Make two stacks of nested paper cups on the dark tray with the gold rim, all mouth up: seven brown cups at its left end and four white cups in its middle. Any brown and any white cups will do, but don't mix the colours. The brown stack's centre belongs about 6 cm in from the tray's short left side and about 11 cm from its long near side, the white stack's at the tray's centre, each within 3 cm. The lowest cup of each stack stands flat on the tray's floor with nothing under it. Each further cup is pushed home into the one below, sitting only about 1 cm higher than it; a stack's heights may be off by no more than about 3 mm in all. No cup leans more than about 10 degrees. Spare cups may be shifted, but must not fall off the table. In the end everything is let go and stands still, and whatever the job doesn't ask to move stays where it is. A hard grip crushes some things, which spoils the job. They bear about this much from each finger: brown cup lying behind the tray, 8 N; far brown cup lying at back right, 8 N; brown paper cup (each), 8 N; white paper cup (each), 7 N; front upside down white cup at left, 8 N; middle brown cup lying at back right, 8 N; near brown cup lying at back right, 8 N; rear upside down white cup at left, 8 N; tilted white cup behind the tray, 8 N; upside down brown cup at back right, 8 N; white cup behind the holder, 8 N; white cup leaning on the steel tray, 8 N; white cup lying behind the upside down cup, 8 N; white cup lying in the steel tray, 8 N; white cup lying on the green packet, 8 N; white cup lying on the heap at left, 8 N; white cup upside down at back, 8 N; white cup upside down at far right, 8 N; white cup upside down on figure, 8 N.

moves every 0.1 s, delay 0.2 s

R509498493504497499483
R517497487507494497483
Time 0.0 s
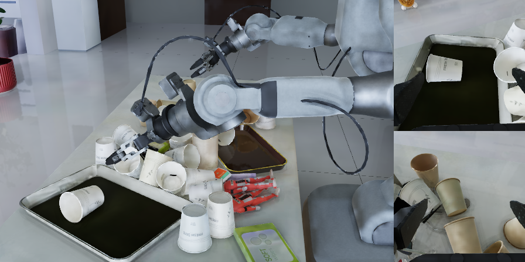C524 R489612626418557498494494600101e632566585 L451612462431561540548497588100e597566442

R534496474514488495487
R545495465519484493500e556479515
R554497456522481492500e563472516
R556499455523479492500
R557503452522479491500
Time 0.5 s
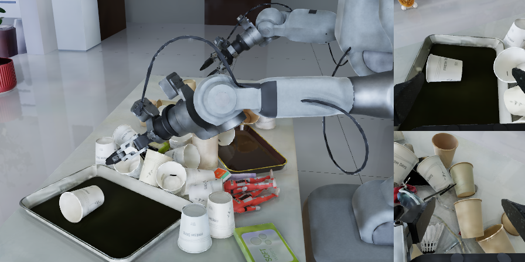C524 R507611616424565498472469591084e648559589 L451612462431561540548497588100e597566442

R557504453523480491500
R556506451522480492500
R556508451521479492500e541461504
R554512454520480492500e533465502
R551514455518482492500
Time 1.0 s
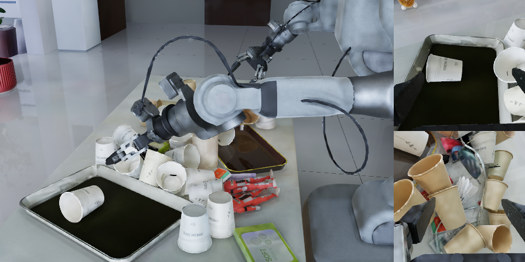C524 R535614597434575503439444556084e672542596 L451612462431561540548497588100e597566442

R540513465513487493500
R528510473509491495500
R513505487505495498500e508496490
R505502493e506500488
hold
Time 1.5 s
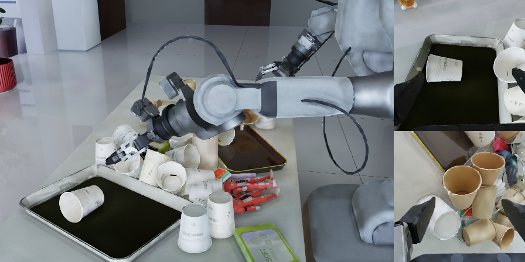C524 R552619583440579508425440527084e681532597 L451612462431561540548497588100e597566442

hold
hold
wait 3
R497505500501500499500
R493509501502500497500
R485518502503500494500e478531488
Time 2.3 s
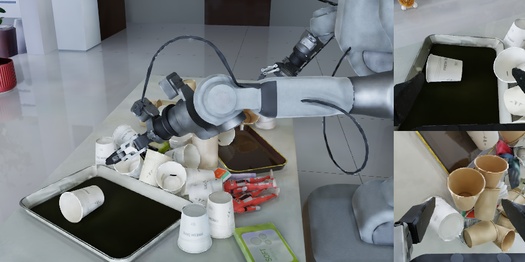C524 R552619583440580508424440527084e680534594 L451612462431561540548497588100e597566442

R478523503505499493500e471540483
R476526502503500496500
R478526503502500498500
R486523504
R489518503e489514484
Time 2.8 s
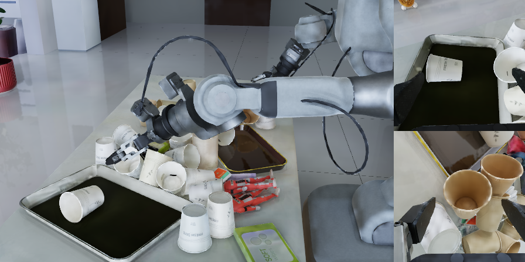C524 R544630584447584513419446523084e671546589 L451612462431561540548497588100e597566442

R493512502e494510483
R496508503
R497503503
R497501501
R498500500
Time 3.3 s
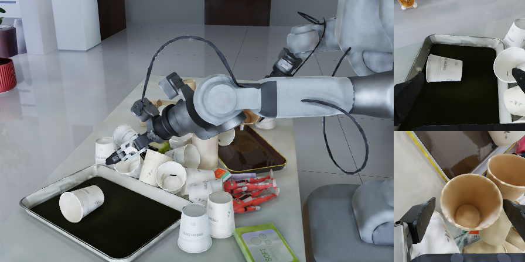C524 R541635585448584513419446523084e667550586 L451612462431561540548497588100e597566442

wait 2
R499500500500500500495
R499500500500500500495
R499500500500500500495
R500501500500500500495
R500500501500500500495
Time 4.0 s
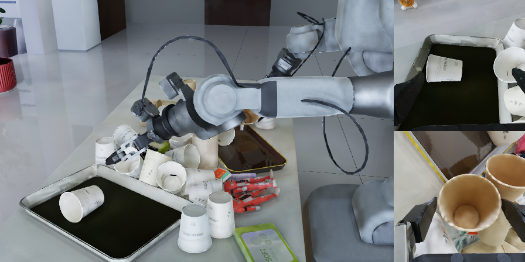C524 R541635585448584513419446523080e667551586 L451612462431561540548497588100e597566442

R500500500500500500495
R500500500500500500495
R500500500500500500495
R500500500500500500495
hold
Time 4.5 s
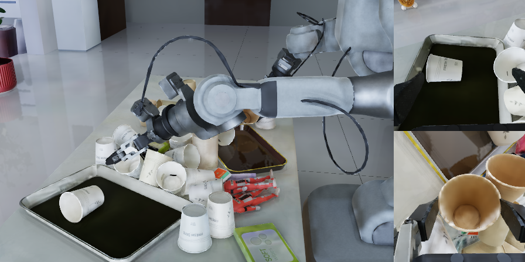C524 R541635585448584513419446523072e666551586 L451612462431561540548497588100e597566442

hold
hold
R500496500
R500493500
R500483501
R501476502
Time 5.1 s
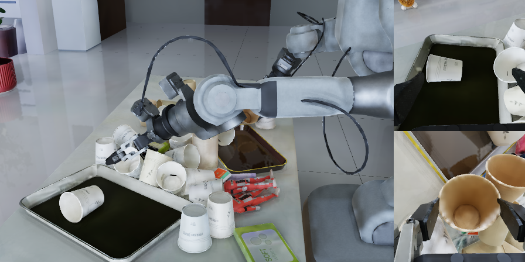C524 R541634585448584513419446523071e667551586 L451612462431561540548497588100e597566442

R499465500
R499458498499500500500e503499495
R496456487495500500500e499503491
R494458478491500500500
R491465463485500500500
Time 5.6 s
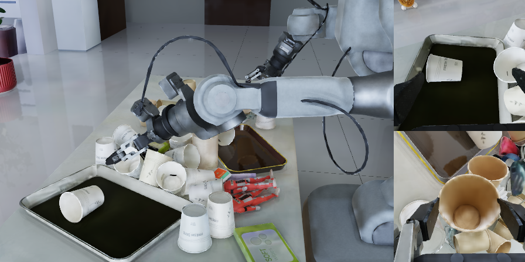C524 R542619583450586511418449525071e666551585 L451612462431561540548497588100e597566442

R489470454481501500500
R488480446478501499500
R487486443476501499500
R488494442476501498500e482512492
R489500442476500497500e484509497
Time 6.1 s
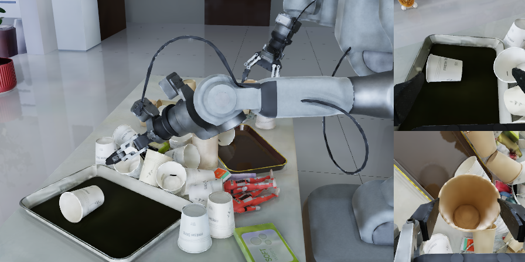C524 R538607557452586480416463541071e660556579 L451612462431561540548497588100e597566442

R490507443477499497500
R490512443477500497500
R492519447478501497500e492505493
R493523452480501497500e492504503
R498524468488500497500
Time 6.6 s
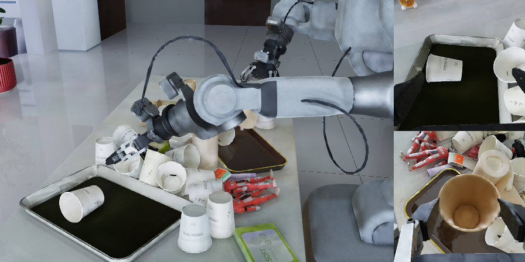C524 R533608526456571445416488552071e654561572 L451612462431561540548497588100e597566442

R499519477492499498500
R499509489495500499500e496501508
R499504497e498500512
R501502502
hold
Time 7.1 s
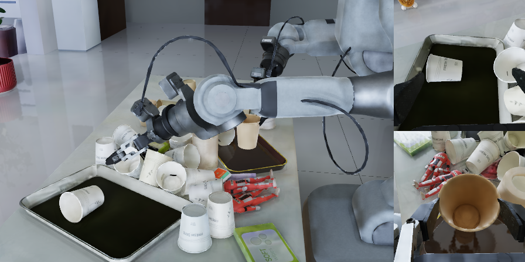C524 R533616516458564436415498553071e652562573 L451612462431561540548497588100e597566442

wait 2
R500504500
R500507500
R501516499e496500517
R501521499e495500521
R503528500
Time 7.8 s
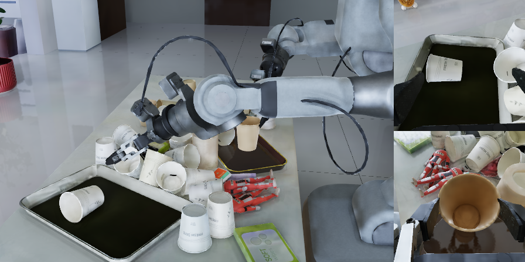C524 R532618515457564436416498554071e651562576 L451612462431561540548497588100e597566442

R501529499
R501525499e492501511
R501520499e492501515
R502514500
R501509499
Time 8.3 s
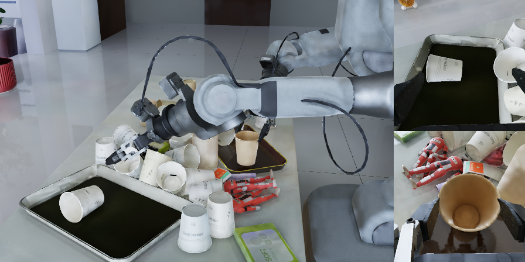C524 R533630516458564436415498553071e650562581 L451612462431561540548497588100e597566442

R500503499
R500502500e496500506
R500502500e497500506
R501502501
R501502501
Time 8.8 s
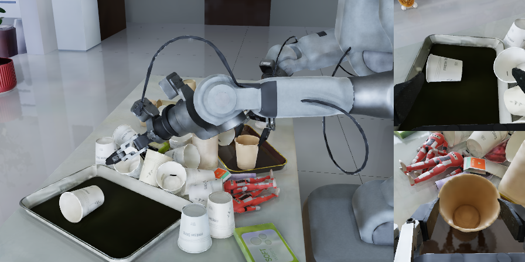C524 R533632515458564436415498553071e649562584 L451612462431561540548497588100e597566442

R501502501
R501502501
R501502501
R501502501
hold
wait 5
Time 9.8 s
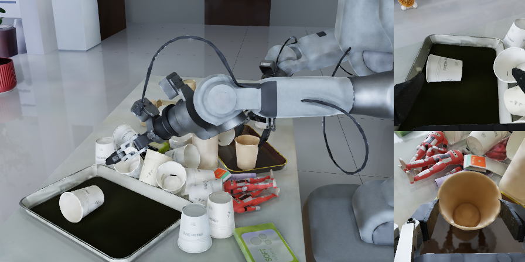C524 R533633516458565436415498553071e648561585 L451612462431561540548497588100e597566442

R500498499500500499514
R500497499500500499514
R499489500500499501510
R499484502e500497513
R501478509502500501500e504494516
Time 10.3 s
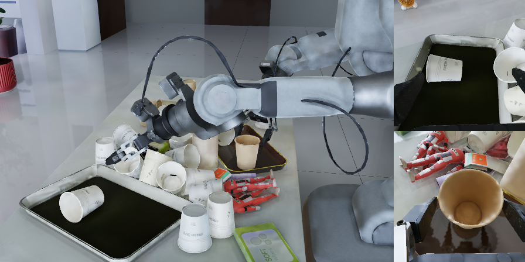C524 R534632516459565436415499553083e649561586 L451612462431561540548497588100e597566442

R502475514504501502500
R501477531512502504500
R502484547519503505500
R500487560524503507500
R501489564527503508500
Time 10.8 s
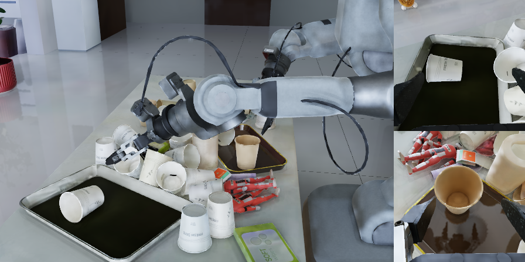C524 R534624530455574450417486554083e653557593 L451612462431561540548497588100e597566442

R502490567528504508500e520484509
R503491565528504507500e522486500
R503493562526504506500
R503493560525504507500
R503495545519503505500e517493488
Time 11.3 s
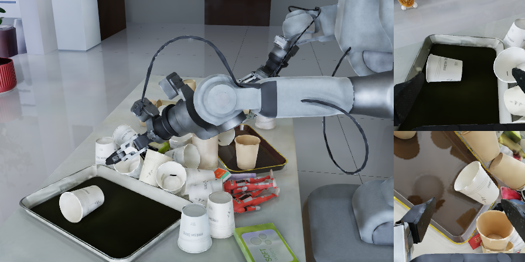C524 R533621567442581494425449542083e661549599 L451612462431561540548497588100e597566442

R504498529512502503500e516499477
R502498513505502501500
R502500505
hold
R499499498
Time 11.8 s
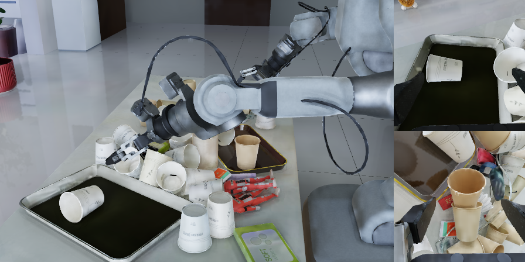C524 R534620582437577512429437532083e666547597 L451612462431561540548497588100e597566442

R499499498
R499499498
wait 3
R496503501
R492508501
R485518503501501500500e491517472
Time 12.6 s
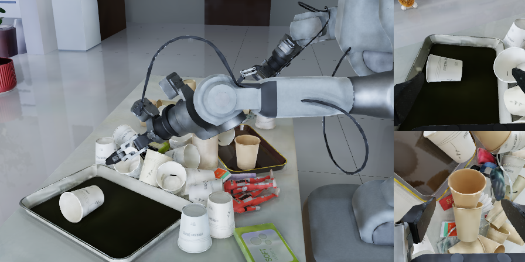C524 R533620581437577512430437533083e665548595 L451612462431561540548497588100e597566442

R480524503e487523462
R481528505500502499500
R481527509
R484521507
R488517504e489509486
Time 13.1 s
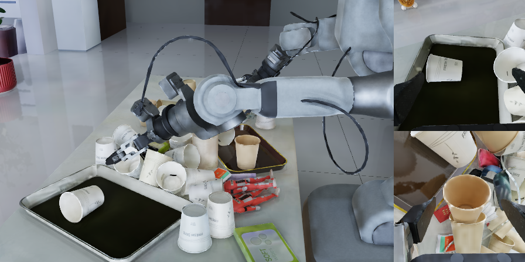C524 R524630583437577514430437533083e660555586 L451612462431561540548497588100e597566442

R493512502e494506486
R497508503
R499504503
hold
hold
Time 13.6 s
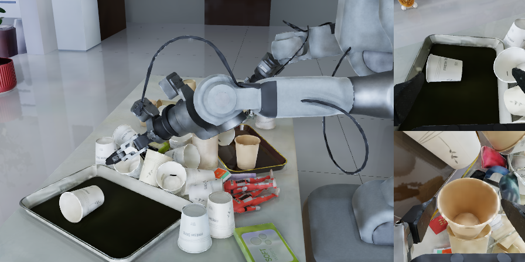C524 R521635584438577514430437533083e655559583 L451612462431561540548497588100e597566442

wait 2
R500500501501501501495
R500500500501501501495
R502502499500500499495
R502502499500500499495
R500500501500500500495
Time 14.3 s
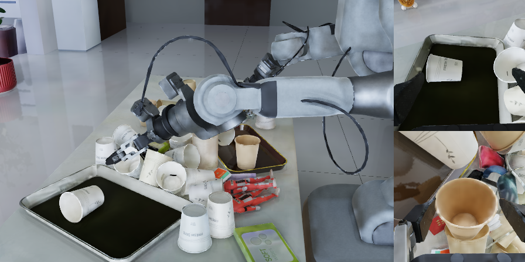C524 R521635583437577514430437533079e655559582 L451612462431561540548497588100e597566442

R499499501500500501495
R500500501500500500495
R501501500500500500495
R501500500500500500495
hold
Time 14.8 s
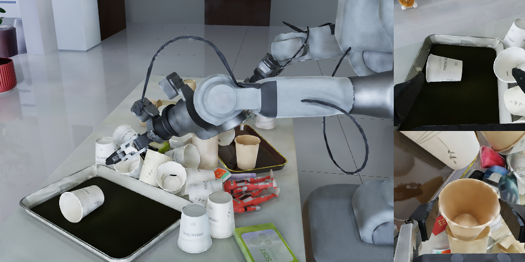C524 R521635584437576514430436533072e655559582 L451612462431561540548497588100e597566442

hold
hold
R500496500500500500508
R500493500
R499483501
R499475501
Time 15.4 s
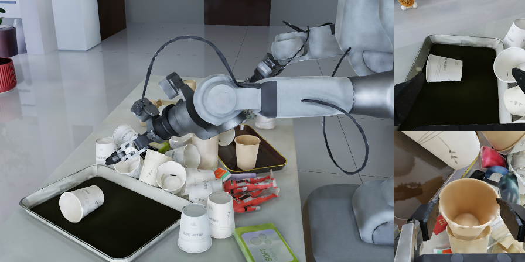C524 R521634583437576514430437533071e656558583 L451612462431561540548497588100e597566442

R498464499
R499458497499500501500
R499458486494499501500e503500492
R500461478490499501500e503501486
R502469463483500502500
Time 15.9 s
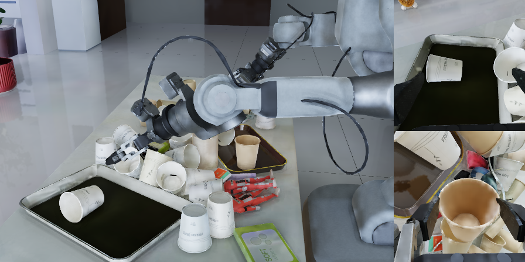C524 R522619581438578511429438535071e657557583 L451612462431561540548497588100e597566442

R504475453478499502500
R507482446476499501500
R507484446475499501500
R508487443474499500500e509495492
R509490444474499500500e510494498
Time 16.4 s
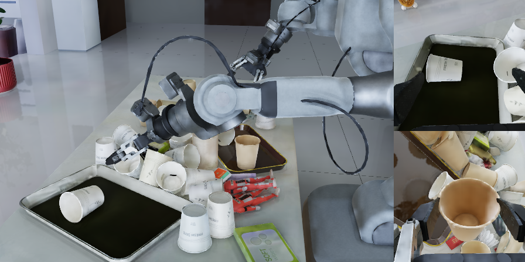C524 R525607556438575480428455554071e660557575 L451612462431561540548497588100e597566442

R509494443475498500500
R510498443474499500500
R508500447475500500500e508495497
R509505452477499499500e505496508
R509508464485498499500
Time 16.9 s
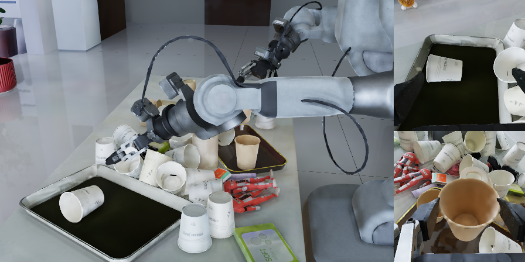C524 R529602526438557446428485567071e664555570 L451612462431561540548497588100e597566442

R506507474489499499500
R501503486494500500500e499500510
R500503495e499500514
hold
hold
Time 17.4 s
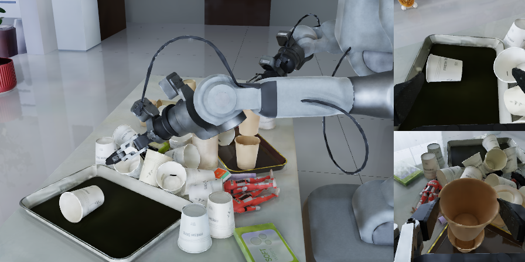C524 R532605515440548436426496567071e665554572 L451612462431561540548497588100e597566442

hold
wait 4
R500502500
R499504500499500501500
R499513500e497500520
R499521501499500501500e495500524
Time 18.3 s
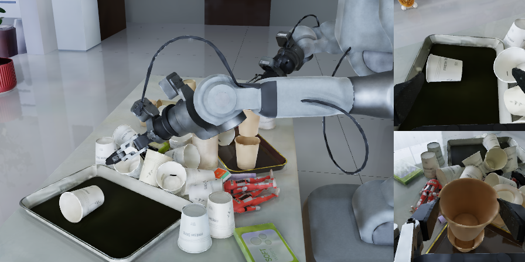C524 R532605515440547436426497567071e665554575 L451612462431561540548497588100e597566442

R503530501
R502532500
R501533500
R500531500e491504514
R501525500e491502517
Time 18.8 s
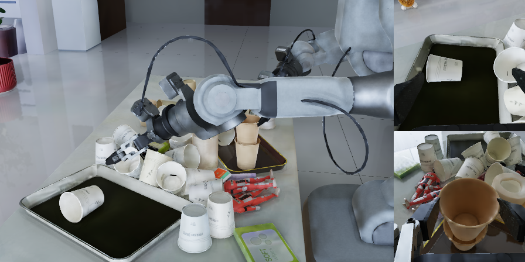C524 R531618515439546435426496567071e662555580 L451612462431561540548497588100e597566442

R503521501
R502512499
R501508500
R500503500e497500508
Re498500508
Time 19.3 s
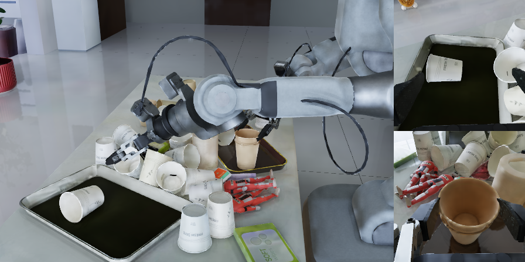C524 R532626515439546435426497567071e659557583 L451612462431561540548497588100e597566442

hold
hold
hold
hold
R500500500500500501514
R500499500500500501513
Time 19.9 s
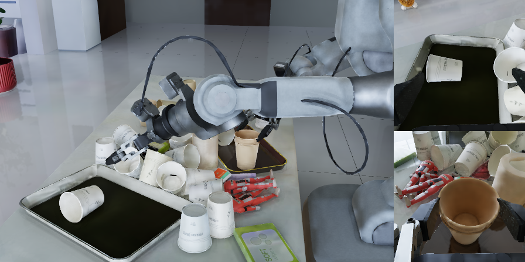C524 R532626515439546435426497567071e658556585 L451612462431561540548497588100e597566442

R502495502500500500510
R503490502
R501482506499501500500e506494511
R499478509498502501500e507493512
R487480521494506501500
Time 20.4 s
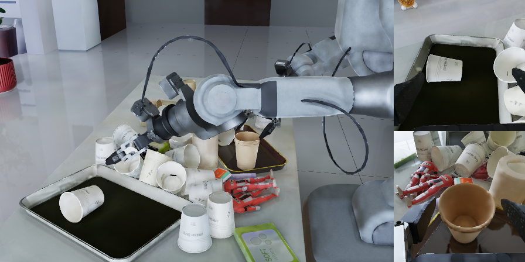C524 R532623516439546436427497568084e659556586 L451612462431561540548497588100e597566442

R477485530490510501500
R465493543490514499500
R459497547489515497500
R455497551491515494500
R454498552494515492500
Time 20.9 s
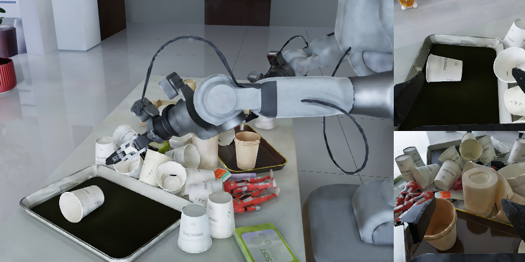C524 R519616531428537441440510579084e657557587 L451612462431561540548497588100e597566442

R453494550497514490500e472512506
R453495550499514488500e467512510
R453493551503514486500
R453491551505514485500
R451488548506514486500
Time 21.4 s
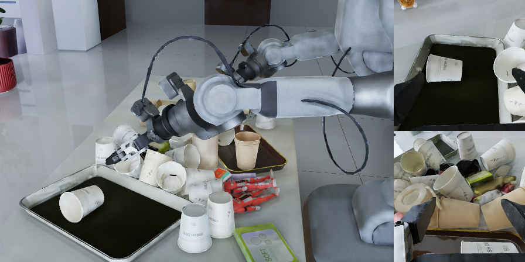C524 R498618557426554459467523591084e641561592 L451612462431561540548497588100e597566442

R451489549508515485500e433469604
R455495550512514482500e416446619
R457502554515516477500e396430604
R456503563518519474500e387429574
R455501572520520474500e386430546
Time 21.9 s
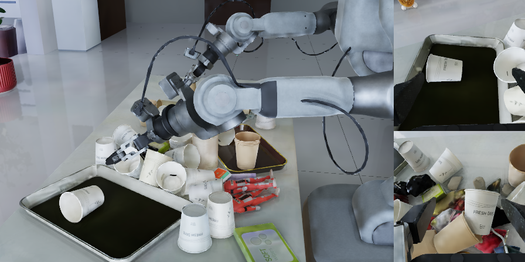C524 R476614575435573481494520598084e612553614 L451612462431561540548497588100e597566442

R462497565517517480500e408444522
R468492550513512488500e436460506
R484496521506505495500
R495500503
hold
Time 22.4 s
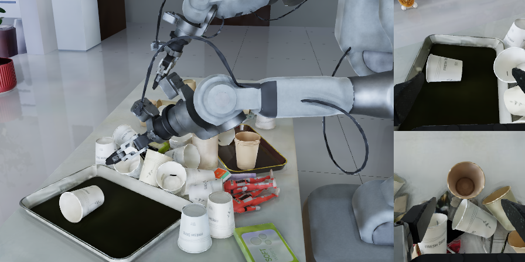C524 R462614597456589511519497598084e579533628 L451612462431561540548497588100e597566442

R500501498
R499500498
hold
hold
hold
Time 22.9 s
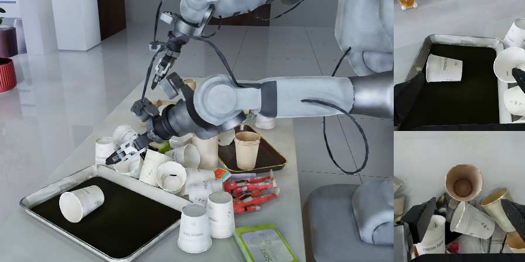C524 R462614597457589511519497598084e576532627 L451612462431561540548497588100e597566442

hold
R498506500
R495511500
R491521501500500498500e484493496
R487527502e478490493
R486528506
R488529507501501499500
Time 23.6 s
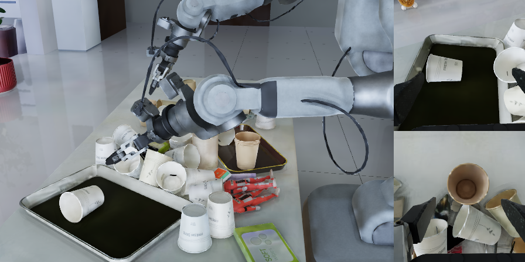C524 R458621596458590510519497598084e573532625 L451612462431561540548497588100e597566442

R491524505
R493518505e485491495
R495511504e487487500
R497506506
R499503501
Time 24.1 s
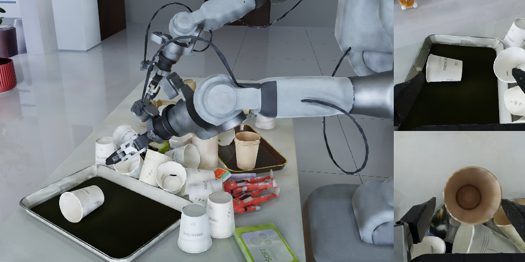C524 R454631597458590511520497598084e566530621 L451612462431561540548497588100e597566442

hold
hold
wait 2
R500500500500500500495
R500500500499500500495
R500500500499500500495
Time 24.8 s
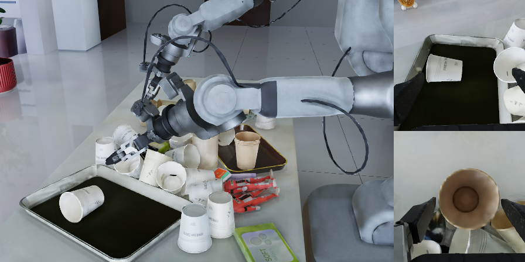C524 R453632598458590512520496598083e564529621 L451612462431561540548497588100e597566442

R500500501500500499495
R500500501500500499495
R499499500500500500495
R500499500500500500495
R500500500500500500495
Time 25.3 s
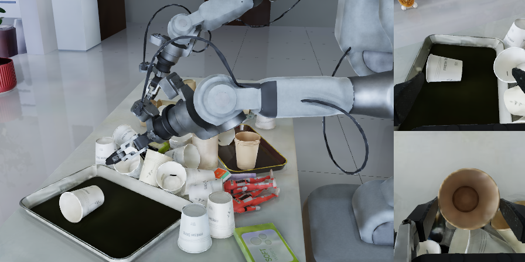C524 R453632598459590511519496598075e564529621 L451612462431561540548497588100e597566442

R500500500500500500495
hold
hold
hold
R500496500500500500508
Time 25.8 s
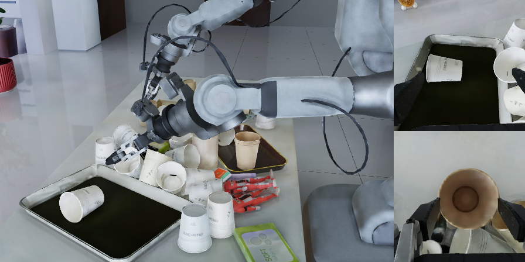C524 R453632597459590511519497598071e564528621 L451612462431561540548497588100e597566442

R500493500
R499483501
R500475501e498481513
R500464499e499475517
R500457499
R508457490500496501500
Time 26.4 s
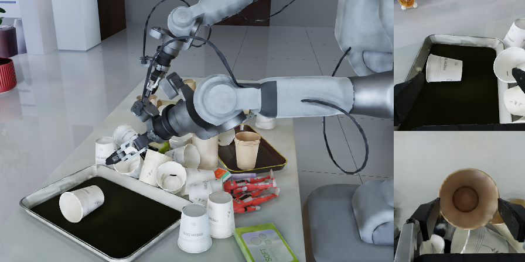C524 R454623598459591511520497598071e565524625 L451612462431561540548497588100e597566442

R515459484500493501500
R527465474500490500500e514475523
R534468467500489500500e515473523
R541473463500487501500
R545478460500486501500
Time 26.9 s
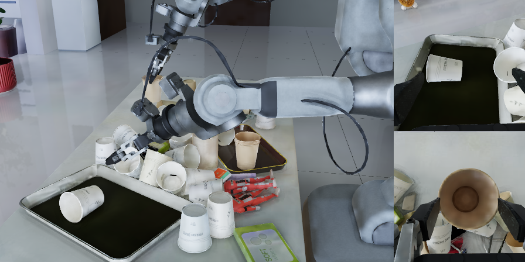C524 R464605590458591507509496599071e570514635 L451612462431561540548497588100e597566442

R548483459500485500500
R549485458500485500500e514481513
R549488459500486500500e511480512
R550490459500485500500
R550493459500485500500
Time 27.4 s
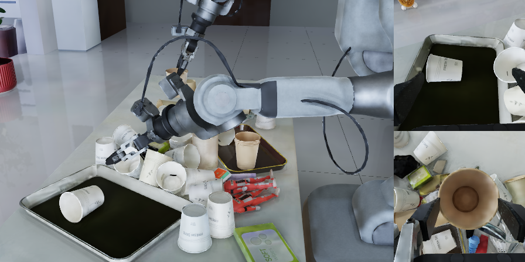C524 R487596572457590497486496599071e578506642 L451612462431561540548497588100e597566442

R551495459500485499500
R552500458499485499500e502492503
R551503459499485499500e499492502
R547507464500487500500
R543510466500488500500
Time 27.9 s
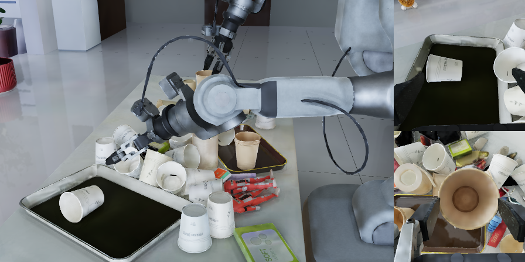C524 R511594554459590486462497592071e581503644 L451612462431561540548497588100e597566442

R535512473500491499500
R525510481500493499500e489496496
R513505490500497499500e490492498
R505501496
hold
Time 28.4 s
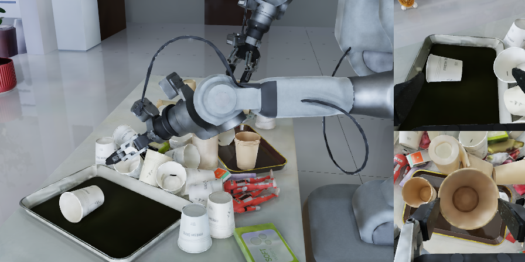C524 R525598543462591481450497586071e578504643 L451612462431561540548497588100e597566442

hold
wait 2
R502501493
R504502486
R510505472
R514507463e469514478
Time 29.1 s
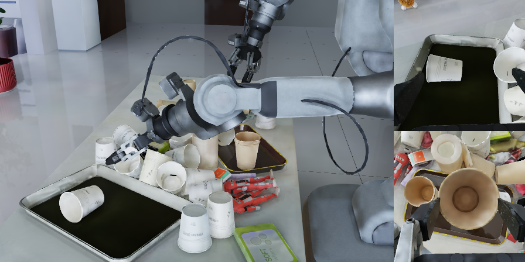C524 R525598541461590482450496586071e574505640 L451612462431561540548497588100e597566442

R517509456499499500500e466518472
R516509457
R514512464
R511513471
R506519483
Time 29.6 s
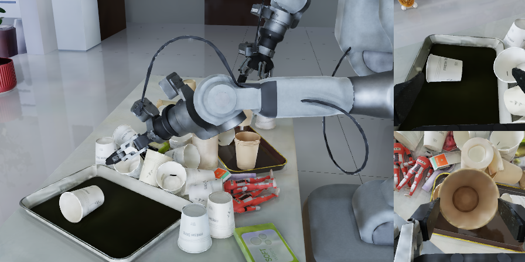C524 R532602522461590481449496586071e562513629 L451612462431561540548497588100e597566442

R504524490
R503531498
R503533499
R502533501e510517498
R501530501e511517498
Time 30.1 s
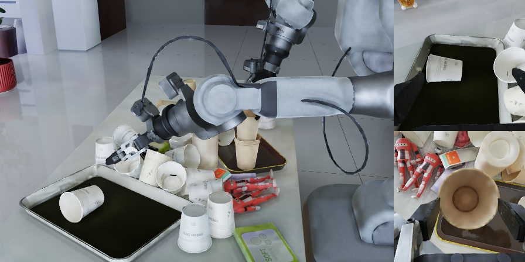C524 R534613517461590481449496586071e559521622 L451612462431561540548497588100e597566442

R502525502
R501520502
R502513500
R502509500
R501504499
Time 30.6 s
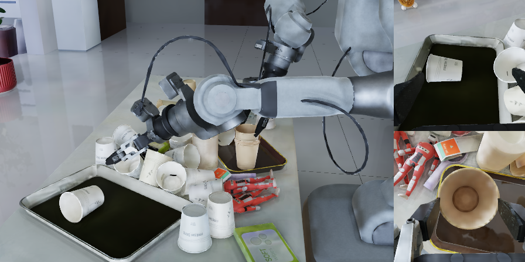C524 R534624517461590481450496586071e562526620 L451612462431561540548497588100e597566442

R501503499
hold
hold
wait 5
R500499500499500500514
R500498500499500500513
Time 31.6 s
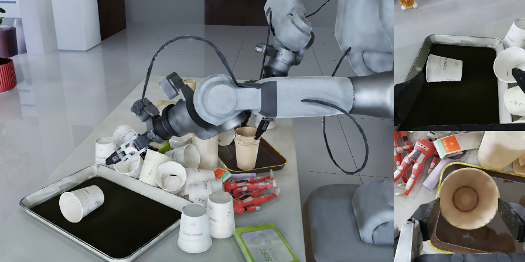C524 R534625517461590481450496586071e562527620 L451612462431561540548497588100e597566442

R501492503500500500510
R501486502
R500479506500501501500
R501476510500502501500
R501480527500508502500
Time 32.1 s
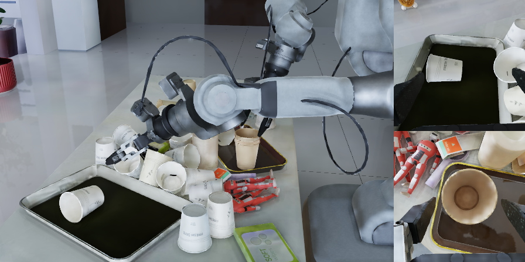C524 R535621518461590481450497586084e564525623 L451612462431561540548497588100e597566442

R500485542500513503500
R502494558500517503500e545494535
R504498564500519502500e553494535
R504501570500521502500
R502499570500522503500
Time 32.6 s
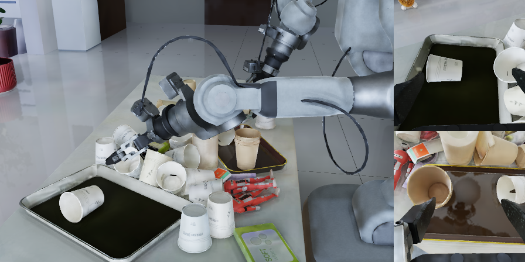C524 R534615540454588491472495596084e577520635 L451612462431561540548497588100e597566442

R503500570501521503500
R502500569501521503500
R502500569500521504500e547483516
R502501570500521504500e546483513
R502502573501522503500
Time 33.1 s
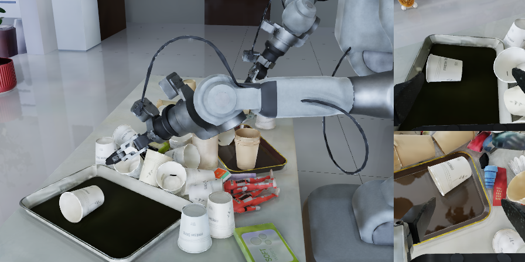C524 R533615574448585510510494599084e599511647 L451612462431561540548497588100e597566442

R501501572501522503500
R500500572501521504500
R501500573501521503500
R501500572501521503500
R499499569501520504500e519490501
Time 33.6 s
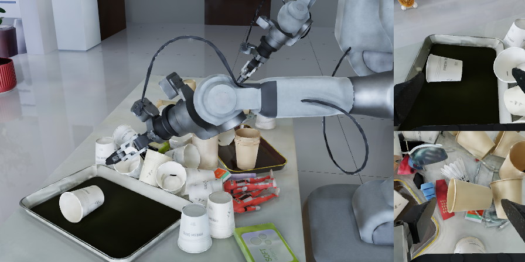C524 R533616609451582529546496589084e614503652 L451612462431561540548497588100e597566442

R499499553501515503500e515495500
R501500538501510502500
R500500518501505501500
R501499508
hold
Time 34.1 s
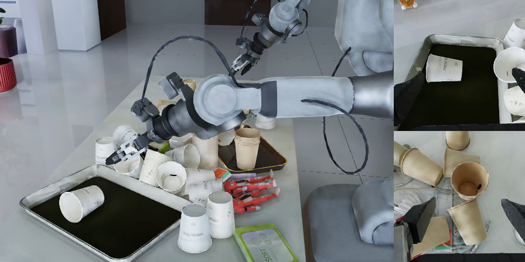C524 R532616632456580541565497576084e620499653 L451612462431561540548497588100e597566442

hold
hold
R496504502497500498500
R493508505495500496500
R486514515493500494500
R482520518490500492500
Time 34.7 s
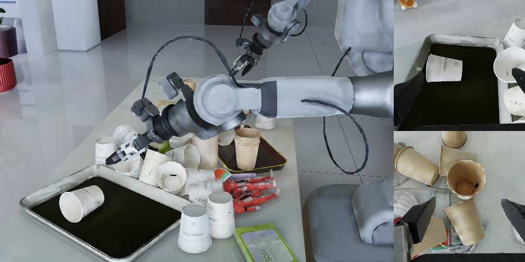C524 R532618632459583538565498576084e619499653 L451612462431561540548497588100e597566442

R481523521493501495500
R482523520496501497500
R489523512498501498500
R490518511
R494512506
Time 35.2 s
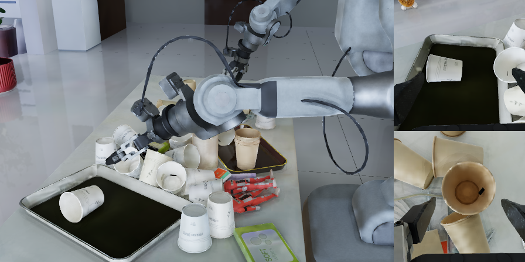C524 R525630638467590528565500576084e615502652 L451612462431561540548497588100e597566442

R499509505
R500504503
R500502501
hold
hold
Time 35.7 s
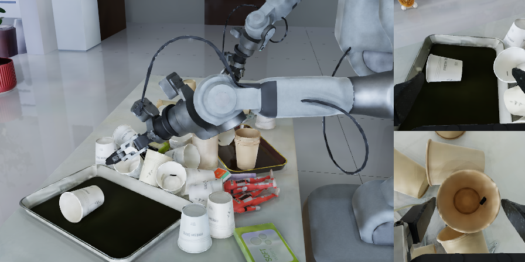C524 R524633640467590528566500575084e613505651 L451612462431561540548497588100e597566442

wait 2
R500500500500499500495
R500500500500499500495
R501500500500500499495
R500500501500500500495
R499499501500500500495
R499499500500500500495
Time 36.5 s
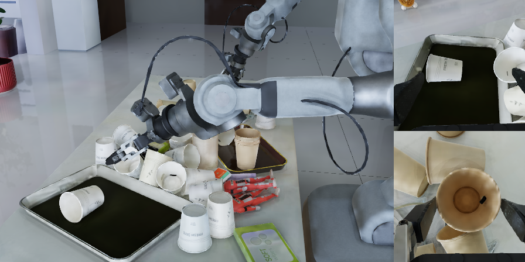C524 R524633639467590528565500576078e613505651 L451612462431561540548497588100e597566442

R500499501500500500495
R500500500500500500495
R500500500500500500495
hold
hold
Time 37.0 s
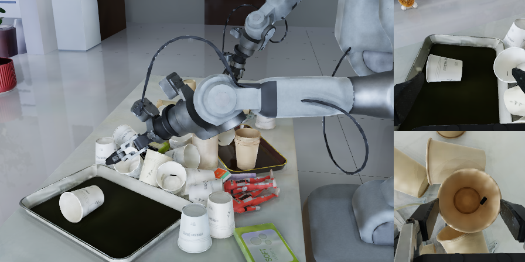C524 R524633640467590528565500576071e613505651 L451612462431561540548497588100e597566442

hold
R500496500
R500493500
R500483500
R499475499
R498464497
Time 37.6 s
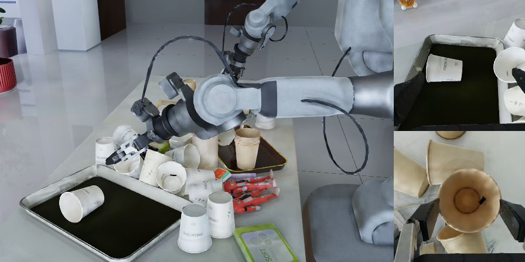C524 R524631640468590528565500576071e614503652 L451612462431561540548497588100e597566442

R498458494
R499456482499495501500
R500457470499490501500
R502462453500485501500
R503467443500482501500
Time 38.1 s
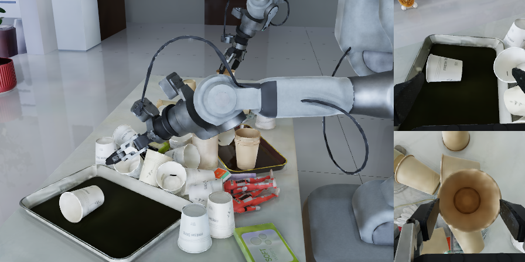C524 R525612635466590526561500579071e620495653 L451612462431561540548497588100e597566442

R505474433499480500500
R506477433499480500500
R507481430499479500500
R507484428499478500500
R507487427499478500500e488521498
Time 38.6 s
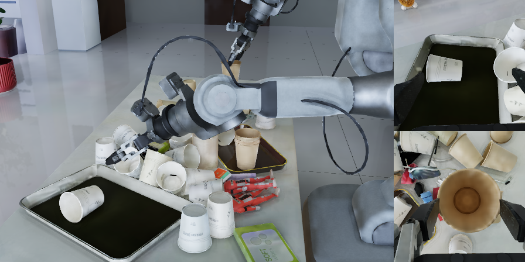C524 R528599606459590514532499595071e621494653 L451612462431561540548497588100e597566442

R507488428499479501500e485526496
R509491427498479500500
R510493427498478500500
R508496428499478500500
R508499429499478500500
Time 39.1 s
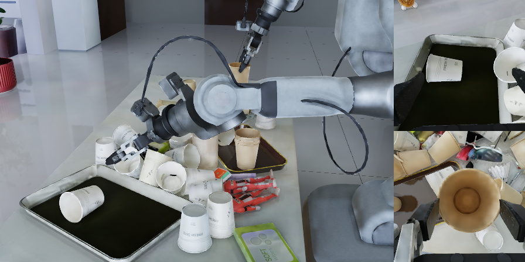C524 R533594571457590497494500600071e611505651 L451612462431561540548497588100e597566442

R507504433499480500500
R507509438499481500500
R506510454500486500500
R504510468500490500500
R502506484500495500500e482500495
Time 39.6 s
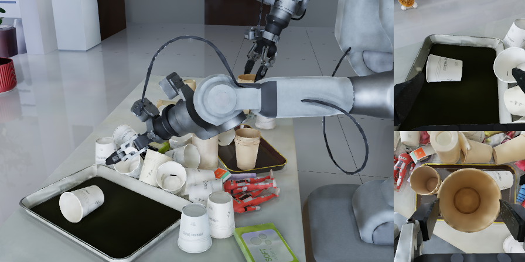C524 R537596541460590483462501592071e595519644 L451612462431561540548497588100e597566442

R502503494e489494500
hold
hold
hold
hold
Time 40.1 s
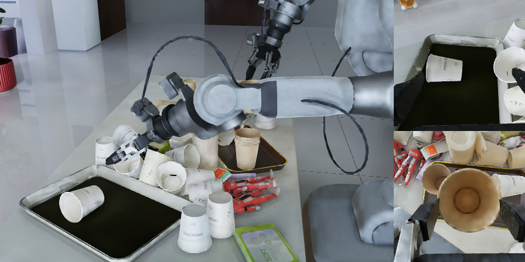C524 R538597537461590481458501591071e588522640 L451612462431561540548497588100e597566442

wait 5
R498501493
R496502486
R493505474
R492508465e457514471
R492510462e455512469
R490510467
R493516478
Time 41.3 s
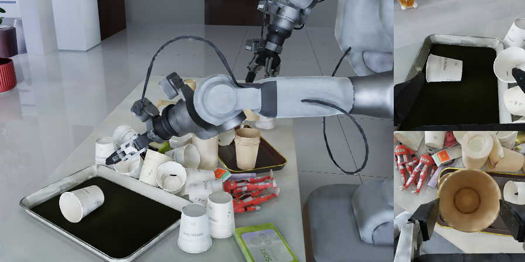C524 R536599523461590480457501590071e577528631 L451612462431561540548497588100e597566442

R497521486
R499528496e492501493
R500531498e494500496
R499532503
R500531503
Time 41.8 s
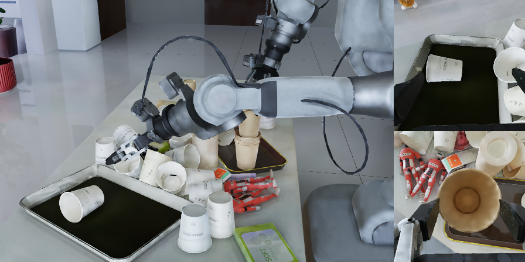C524 R534610515461590480457501590071e570532623 L451612462431561540548497588100e597566442

R502526502
R502521502
R501513501
R501509501
R500504500
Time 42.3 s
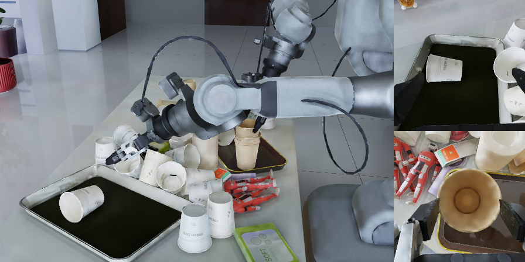C524 R534621516461590481457501591071e570534622 L451612462431561540548497588100e597566442

R501502500
hold
hold
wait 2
R501499500500500501513
R500499500500500501513
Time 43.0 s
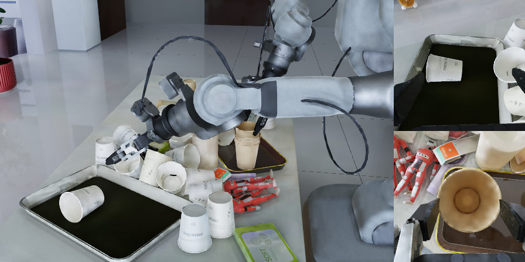C524 R534622516461590481457501591071e571534621 L451612462431561540548497588100e597566442

R502493501500500500510
R502487502
R500479505
R498476509500499502500
R493481526500496504500
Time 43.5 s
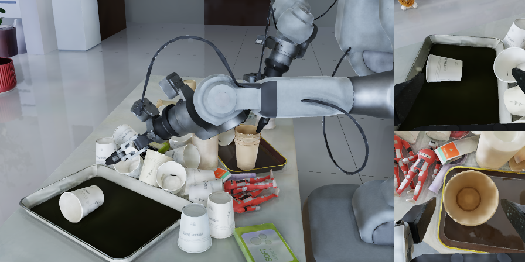C524 R535618517461590481458501591083e572532625 L451612462431561540548497588100e597566442

R490488541500493506500
R486497560501492507500
R486501565501490507500
R485505572503490506500
R484506573505489504500
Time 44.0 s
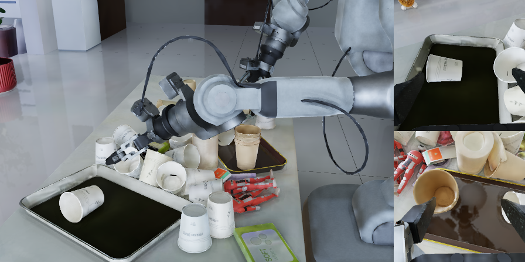C524 R529613536455586474446497584083e583517639 L451612462431561540548497588100e597566442

R483506575507490502500
R481505575508490501500
R481505575508491498500
R480505576509492497500
R479504577510494496500
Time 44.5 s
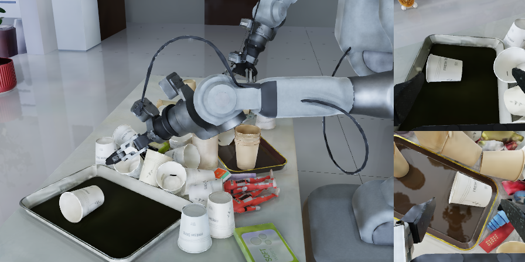C524 R523616570460587472429490570083e597499651 L451612462431561540548497588100e597566442

R481505576511495494500
R480504575511496492500
R480504574511497490500
R479504574511500489500
R480504575511502488500
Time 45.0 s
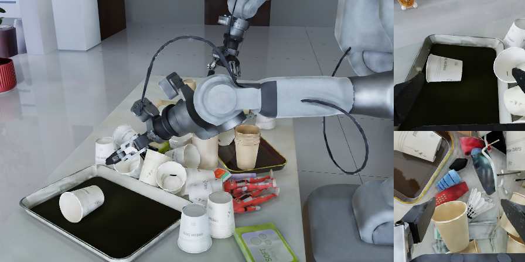C524 R515619605475596484420490560083e595491651 L451612462431561540548497588100e597566442

R481503573510504487500
R482503571509506487500e463501487
R485502556507505491500e470503488
R489502541505505494500
R496501521503502496500
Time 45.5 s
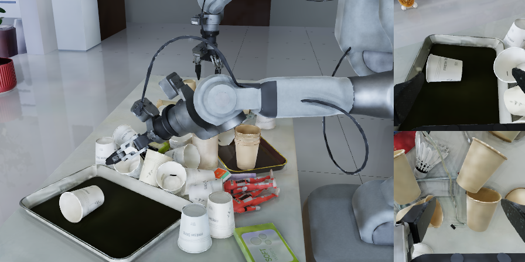C524 R506620636496600499422498563083e580490647 L451612462431561540548497588100e597566442

R496499510
R499499503
hold
hold
hold
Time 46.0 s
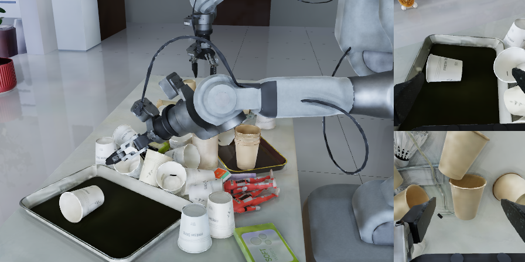C524 R505621641500600502423499564083e575491644 L451612462431561540548497588100e597566442

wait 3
R500507500
R500513500500501500500
R501526501500502500500
R500534502501503500500
R502538502
R503537501
R503530502
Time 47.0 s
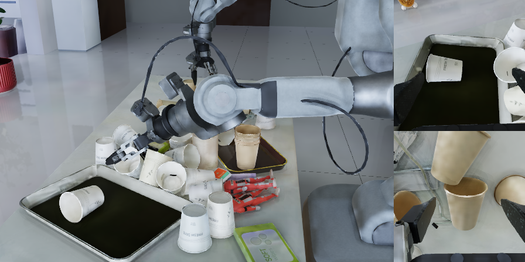C524 R505632641499600502425498566083e572497642 L451612462431561540548497588100e597566442

R503523502
R500514501
R500509501e493502495
R500505500e494499497
R501502502
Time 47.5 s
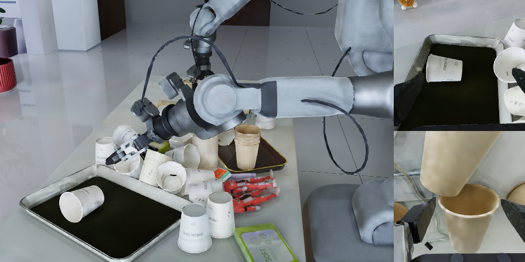C524 R505642641499600502425498567083e569503638 L451612462431561540548497588100e597566442

hold
hold
hold
R499500501500501500495
R499500500500501500495
R500500500500500500495
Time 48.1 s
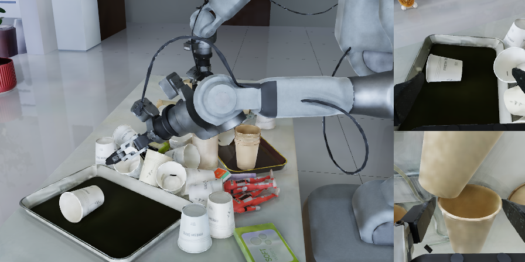C524 R505643642500600502425498567083e568503637 L451612462431561540548497588100e597566442

R501500499500500500495
R501500499500500500495
R501500501500500500495
R500500502500500500495
R500500502500500500495
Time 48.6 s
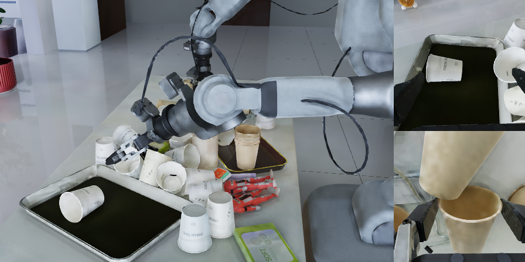C524 R505643641500600502425498567074e568503637 L451612462431561540548497588100e597566442

R501500501500500500495
hold
hold
hold
R501497500500500500508
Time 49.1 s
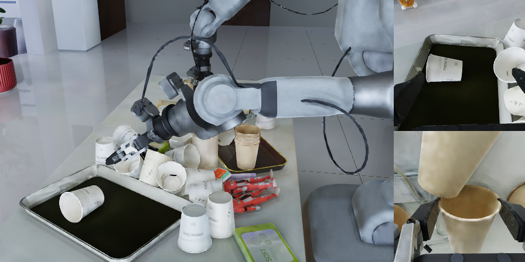C524 R505643642499600502426498567071e568502638 L451612462431561540548497588100e597566442

R502493501
R504484503
R506476504
R507467502
R507461498498499500500
R507460483495495502500
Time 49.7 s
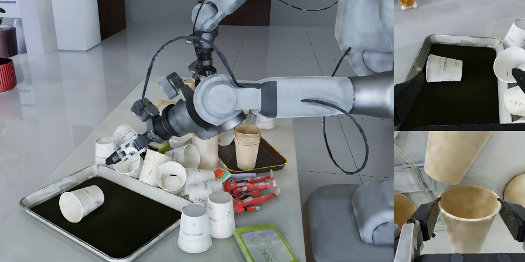C524 R508634644500600503426498567071e573496642 L451612462431561540548497588100e597566442

R509463472493493503500
R514469453488490504500
R515474442486487506500
R518477437484487507500
R518478434483488508500
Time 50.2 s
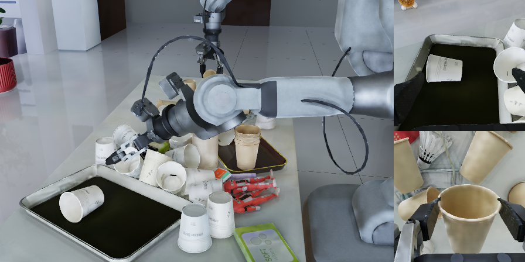C524 R514618629494599488417502556071e585487649 L451612462431561540548497588100e597566442

R518480435482489508500
R518481434482490508500
R520483434482492509500
R521484434481493509500
R522484434481495508500
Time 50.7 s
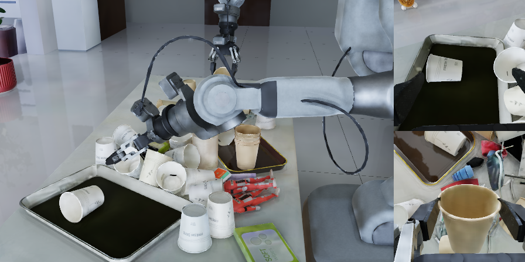C524 R522608597485589456408504539071e599486653 L451612462431561540548497588100e597566442

R520484435481496509500e518512501
R522485434480497509500e516515500
R523487435480498508500
R523487435480499508500
R523488435480500508500
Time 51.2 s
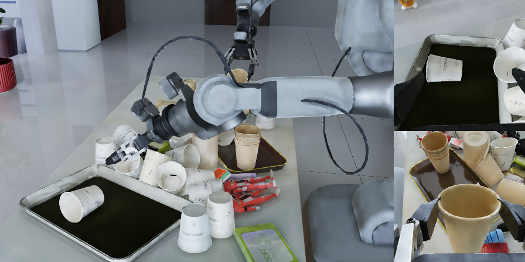C524 R531600564476565427405500531071e606491653 L451612462431561540548497588100e597566442

R525490434480501508500
R525491434480502508500
R525494437480503506500e489540490
R523496440481503505500e491547486
R516499456486503504500
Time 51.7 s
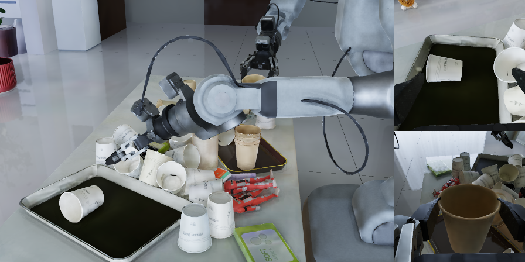C524 R541593532466531411406496535071e603502651 L451612462431561540548497588100e597566442

R512500469491502503500
R505502486496501501500
R502502494
Re504503499
Re504503499
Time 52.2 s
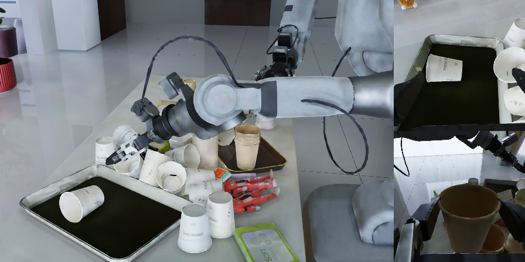C524 R546592518462516409408498538071e600515647 L451612462431561540548497588100e597566442

hold
R501502501
hold
hold
hold
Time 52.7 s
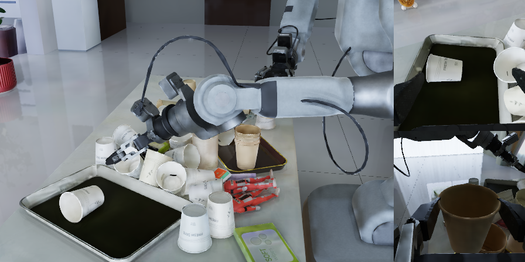C524 R546592518462516409408498538071e601515647 L451612462431561540548497588100e597566442

hold
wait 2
R492501498
R484503496
R472505492500500502500
R466507490e487520488
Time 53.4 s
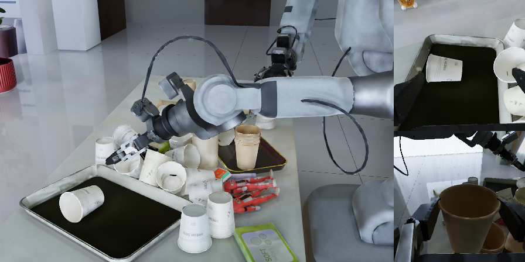C524 R544593517462516409408498538071e599517645 L451612462431561540548497588100e597566442

R471513491e491522487
R479518495
R490527497
R495531499
R499534499e505527484
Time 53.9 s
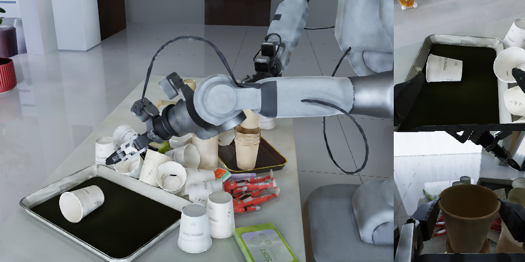C524 R532601514462515409408496538071e595526640 L451612462431561540548497588100e597566442

R501535499e510528483
R499528500
R499522500
R499514500
R500509499e509512493
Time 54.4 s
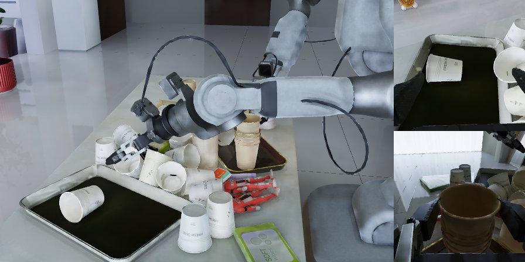C524 R532615514461516409408497538071e596535634 L451612462431561540548497588100e597566442

R500503498e510509495
R499500498
R499498498
R500499498
R500499497
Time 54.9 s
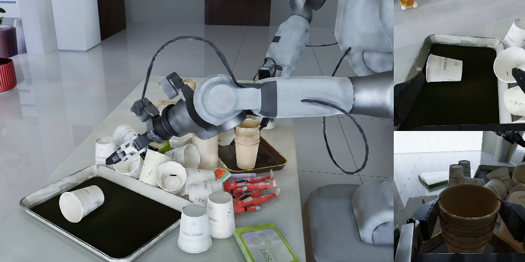C524 R532618514461516409408496539071e598538632 L451612462431561540548497588100e597566442

R500499498
hold
hold
hold
R500499500499500500514
R500498500499500500513
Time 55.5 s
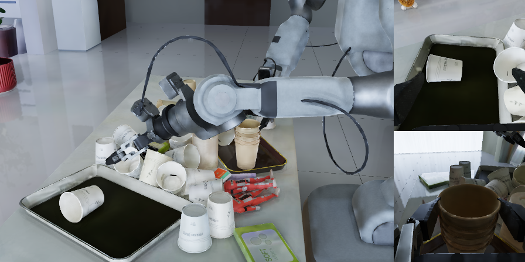C524 R532618514462515409408497538071e598538632 L451612462431561540548497588100e597566442

R500494502500500500510
R501488504e515497506
R499483510500503498500e521493510
R497481513500506496500
R491487517500512489500
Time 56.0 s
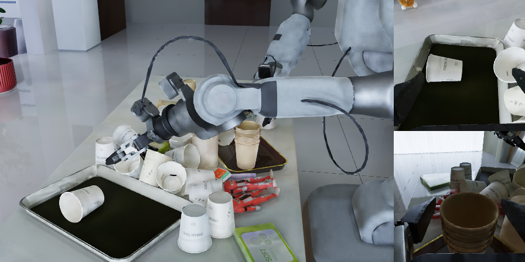C524 R532614515461516409408498539083e601536634 L451612462431561540548497588100e597566442

R484493521500517484500
R483499523501520481500
R481501523501521479500e519489508
R481500522501522478500e517492506
R479499523501523479500
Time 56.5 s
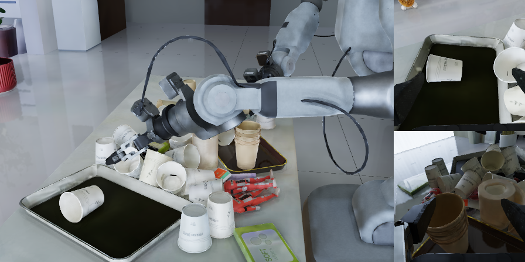C524 R524613527442534426427520566083e609530640 L451612462431561540548497588100e597566442

R480499522501522480500
R479500522501522479500
R478500523501522479500
R475497522501522480500
R475498522501522480500
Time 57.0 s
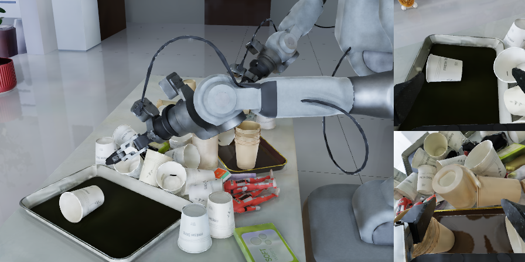C524 R513617540436562455474538589083e611529640 L451612462431561540548497588100e597566442

R474498522501522481500
R473498523501522481500e479522482
R473499524501522480500e473524478
R472501527502523480500
R471501528502523480500
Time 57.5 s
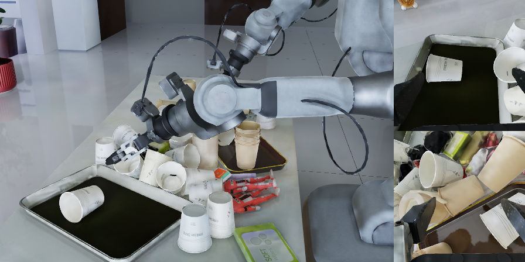C524 R504619551453586480526534590083e600536633 L451612462431561540548497588100e597566442

R471501527502524480500
R471502529502524479500
R473503527502523480500
R473503529503523481500
R481503522502517485500e457483486
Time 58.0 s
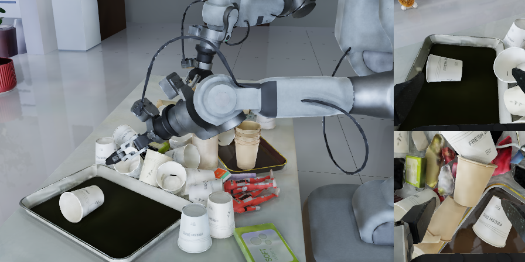C524 R492621563485599498568512572083e581542621 L451612462431561540548497588100e597566442

R485502517501512490500e466478495
R492501514502506495500
R496500505
hold
hold
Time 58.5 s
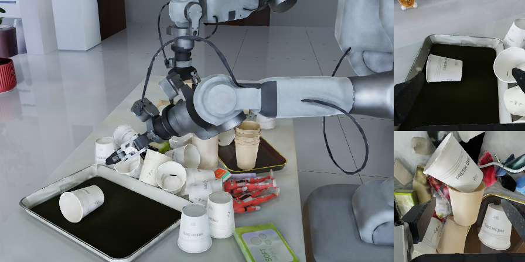C524 R486622570501600501581499559083e566537615 L451612462431561540548497588100e597566442

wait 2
R500505500
R501511500499500499500
R502522499498500499500
R503530499497501498500e496496500
R505533499e495496500
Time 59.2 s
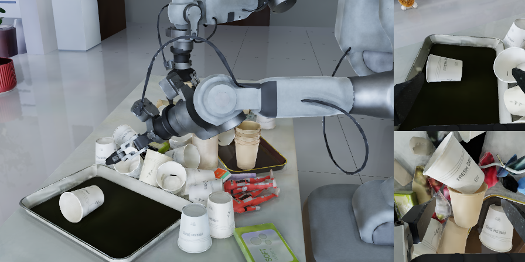C524 R486625569501600500581499559083e566538614 L451612462431561540548497588100e597566442

R502530505
R501524502
R502521499
R502514500
R502509500e496495502
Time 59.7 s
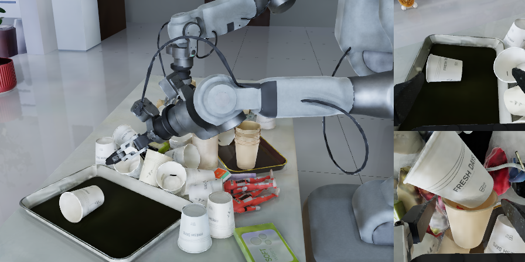C524 R487638569503600498581499558083e565538612 L451612462431561540548497588100e597566442

R501504500e497494503
R500501504
R499500505
R500500503
R500500503
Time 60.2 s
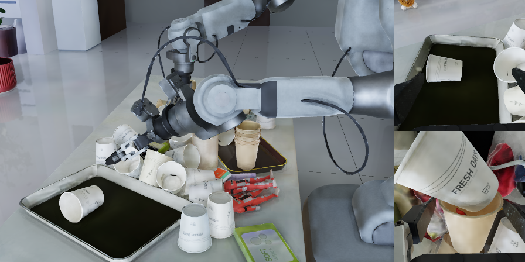C524 R487640568503600498581499558083e564537612 L451612462431561540548497588100e597566442

R500500503
hold
hold
hold
hold
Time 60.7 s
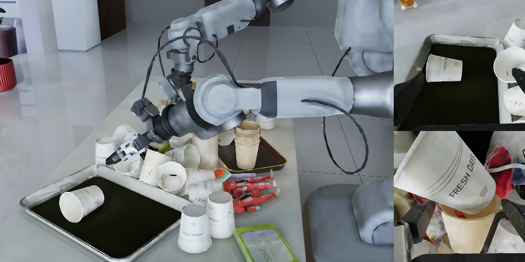C524 R487640569503600498581499558083e564537612 L451612462431561540548497588100e597566442

R500500500500500500495
R500500500500500500495
R500500500500500500495
R500500500500500500495
R500500500500500500495
R500500500500500500495
R500500500500500500495
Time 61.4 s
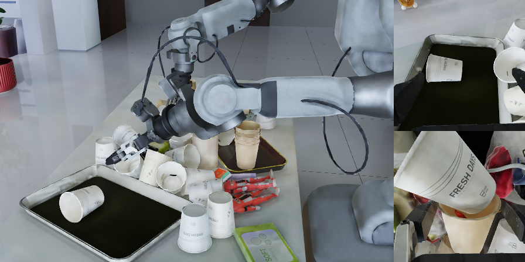C524 R487640569503600498581499558076e564537612 L451612462431561540548497588100e597566442

R500500500500500500495
R500500500500500500495
hold
hold
hold
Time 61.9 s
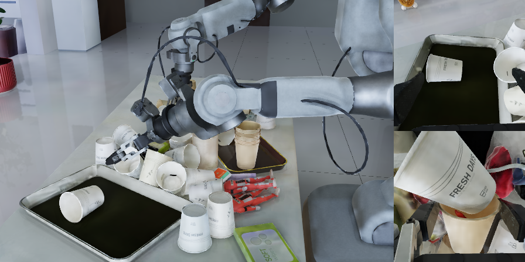C524 R487640569503600498581499558071e564537612 L451612462431561540548497588100e597566442

R501497499500500500508
R502494499
R505484499
R507476498
R507465496499499501500
R507459494499498502500
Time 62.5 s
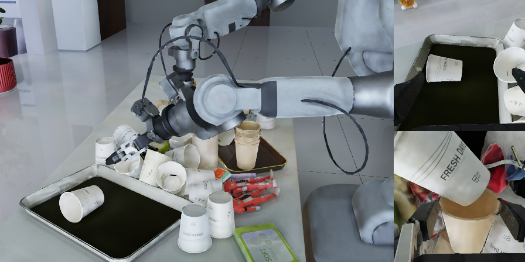C524 R489635569503600499582498558071e566535616 L451612462431561540548497588100e597566442

R509459490499493507500e511482526
R512462485498489511500e517481530
R520470480499483515500
R523474475499479519500
R530480469497477520500
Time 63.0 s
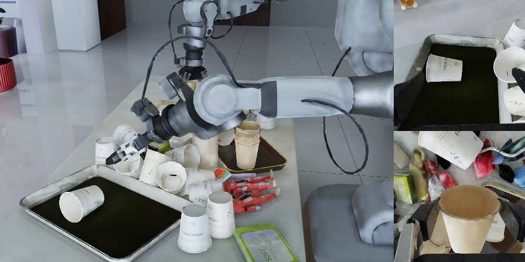C524 R494617566488599497573511568071e574529628 L451612462431561540548497588100e597566442

R532482469497477521500
R533483471498477520500
R534484470498476519500
R532485471498477520500
R533488473498478520500
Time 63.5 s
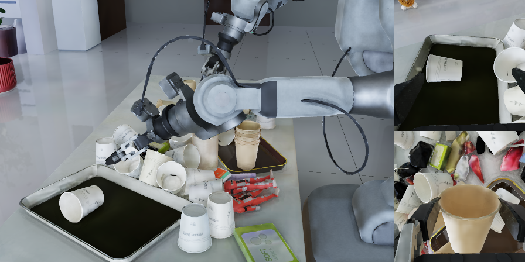C524 R505607553455587482531535589071e593523641 L451612462431561540548497588100e597566442

R534489473498478519500
R533490474498478519500
R532490475498478519500
R532492477498479519500
R531492478498479519500e521493503
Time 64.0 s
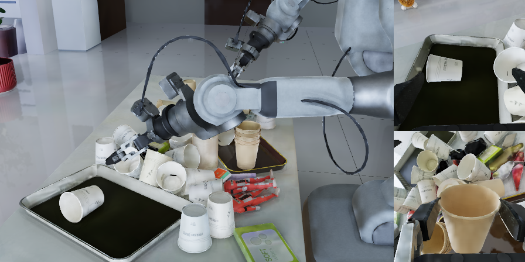C524 R519598540437564456478540589071e609515648 L451612462431561540548497588100e597566442

R530495479499479519500e516497501
R527495481499480519500
R527495481499480519500
R527497481499480520500
R526498480499479520500
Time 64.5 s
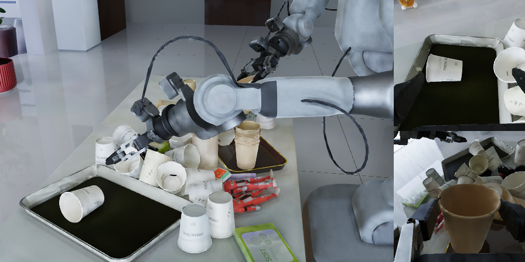C524 R533591528440537429433526570071e615513649 L451612462431561540548497588100e597566442

R524500480499480519500
R521500482499482518500
R515501487499486514500
R510501491499490510500e499512494
R503502496500496505500e502508496
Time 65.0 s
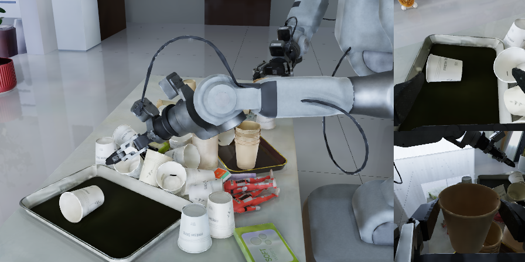C524 R545589519459517410409501542071e614517647 L451612462431561540548497588100e597566442

R499502499
hold
hold
hold
R492503497
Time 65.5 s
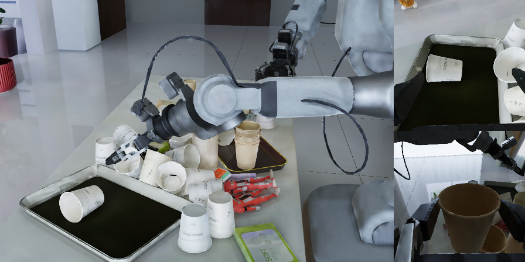C524 R546589518462515409408497538071e612520646 L451612462431561540548497588100e597566442

R485505495
R473508493
R466511492
R470516493
R479520496e492521487
R489527499e499521486
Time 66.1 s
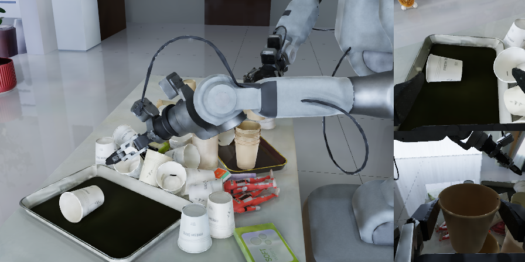C524 R535594513462515409408497538071e607527642 L451612462431561540548497588100e597566442

R495532501
R499535502
R500535502
R501530501
R502525501e506516487
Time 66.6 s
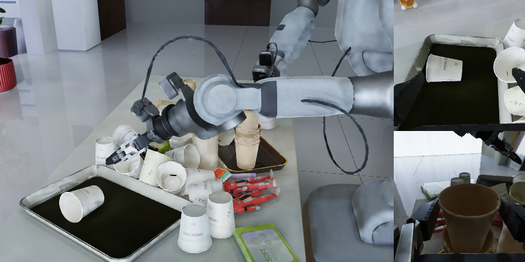C524 R532608513461514409408497539071e605536635 L451612462431561540548497588100e597566442

R501516501e509513490
R499510501
R499504501
hold
hold
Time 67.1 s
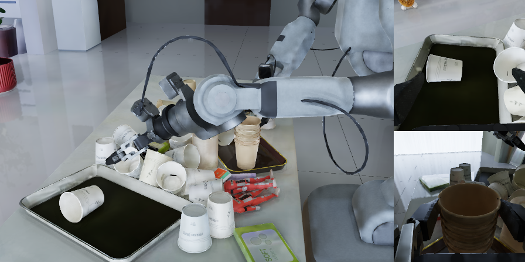C524 R532615513461515409408497539071e606541631 L451612462431561540548497588100e597566442

hold
R501499500500500500514
R501499500500500500513
R501493502500500500510
R502489504
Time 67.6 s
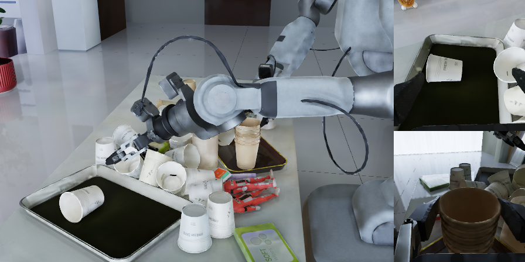C524 R532615513462515409408497538081e607541632 L451612462431561540548497588100e597566442

R504481501501498501500e512493507
R505474497501497502500e513492507
R511469481503493505500
R518469466505489507500
R515470457509487511500
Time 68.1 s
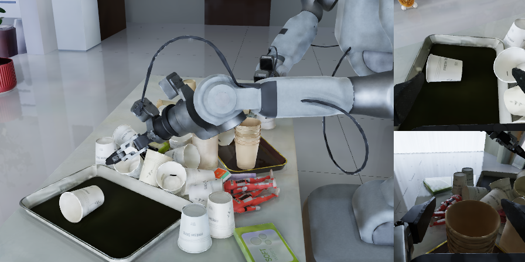C524 R536607512466518408406493533083e609538634 L451612462431561540548497588100e597566442

R511475457513487513500
R498483470518491513500
R487490484522496514500e487499499
R476499509523502512500e494495503
R471502523522507509500
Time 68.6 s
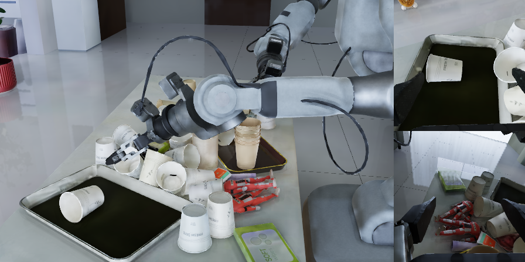C524 R538602498476540411406467510083e604536635 L451612462431561540548497588100e597566442

R470509543522511505500
R473508551520513503500
R477510559519515502500
R481509559518515501500
R489509562516516499500
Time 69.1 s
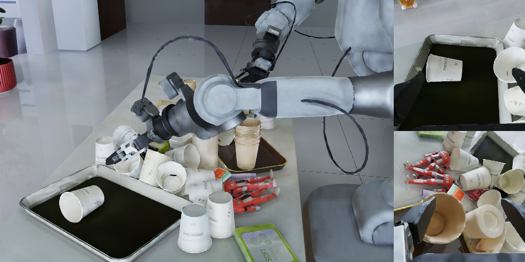C524 R524608520457566439412455513083e605531639 L451612462431561540548497588100e597566442

R495507563514516498500e520490508
R503508564514516497500e523490507
R506508564513516496500
R509509565509514497500
R506505539508511498500
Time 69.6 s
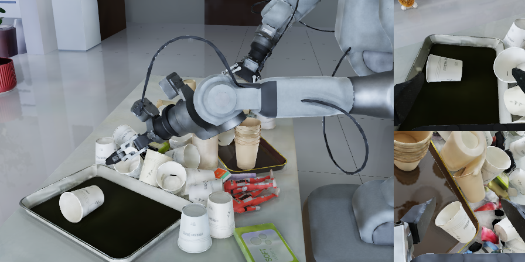C524 R521612553447580472416453526083e609524643 L451612462431561540548497588100e597566442

R508507539511512496500e402412518
R514509550514514495500e395411511
R522514583520519493500e414416506
R531520611525524492500e440426503
R535520620525525492500e463443502
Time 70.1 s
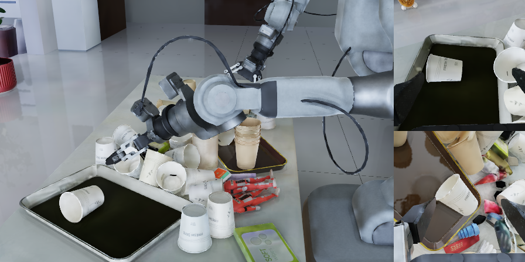C524 R524616563447583484418455537083e598508648 L451612462431561540548497588100e597566442

R529513593520518494500e482464501
R516506548510508497500
R504502513503502499500
R502501507
R500499502
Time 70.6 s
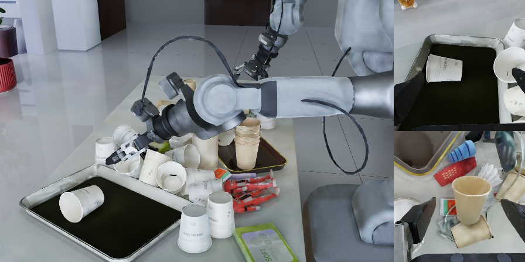C524 R535622597454587518425451545083e586492649 L451612462431561540548497588100e597566442

hold
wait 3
R499499501495498501500
R499499501490496501500
R500498506484492502500
R497496508478489503500e547470510
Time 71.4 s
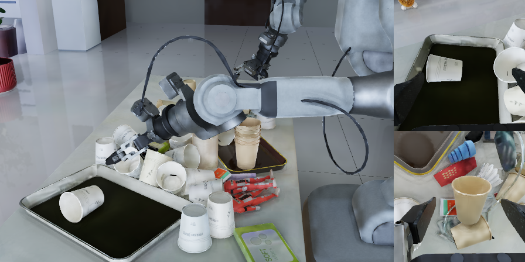C524 R535621597454588510424454546083e591489650 L451612462431561540548497588100e597566442

R498495517481490501500e544477507
R494493521485491501500
R492493519497498495500
R493494521508504489500
R492491504509503490500
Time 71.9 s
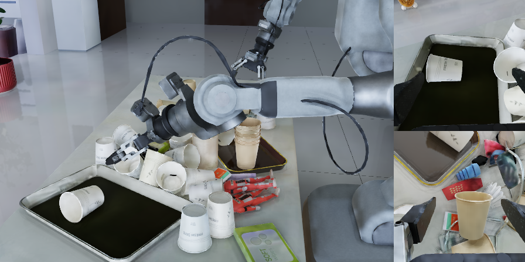C524 R534620601456587479417469546083e605480654 L451612462431561540548497588100e597566442

R494494500508503493500
R498498498504502496500
R499499497
R502501500
R502501500
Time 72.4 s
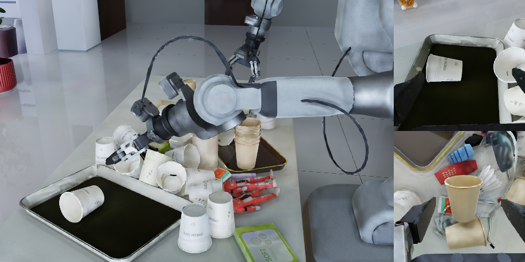C524 R531617603465593491416473547083e598477652 L451612462431561540548497588100e597566442

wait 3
R499507499502500499500
R497512498503500499500
R492522495504500498500
R491530496505501497500
R489533497504500498500
R490533498502500498500
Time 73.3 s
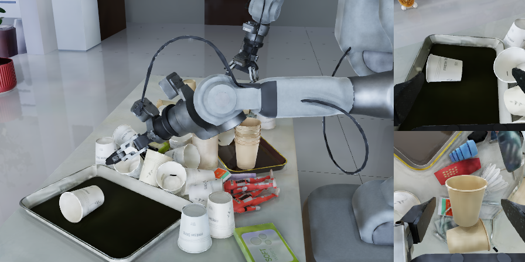C524 R529625601468595496415473546083e589480650 L451612462431561540548497588100e597566442

R492527500
R492520501
R495513502e485504493
R496508501e487501494
R498503501
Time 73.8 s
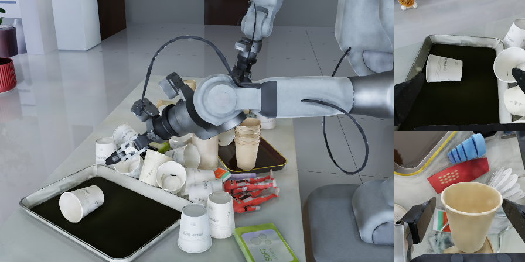C524 R526637601470595498415474546083e577487645 L451612462431561540548497588100e597566442

R497500501
hold
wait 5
R500499500500500500495
R500500500500500500495
R500500500500500500495
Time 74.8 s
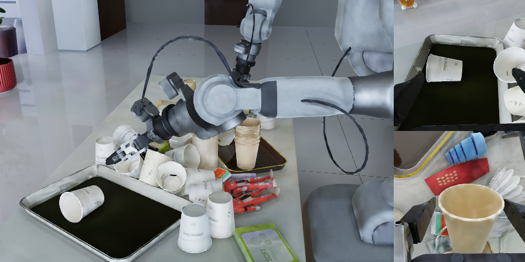C524 R526638601470595498415474545083e575487644 L451612462431561540548497588100e597566442

R501500500500500500495
R501500500500500500495
R501500500500500500495
R501500499500500500495
R501500500500500500495
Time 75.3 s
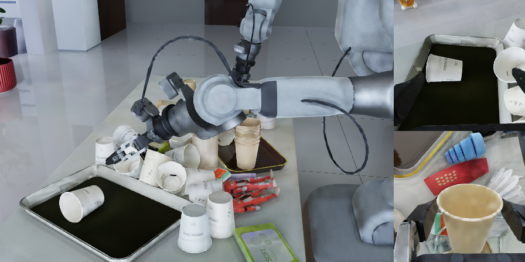C524 R526638601470595498415474545074e575487644 L451612462431561540548497588100e597566442

R501500500500500500495
hold
hold
hold
R500497500
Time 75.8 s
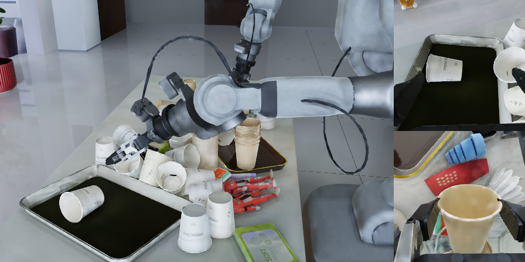C524 R526637601469595498415474545071e575487644 L451612462431561540548497588100e597566442

R500494500
R499483500
R499475500
R498465497
R499459495498499501500e517472506
R501460482493497502500e522473507
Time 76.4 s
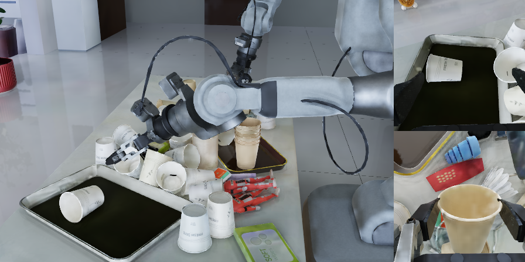C524 R527629601470595499415474546071e580482647 L451612462431561540548497588100e597566442

R504464473489496503500
R508470457482494504500
R510474447477493505500
R513477444475493505500
R514478443475493506500e527514506
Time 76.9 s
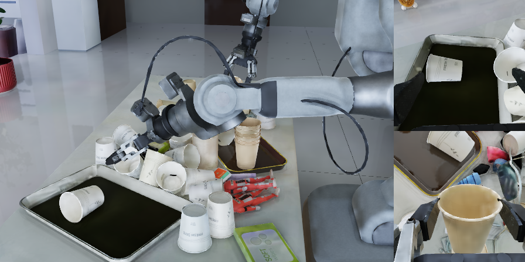C524 R529612584466590472412481544071e592475651 L451612462431561540548497588100e597566442

R515479442475494506500e519519505
R516480441475495506500
R515480442475495506500
R515482443476495506500
R515482443476496507500e483530496
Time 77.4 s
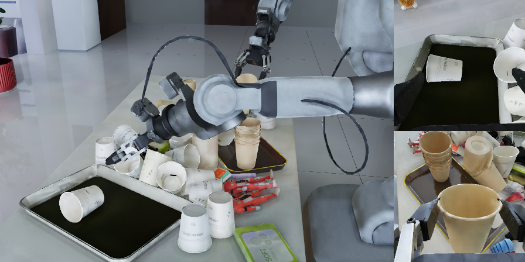C524 R537600553463563432409491541071e598483652 L451612462431561540548497588100e597566442

R516482442476497507500e482538493
R515484446478498506500
R514484448480498506500
R511489461485499504500e493538490
R508494472490500502500e503532493
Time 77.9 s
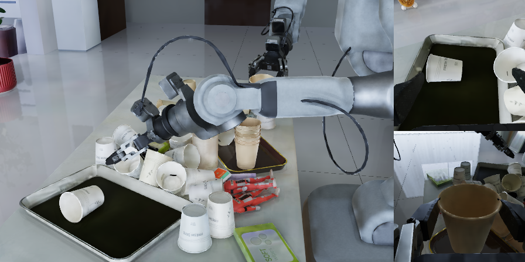C524 R544589524461525411408495539071e590497649 L451612462431561540548497588100e597566442

R502497488495501502500
R500499495
hold
hold
hold
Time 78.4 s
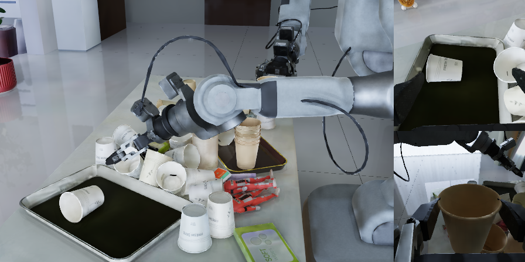C524 R546588517461516409408497539071e588507646 L451612462431561540548497588100e597566442

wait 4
R492502498
R485503496
R474506493499499500500
R467508492e492516491
R471514495e499521492
R479519498
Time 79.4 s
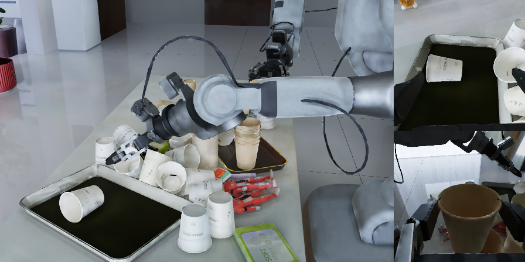C524 R537590514462515409408497538071e584510643 L451612462431561540548497588100e597566442

R490528499
R495531500
R500535501e511529490
R500535501e517531490
R499530502
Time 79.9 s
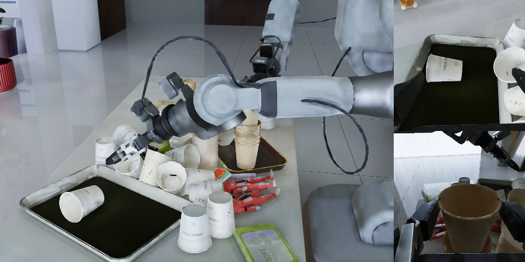C524 R532602513462515409407497538071e582520638 L451612462431561540548497588100e597566442

R499523502
R500514501
R501510501e515512497
R501504500e515510499
R500503503
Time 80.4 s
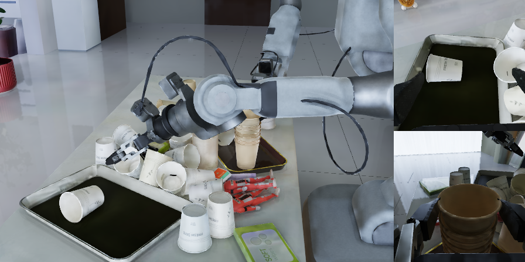C524 R532611512462515409408497538071e585528635 L451612462431561540548497588100e597566442

R500501502
R500501502
R501501502
R501501502
hold
hold
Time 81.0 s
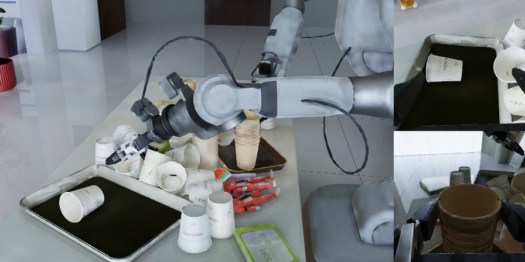C524 R532612513461515409408497539071e589530635 L451612462431561540548497588100e597566442

hold
R500499500500500500514
R500499500500500500514
R501493502500500500511
R501488504e517498507
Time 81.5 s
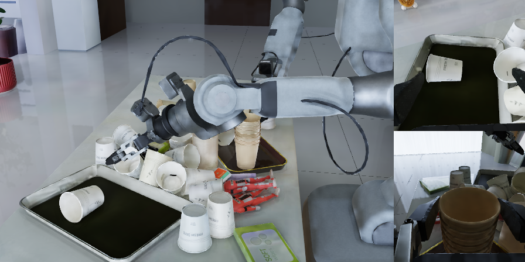C524 R532612513461515409408497539081e590530636 L451612462431561540548497588100e597566442

R496483507503499500500e518491511
R492481509506498499500
R478485512514494498500
R465491514520491498500
R454493515524489499500e473476503
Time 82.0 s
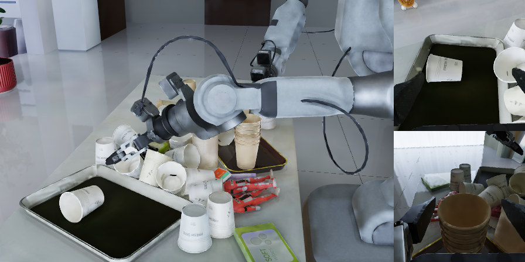C524 R530608518467528410406496534084e591524639 L451612462431561540548497588100e597566442

R452498516527488498500e465481496
R449497514528488498500
R447498515528488498500
R447500516528488498500
R448502518529488498500
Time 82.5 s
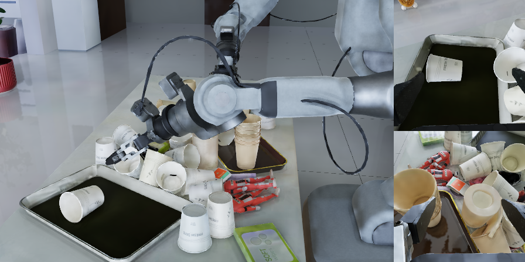C524 R509610527488569429401491509084e573512635 L451612462431561540548497588100e597566442

R450503518528489498500
R451502518527489498500e444480449
R462503516521492498500e459487456
R471501510514496499500
R486502508508499499500
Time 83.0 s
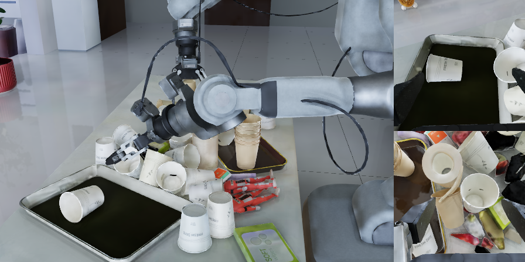C524 R488611535502594467401497485084e547503618 L451612462431561540548497588100e597566442

R493500503
R498500501
hold
hold
hold
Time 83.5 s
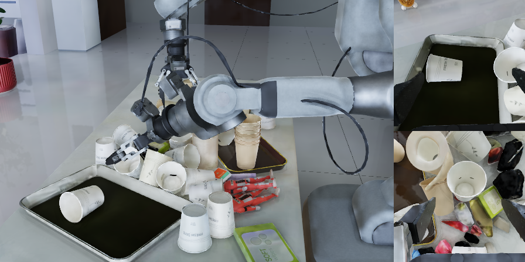C524 R484612537503596473401499484084e541501610 L451612462431561540548497588100e597566442

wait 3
R500505498
R500511495500499500500
R501522491501498498500
R502530489501498498500
R503533490
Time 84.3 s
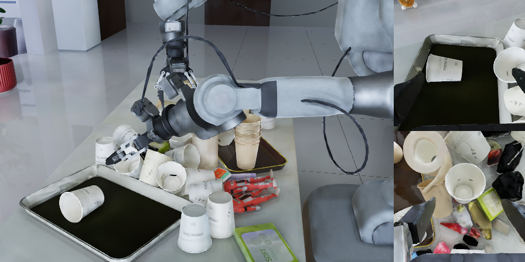C524 R484615535504596474402499482084e541503607 L451612462431561540548497588100e597566442

R503533493501500499500
R503527495
R502521496e502519490
R501513499e504516495
R502508497
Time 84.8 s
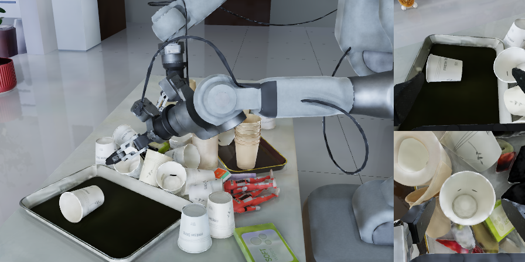C524 R484628531505597476402500481084e539510600 L451612462431561540548497588100e597566442

R501503497
R501502499
R501501499
R501501499
R502501499
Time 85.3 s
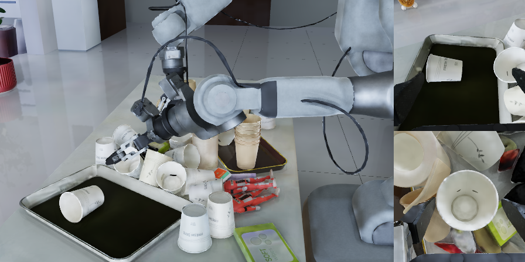C524 R485630531505597475402501482084e540513599 L451612462431561540548497588100e597566442

R501501499
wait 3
R500500500500500500495
R500500500500500500495
R500500500500500500495
R500500500500500500495
R500500500500500500495
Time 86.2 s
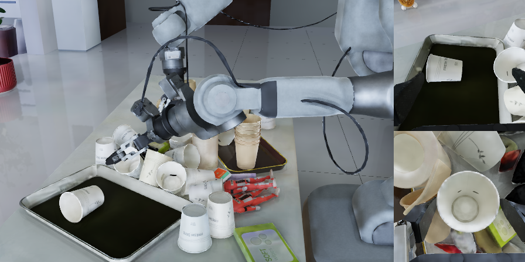C524 R485630530505597475402501481080e540513599 L451612462431561540548497588100e597566442

R500500500500500500495
R500500500500500500495
R500500500500500500495
R500500500500500500495
hold
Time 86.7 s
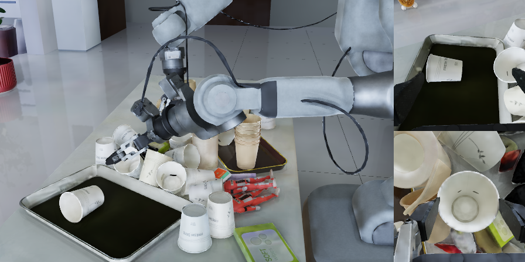C524 R485630530505597475402501481072e540513599 L451612462431561540548497588100e597566442

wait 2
R500497500
R500494500
R500483500
R499474502
R499464501
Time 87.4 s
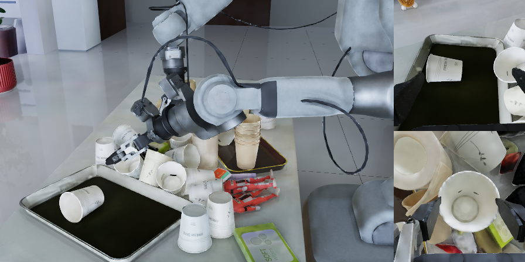C524 R486628530506597475402501481071e540512601 L451612462431561540548497588100e597566442

R501458501
R508457503497500500500e509485526
R516459505495500500500e516489533
R531469509492500500500
R543475509489499500500
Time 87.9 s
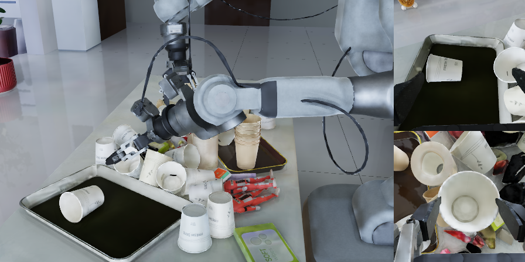C524 R489610532506596472402501482071e544505611 L451612462431561540548497588100e597566442

R552488512487499500500
R557496512486500499500
R560507512487500499500
R557513512487500499500
R551520510488499499500e549516523
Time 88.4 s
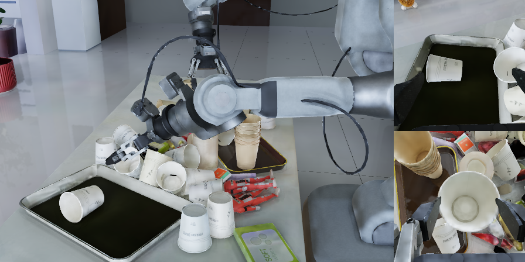C524 R511605539506588452402497482071e563506632 L451612462431561540548497588100e597566442

R544525511490500498500e542516516
R531521507493501499500
R520517506496501499500
R509508502
R504504503
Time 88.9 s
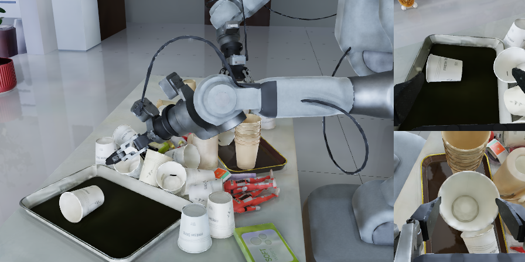C524 R530614543508579439402496482071e581511642 L451612462431561540548497588100e597566442

R500501502
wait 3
R500503501
R500507501
R499516501
R499522500
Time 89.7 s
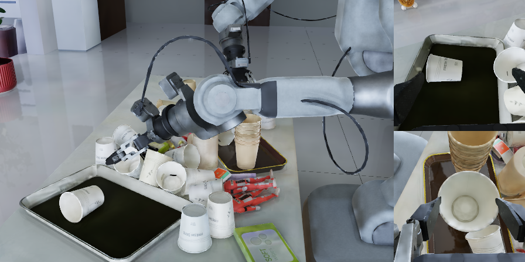C524 R531617544508579439402496482071e582513642 L451612462431561540548497588100e597566442

R500526501500500501500
R500528501
R501525500
R501520500
R500513501
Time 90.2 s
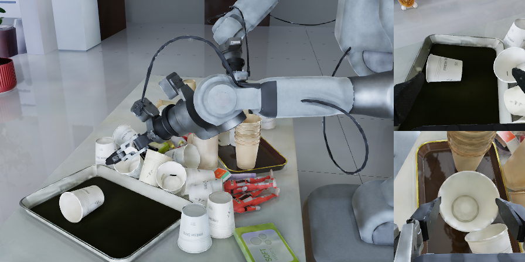C524 R531628544507579439402495482071e580517639 L451612462431561540548497588100e597566442

R500508500
R499504499
R500502499e502505498
R500502500
hold
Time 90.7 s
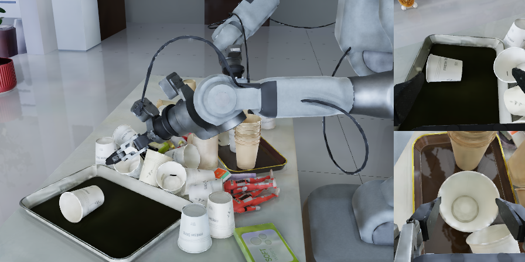C524 R530631544507579439402494482071e580519638 L451612462431561540548497588100e597566442

R501502501
R501502501
R501502501
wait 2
R501500500500500499513
R501500501500500499513
R499493500500500500510
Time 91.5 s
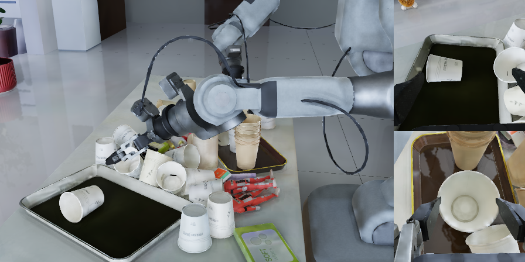C524 R531632544507579439402495482074e580520638 L451612462431561540548497588100e597566442

R498486500
R495476500499501501500
R492471500
R483466491496506502500
R473464482493511502500
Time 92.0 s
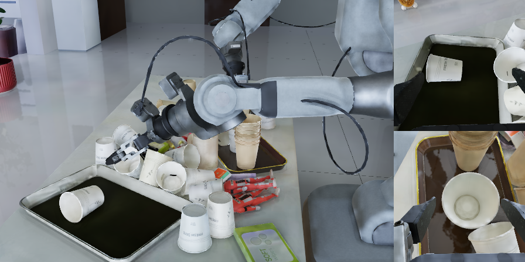C524 R531626545507579439401496483084e581518639 L451612462431561540548497588100e597566442

R462469472491516503500
R455475464489520503500
R454485457487522502500e503530486
R452492455487523503500e503538480
R451501456487523502500
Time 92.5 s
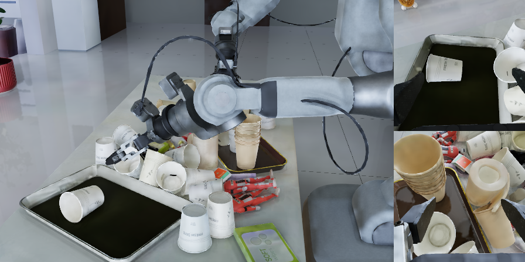C524 R511614530484568429401492515084e583522637 L451612462431561540548497588100e597566442

R452506458487523502500
R454514463489521502500
R460521466489519501500
R470519476492514501500e502534465
R481518486495510500500e504525473
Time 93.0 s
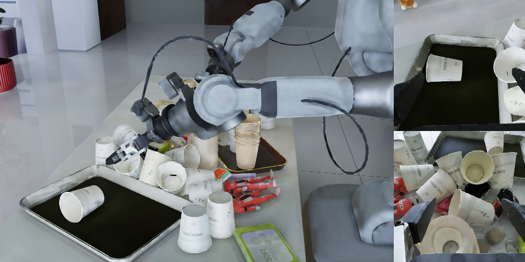C524 R488618508453552428415495552084e582540624 L451612462431561540548497588100e597566442

R487508496497506500500
R494501499
R496496501
R497496500
R497496500
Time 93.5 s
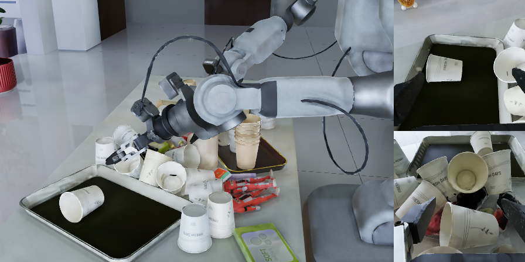C524 R484623504447549431420498559084e583548615 L451612462431561540548497588100e597566442

R497496500
R498497500
R499498500
R499498500
hold
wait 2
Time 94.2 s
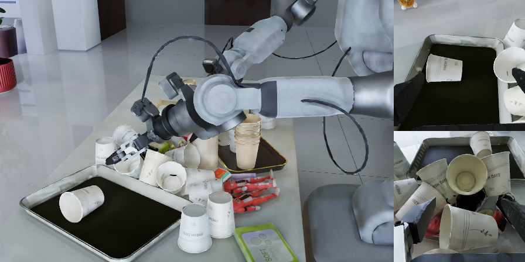C524 R484622504447549430420498560084e582548615 L451612462431561540548497588100e597566442

hold
R496501496
R493502492500500501500
R487505483500501502500
R483508477
R483512475500500501500
R482513478
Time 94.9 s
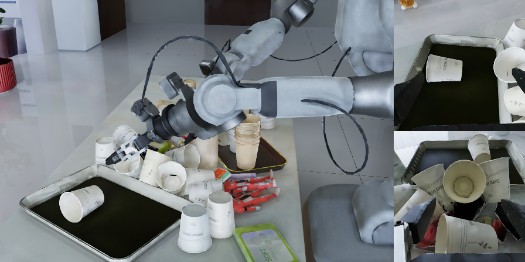C524 R479623498445547431421497561084e579550610 L451612462431561540548497588100e597566442

R487515485
R490512488e493506480
R494509493
R497506495
R501505497
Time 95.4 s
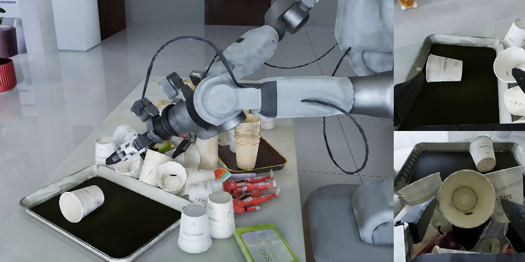C524 R472628490445547431421496561084e574552600 L451612462431561540548497588100e597566442

R502503498
R502502498
R502502498
R502502499
hold
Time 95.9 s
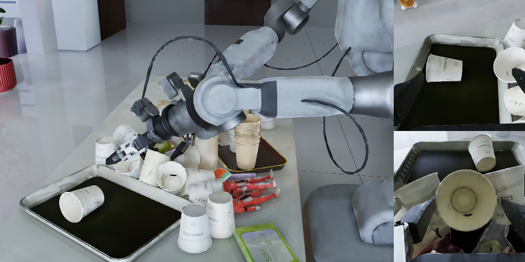C524 R472628489445547431421496561084e574553598 L451612462431561540548497588100e597566442

hold
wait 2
R500500500499500500495
R500500500499500500495
R500500500500501500495
R500499499500501500495
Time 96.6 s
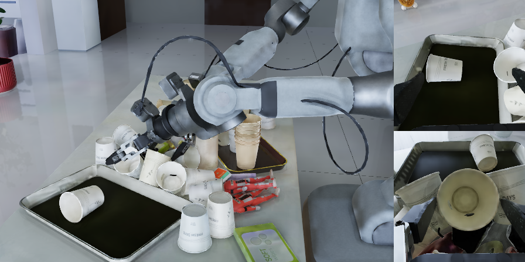C524 R472629489445547431420496560080e574553598 L451612462431561540548497588100e597566442

R500499499500500500495
R499500500500500500495
R499500500500500500495
R499499500500500500495
R499499500500500500495
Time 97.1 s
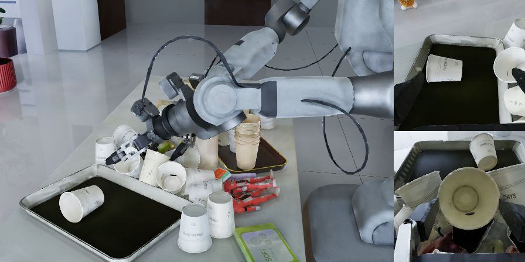C524 R473629489445547431421496561073e574553598 L451612462431561540548497588100e597566442

hold
hold
hold
R500496500500500500508
R500493500
R499483501
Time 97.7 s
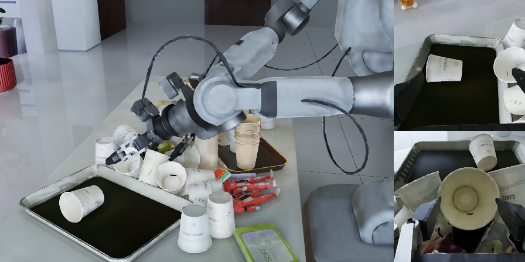C524 R472629489445547431421497561071e574553599 L451612462431561540548497588100e597566442

R499476503
R500464503
R501458502500499501500
R507459510503495500500
R512462518506492500500
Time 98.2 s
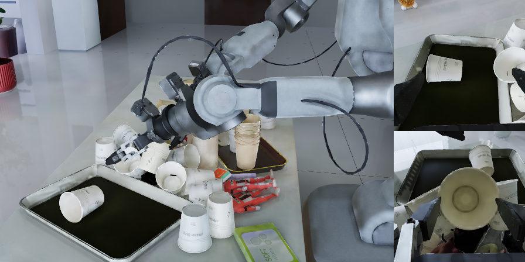C524 R473616490446548431420497561071e574549606 L451612462431561540548497588100e597566442

R519470533510488499500
R527477540512484497500
R530483548515482497500e499464538
R531486550516481497500e499463533
R531488550515482497500
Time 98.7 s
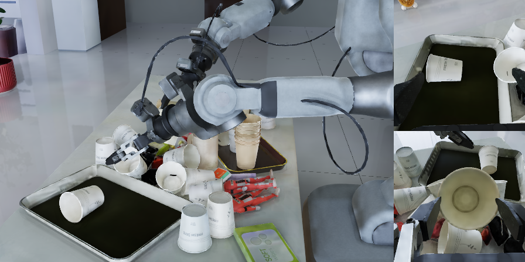C524 R484604507465563431408492539071e572535621 L451612462431561540548497588100e597566442

R530491552516482497500
R532496552516481496500
R532497552516481496500
R529501550515482497500
R527503546514484497500
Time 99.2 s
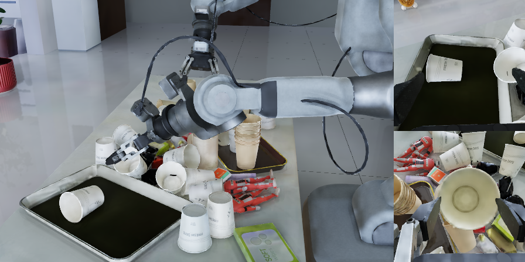C524 R501601534492582443400493503071e571518633 L451612462431561540548497588100e597566442

R520504534511488498500
R514504524507492499500
R508503511503496499500e502500501
R503502506
hold
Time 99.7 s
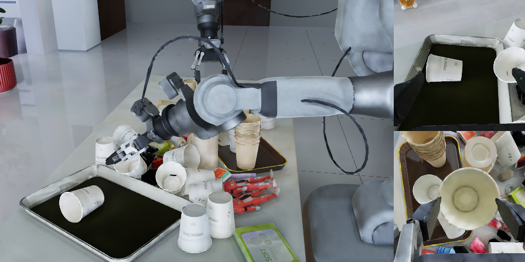C524 R509602549504590457402496483071e570509637 L451612462431561540548497588100e597566442

R501502501
R501502501
R501502501
hold
hold
hold
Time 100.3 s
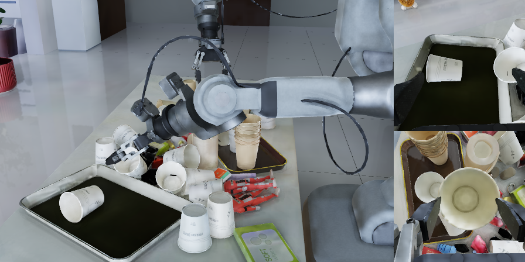C524 R509602549504590457401497483071e572510638 L451612462431561540548497588100e597566442

hold
R508501499
R516502497
R530505493499500501500
R540507490
R544509490498499500500
R539509489
R527515493
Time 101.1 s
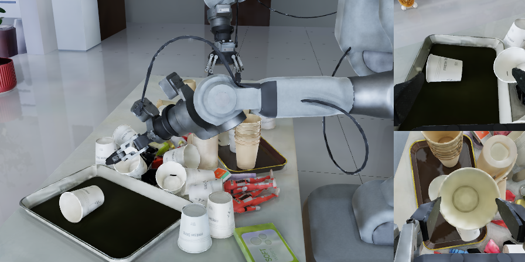C524 R523604547503590456401495484071e578511641 L451612462431561540548497588100e597566442

R518520495
R508527498
R504531499
R502532499e501518492
R502531500e501519492
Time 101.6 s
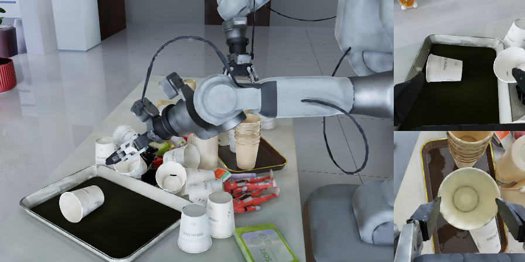C524 R530615545503589455402495483071e582515641 L451612462431561540548497588100e597566442

R501525499
R499520499
R499513499
R500509499
R500503499
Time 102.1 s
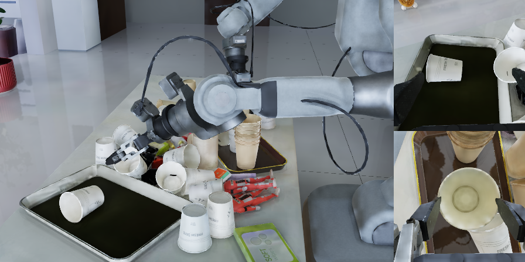C524 R531627545503589455401496483071e582520639 L451612462431561540548497588100e597566442

hold
hold
hold
R500500499500500500514
R500499499500499500513
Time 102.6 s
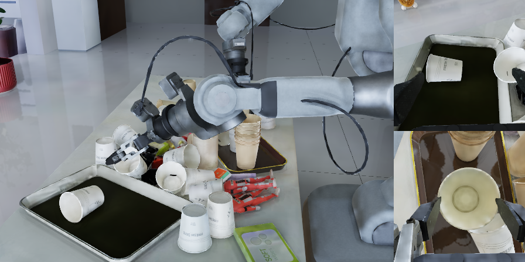C524 R531627546503589455401496484071e582521638 L451612462431561540548497588100e597566442

R500494500500499500510
R499489501
R498482503
R497478505501500501500
R492481507506496502500
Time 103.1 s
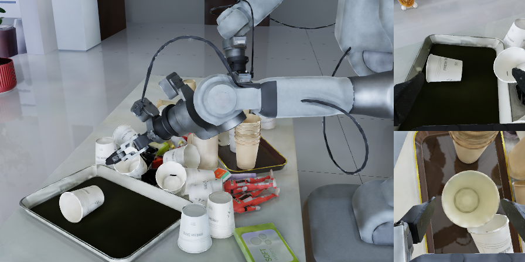C524 R531624546504589455402496482084e581519638 L451612462431561540548497588100e597566442

R489486509511492503500
R484494509517487505500
R482500511520484506500
R481503510521484506500
R481505514521485506500
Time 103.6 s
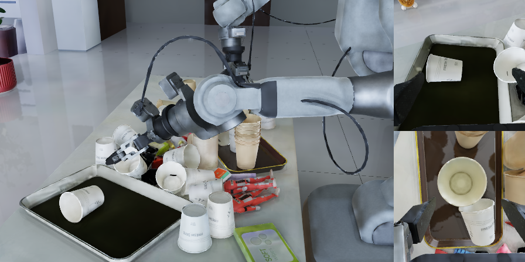C524 R525619551503597477406495465084e572515635 L451612462431561540548497588100e597566442

R486504510515489504500e473496481
R490502508511493502500e482498486
R495501505506497501500
R497500501
R499500503
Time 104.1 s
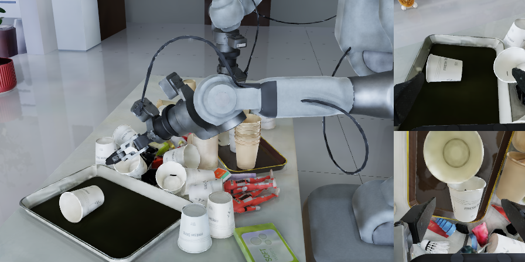C524 R519621555498600501414499448084e559512627 L451612462431561540548497588100e597566442

R499499502
R499499502
R499499502
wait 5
R500506500
R500513500501501501500
R501525500503501502500
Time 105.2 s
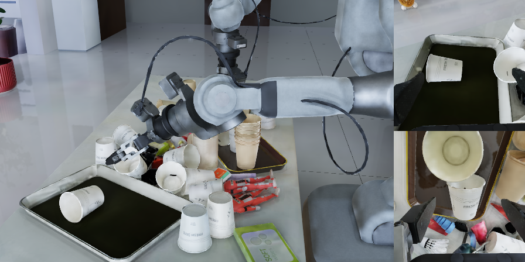C524 R518621556498600502414499449084e558513626 L451612462431561540548497588100e597566442

R503533499504500501500
R503536500
R501535502502501500500
R500529503e507522493
R501523500e509520494
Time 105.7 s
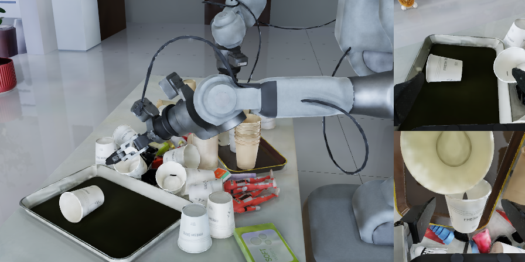C524 R518635557495600506414499450084e558519622 L451612462431561540548497588100e597566442

R502515498
R501509498
R500504498
R499502497
R500501496
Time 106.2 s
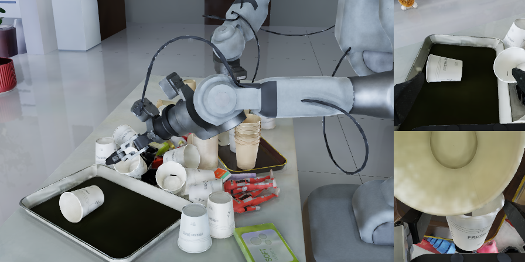C524 R518642558495600507413500450084e560524620 L451612462431561540548497588100e597566442

R500501497
R500501497
R500501497
R500501498
hold
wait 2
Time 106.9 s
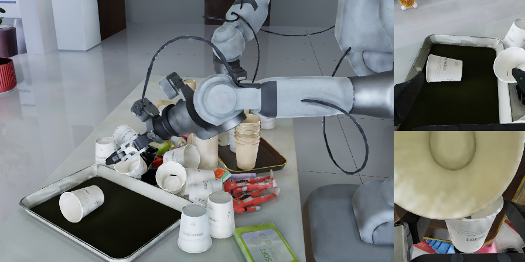C524 R518642557495600507413499450084e560525620 L451612462431561540548497588100e597566442

R500500499500500501495
R500500499500500500495
R501500500500500500495
R501500500500500500495
R500500501500500500495
R500500501500500500495
R500500501500500500495
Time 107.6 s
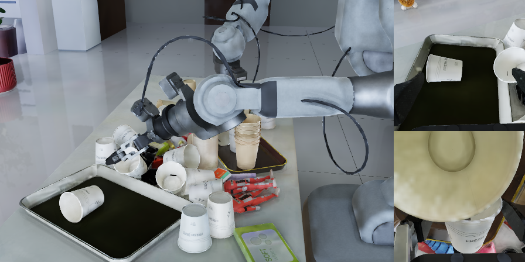C524 R518642557495600507414499450076e560525620 L451612462431561540548497588100e597566442

R500500501500500500495
R500500501500500500495
hold
hold
hold
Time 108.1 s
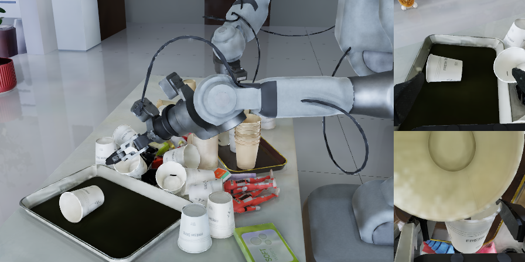C524 R518642557495600507414499450071e560525620 L451612462431561540548497588100e597566442

hold
R500496500
R500493500
R499483500
R499474499
R498463498e503488511
R499456497498500501500e504486513
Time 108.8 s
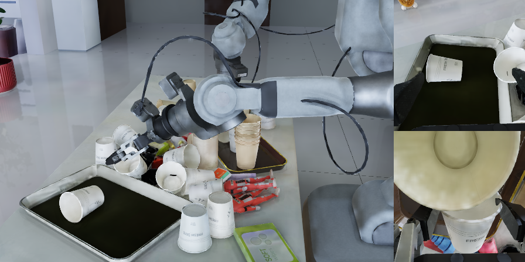C524 R519637558496600507414500450071e560522622 L451612462431561540548497588100e597566442

R500448496494502500500
R503443496492503500500
R504439495487505500500
R509438492482507499500
R511442493478509499500
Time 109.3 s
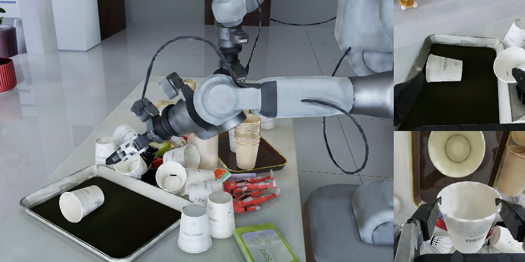C524 R521612556498600496411496454071e568514632 L451612462431561540548497588100e597566442

R512446492474510499500
R516458493473511498500
R516466494473512497500
R518476494472512497500
R517482495472512497500
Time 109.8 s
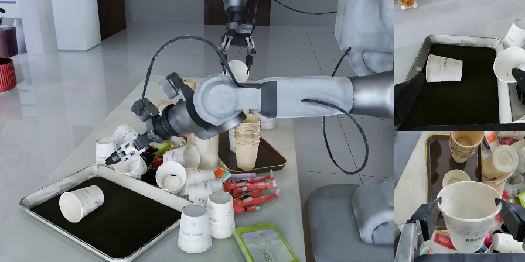C524 R529588551498588452404485476071e592507647 L451612462431561540548497588100e597566442

R520492496473512496500
R519499496473512496500
R520512497473512495500
R520522498474511494500
R519536499476510494500
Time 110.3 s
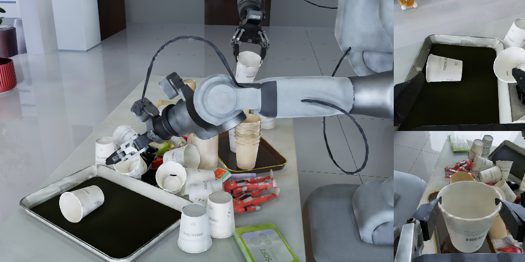C524 R537582546488553416401485504070e613505651 L451612462431561540548497588100e597566442

R516545498478510495500
R513542498485508496500e502537487
R510535500491505496500e504532487
R502517501495503499500
R500508500
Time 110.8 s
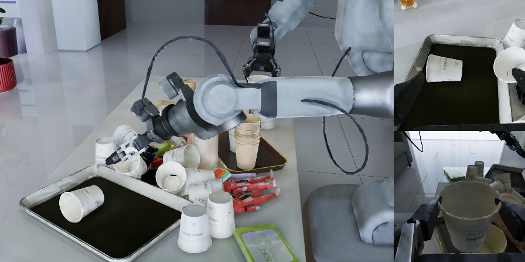C524 R544597545479524405402496521070e617515648 L451612462431561540548497588100e597566442

hold
hold
hold
hold
hold
hold
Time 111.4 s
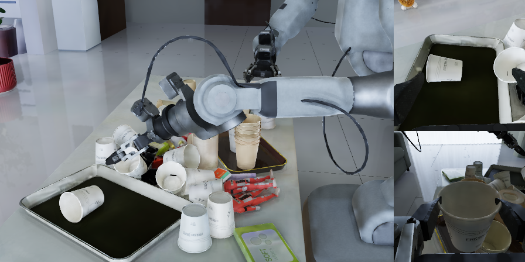C524 R544599545477523405403497522070e617519646 L451612462431561540548497588100e597566442

hold
R492501498
R485503496
R473505493499500499500
R465508492
R468513494
R476516498e490525485
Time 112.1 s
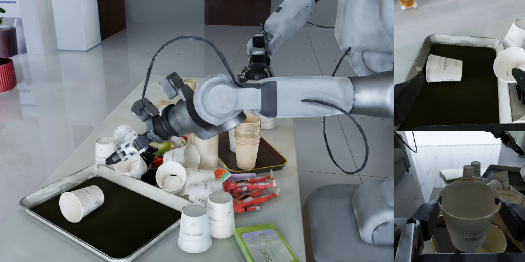C524 R536602541478522405403498522070e613524643 L451612462431561540548497588100e597566442

R488525501e496526483
R494530501
R500535502
R500534502
R501529502
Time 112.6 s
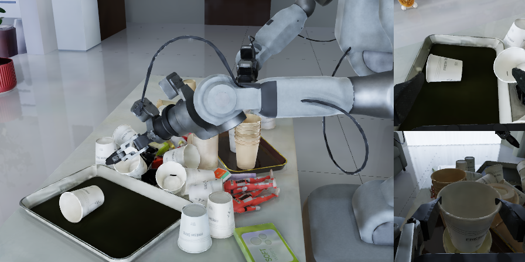C524 R529613540477521405403497523070e608536636 L451612462431561540548497588100e597566442

R502524501e501518484
R501515501e505515487
R499509501
R499504502
hold
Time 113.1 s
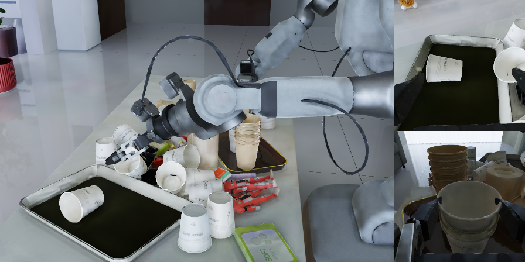C524 R529623540477522405403498523070e607543630 L451612462431561540548497588100e597566442

hold
hold
R501499500500499500514 L500500500500500500483
R501498501500499500514 L500500500500500500483
R500493503500500500511 L500500500500500500487
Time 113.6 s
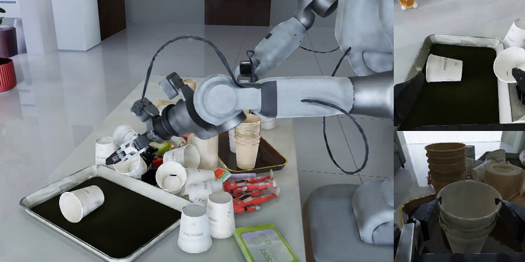C524 R530623540478522405403498522073e608543630 L451612462431561540548497588097e597566441

R499488505 Le500497490
R501481513499503500500e518493507 Le501497488
R503476518499504500500e525490510 L502502499
R510476534497510499500 L507503500503504499500
R512476545496515498500 L511504498505509498500
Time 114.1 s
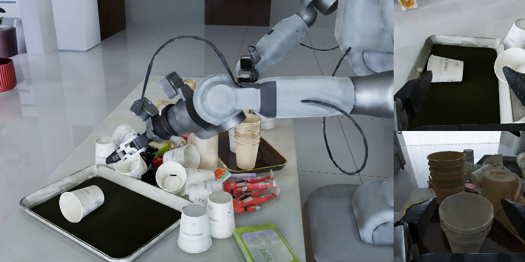C524 R530617545475521406403498525084e614539633 L451612462431561540548497588084e596565437

R518482556497517497500 L521509490509515497500
R518481559498518498500e546467514 L529512487513520496500
R519482561500517499500e543465512 L539520480514522494500e482479456
R519481561501516499500 L543521478515523493500
R517482559503512500500 L547523477514521493500
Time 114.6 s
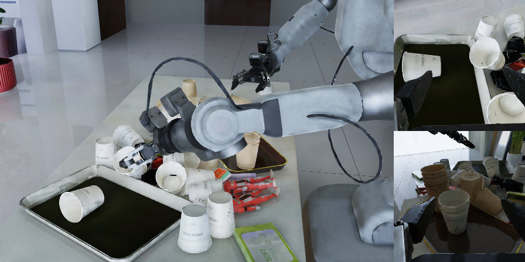C524 R536606572448518416415502553084e631524642 L465615463451552570572479566084e593561427

R518484555505510500500 L547524477513517494500
R513488541504507500500e516474505 L537520481509511496500
R511491528503504500500e516486499 L525514485505506498500e489487483
R505495513 L509505491e495489485
R502498504 L503505493
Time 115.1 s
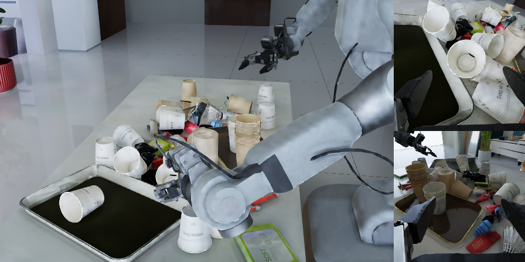C524 R541599597435522427425498566084e640509647 L486623457478537590586463536084e583555417

L497500497
L496498497
L496498497
L497499497
L498499498
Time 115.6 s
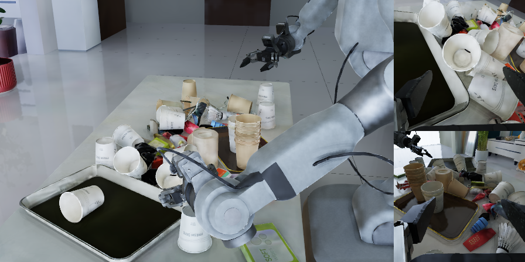C524 R542599598435522427425498566084e642508646 L488624455479538590586463536084e582553414

hold
hold
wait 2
L498502505498499498500
L496504511497499496500
L495508523495500495500
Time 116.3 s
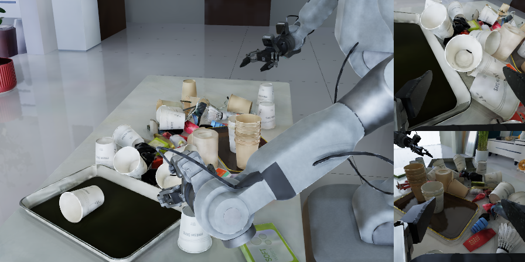C524 R542598598435522427425498566084e642508646 L486625455478540589585462538084e582552414

L493511531493500494500e498497496
L493511534495501495500e494498498
L496513531496502497500
L496512526
L497508522
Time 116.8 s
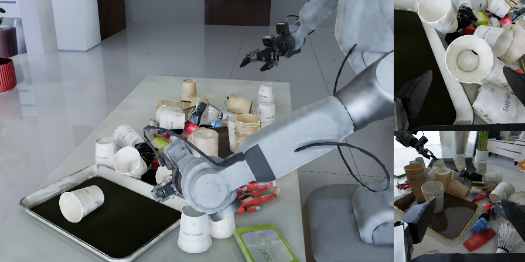C524 R542598598435522427425498566084e642508646 L482630467481549585581459542084e581552414

L498506513
L499504507
L500503503e496497497
L500501502e497497496
L502501500
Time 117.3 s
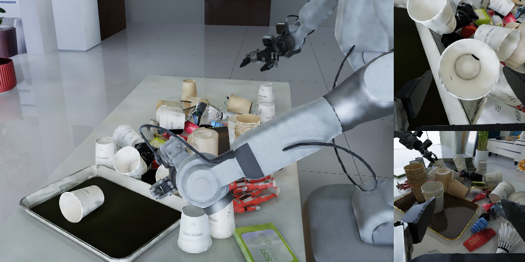C524 R542598598435522427425498566084e642508646 L481633473481549585581459542084e579554417

L501501500
hold
L500500500500500499495
L500500500500500499495
L500500500500500500495
L501500500500500500495
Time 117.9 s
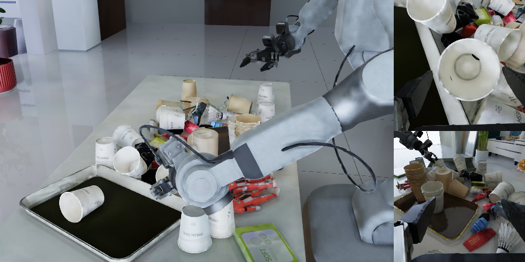C524 R542598598435522427425498566084e642508646 L481633473482549585581458542080e579553416

L501500500500500500495
L501501500500500500495
L500500500500500500495
L500500500500500500495
L500500500500500500495
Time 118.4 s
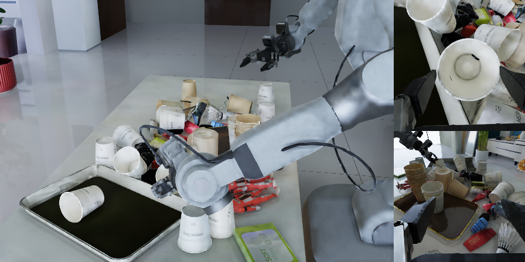C524 R542598598435522427425498566084e642508646 L481633473482549585581458542074e579553416

hold
hold
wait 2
L500497500
L500493500
L500483500
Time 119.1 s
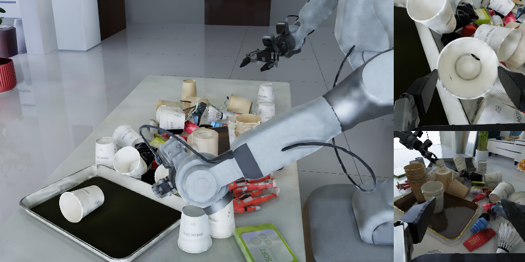C524 R542598598435522427425498566084e642508646 L481633473482549585581458542071e580553415

L499475500
L500464501
L501458503
L505455509497501501500
L509456515494501501500e517484479
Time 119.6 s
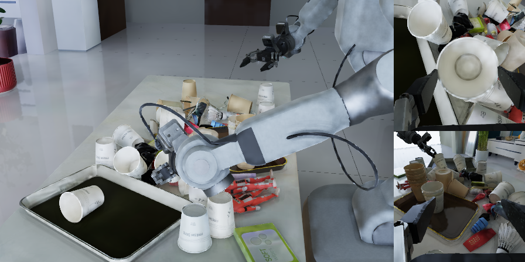C524 R542598598435522427425498566084e642508646 L481620473482550585580458542071e584550410

L516457528490502501500e518483479
L523461536486502501500
L529463546484503501500
L531466548483503501500
L532470552482504501500e430400440
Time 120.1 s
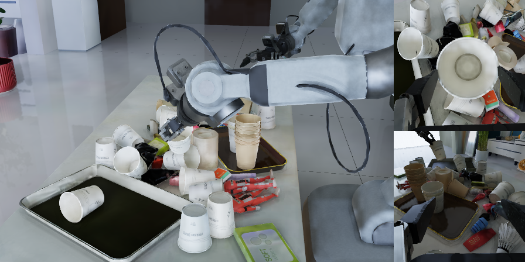C524 R542598598435522427425498566084e642508646 L488603484482567572579466551071e587540401

L540482548476504499500e398383456
L549491549473503498500e385396493
L552495547469501498500e373407524
L553503541465500498500e364413551
L555512534460500498500e365430575
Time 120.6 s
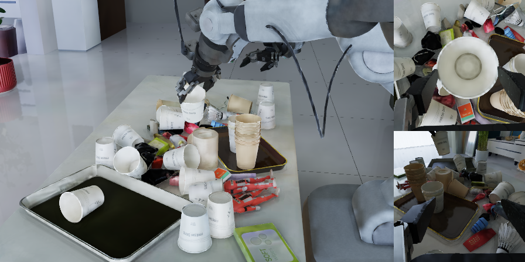C524 R542598598435522427425498566084e642508646 L496591511484577561582476552070e562517393

L550518518459500500500e380438580
L542522502461503502500e400444579
L525516487470504503500e435455557
L507506486484504504500e470473528
L497501494496501502500
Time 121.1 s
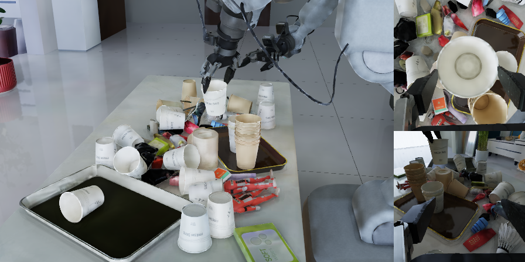C524 R542598598435522427425498566084e642508646 L513595524487595529581493558070e529504410

hold
hold
hold
L506501507500500501500
L512502513500500502500
L527505524500500502500e482501532
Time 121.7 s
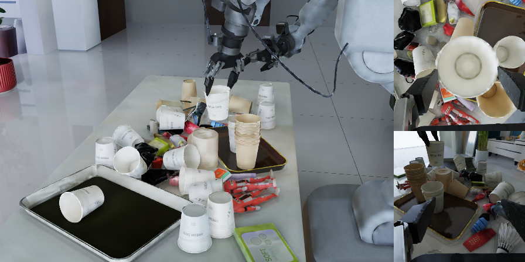C524 R542598598435522427425498566084e642508646 L511595523485595526581497558070e522500418

L535508531500500503500e478505545
L538508533500502504500
L537509531500502503500
L530514523
L521518517e495512531
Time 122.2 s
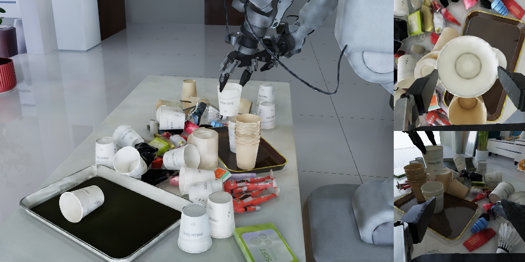C524 R542598598435522427425498566084e642508646 L525598537478594526581503559070e515504434

L508527507e499511519
L503533502
L501537497
L502536497
L501530498
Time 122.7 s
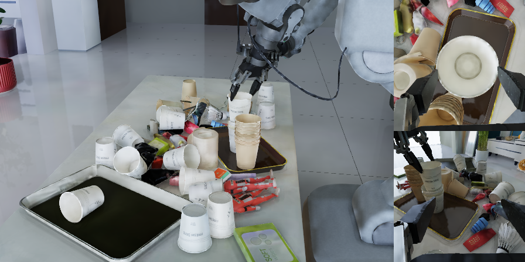C524 R542598598435522427425498566084e642508646 L530610543479594527582502558070e513511444

L501525498
L500516499
L501511498
L500505499
L501503499
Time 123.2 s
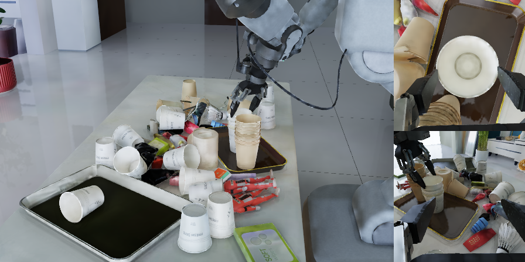C524 R542598598435522427425498566084e642508646 L530620542479594526582502558070e515516445

Le502505499
hold
hold
hold
hold
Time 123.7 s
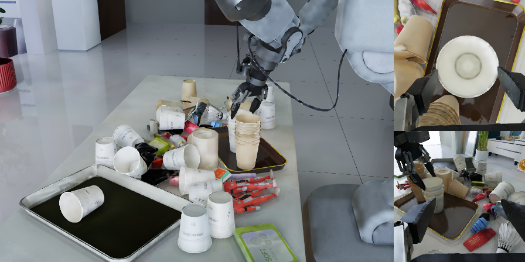C524 R542598598435522427425498566084e642508646 L531621542479594526582502558070e516517445

L499499500500500501514
L500498500500500501514
L502493500500500500511
L503487500
L504478498
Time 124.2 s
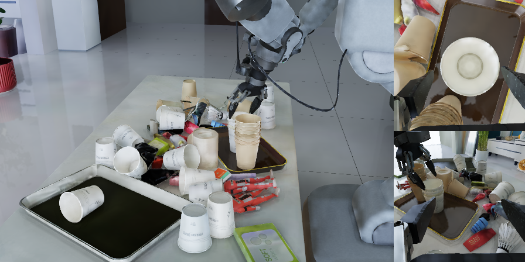C524 R542598598435522427425498566084e642508646 L530620542478594526581503558083e515517445

L505472496
L513469489
L519468483
L522475483
L519481486
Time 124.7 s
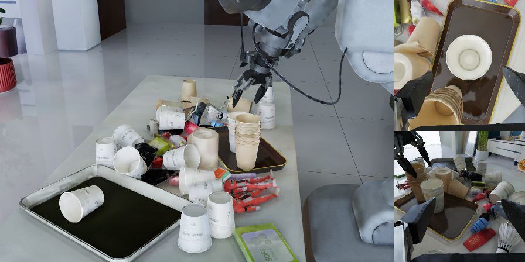C524 R542598598435522427425498566084e642508646 L534608537478594525581503558083e515513441

L511490492
L505496497
hold
hold
hold
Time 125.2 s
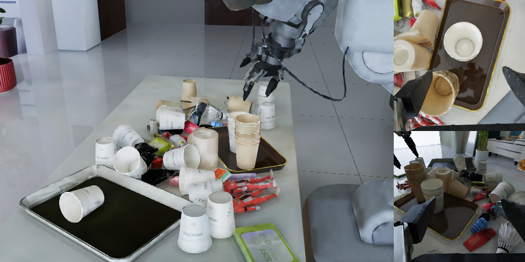C524 R542598598435522427425498566084e642508646 L539604533478594526581503558083e515512438

hold
hold
hold
hold
hold
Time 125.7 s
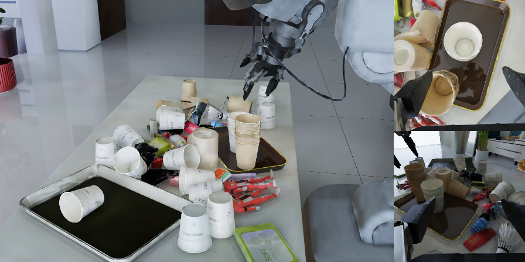C524 R542598598435522427425498566084e642508646 L539604533478594526581503558083e515512438

hold
hold
hold
hold
hold
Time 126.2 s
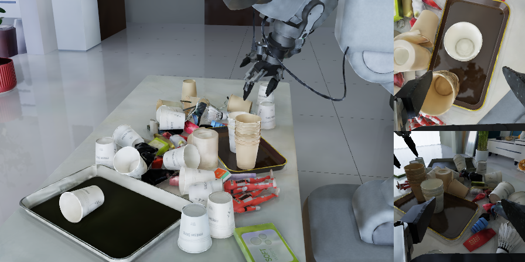C524 R542598598435522427425498566084e642508646 L539603533478594526581503558083e515512438

done
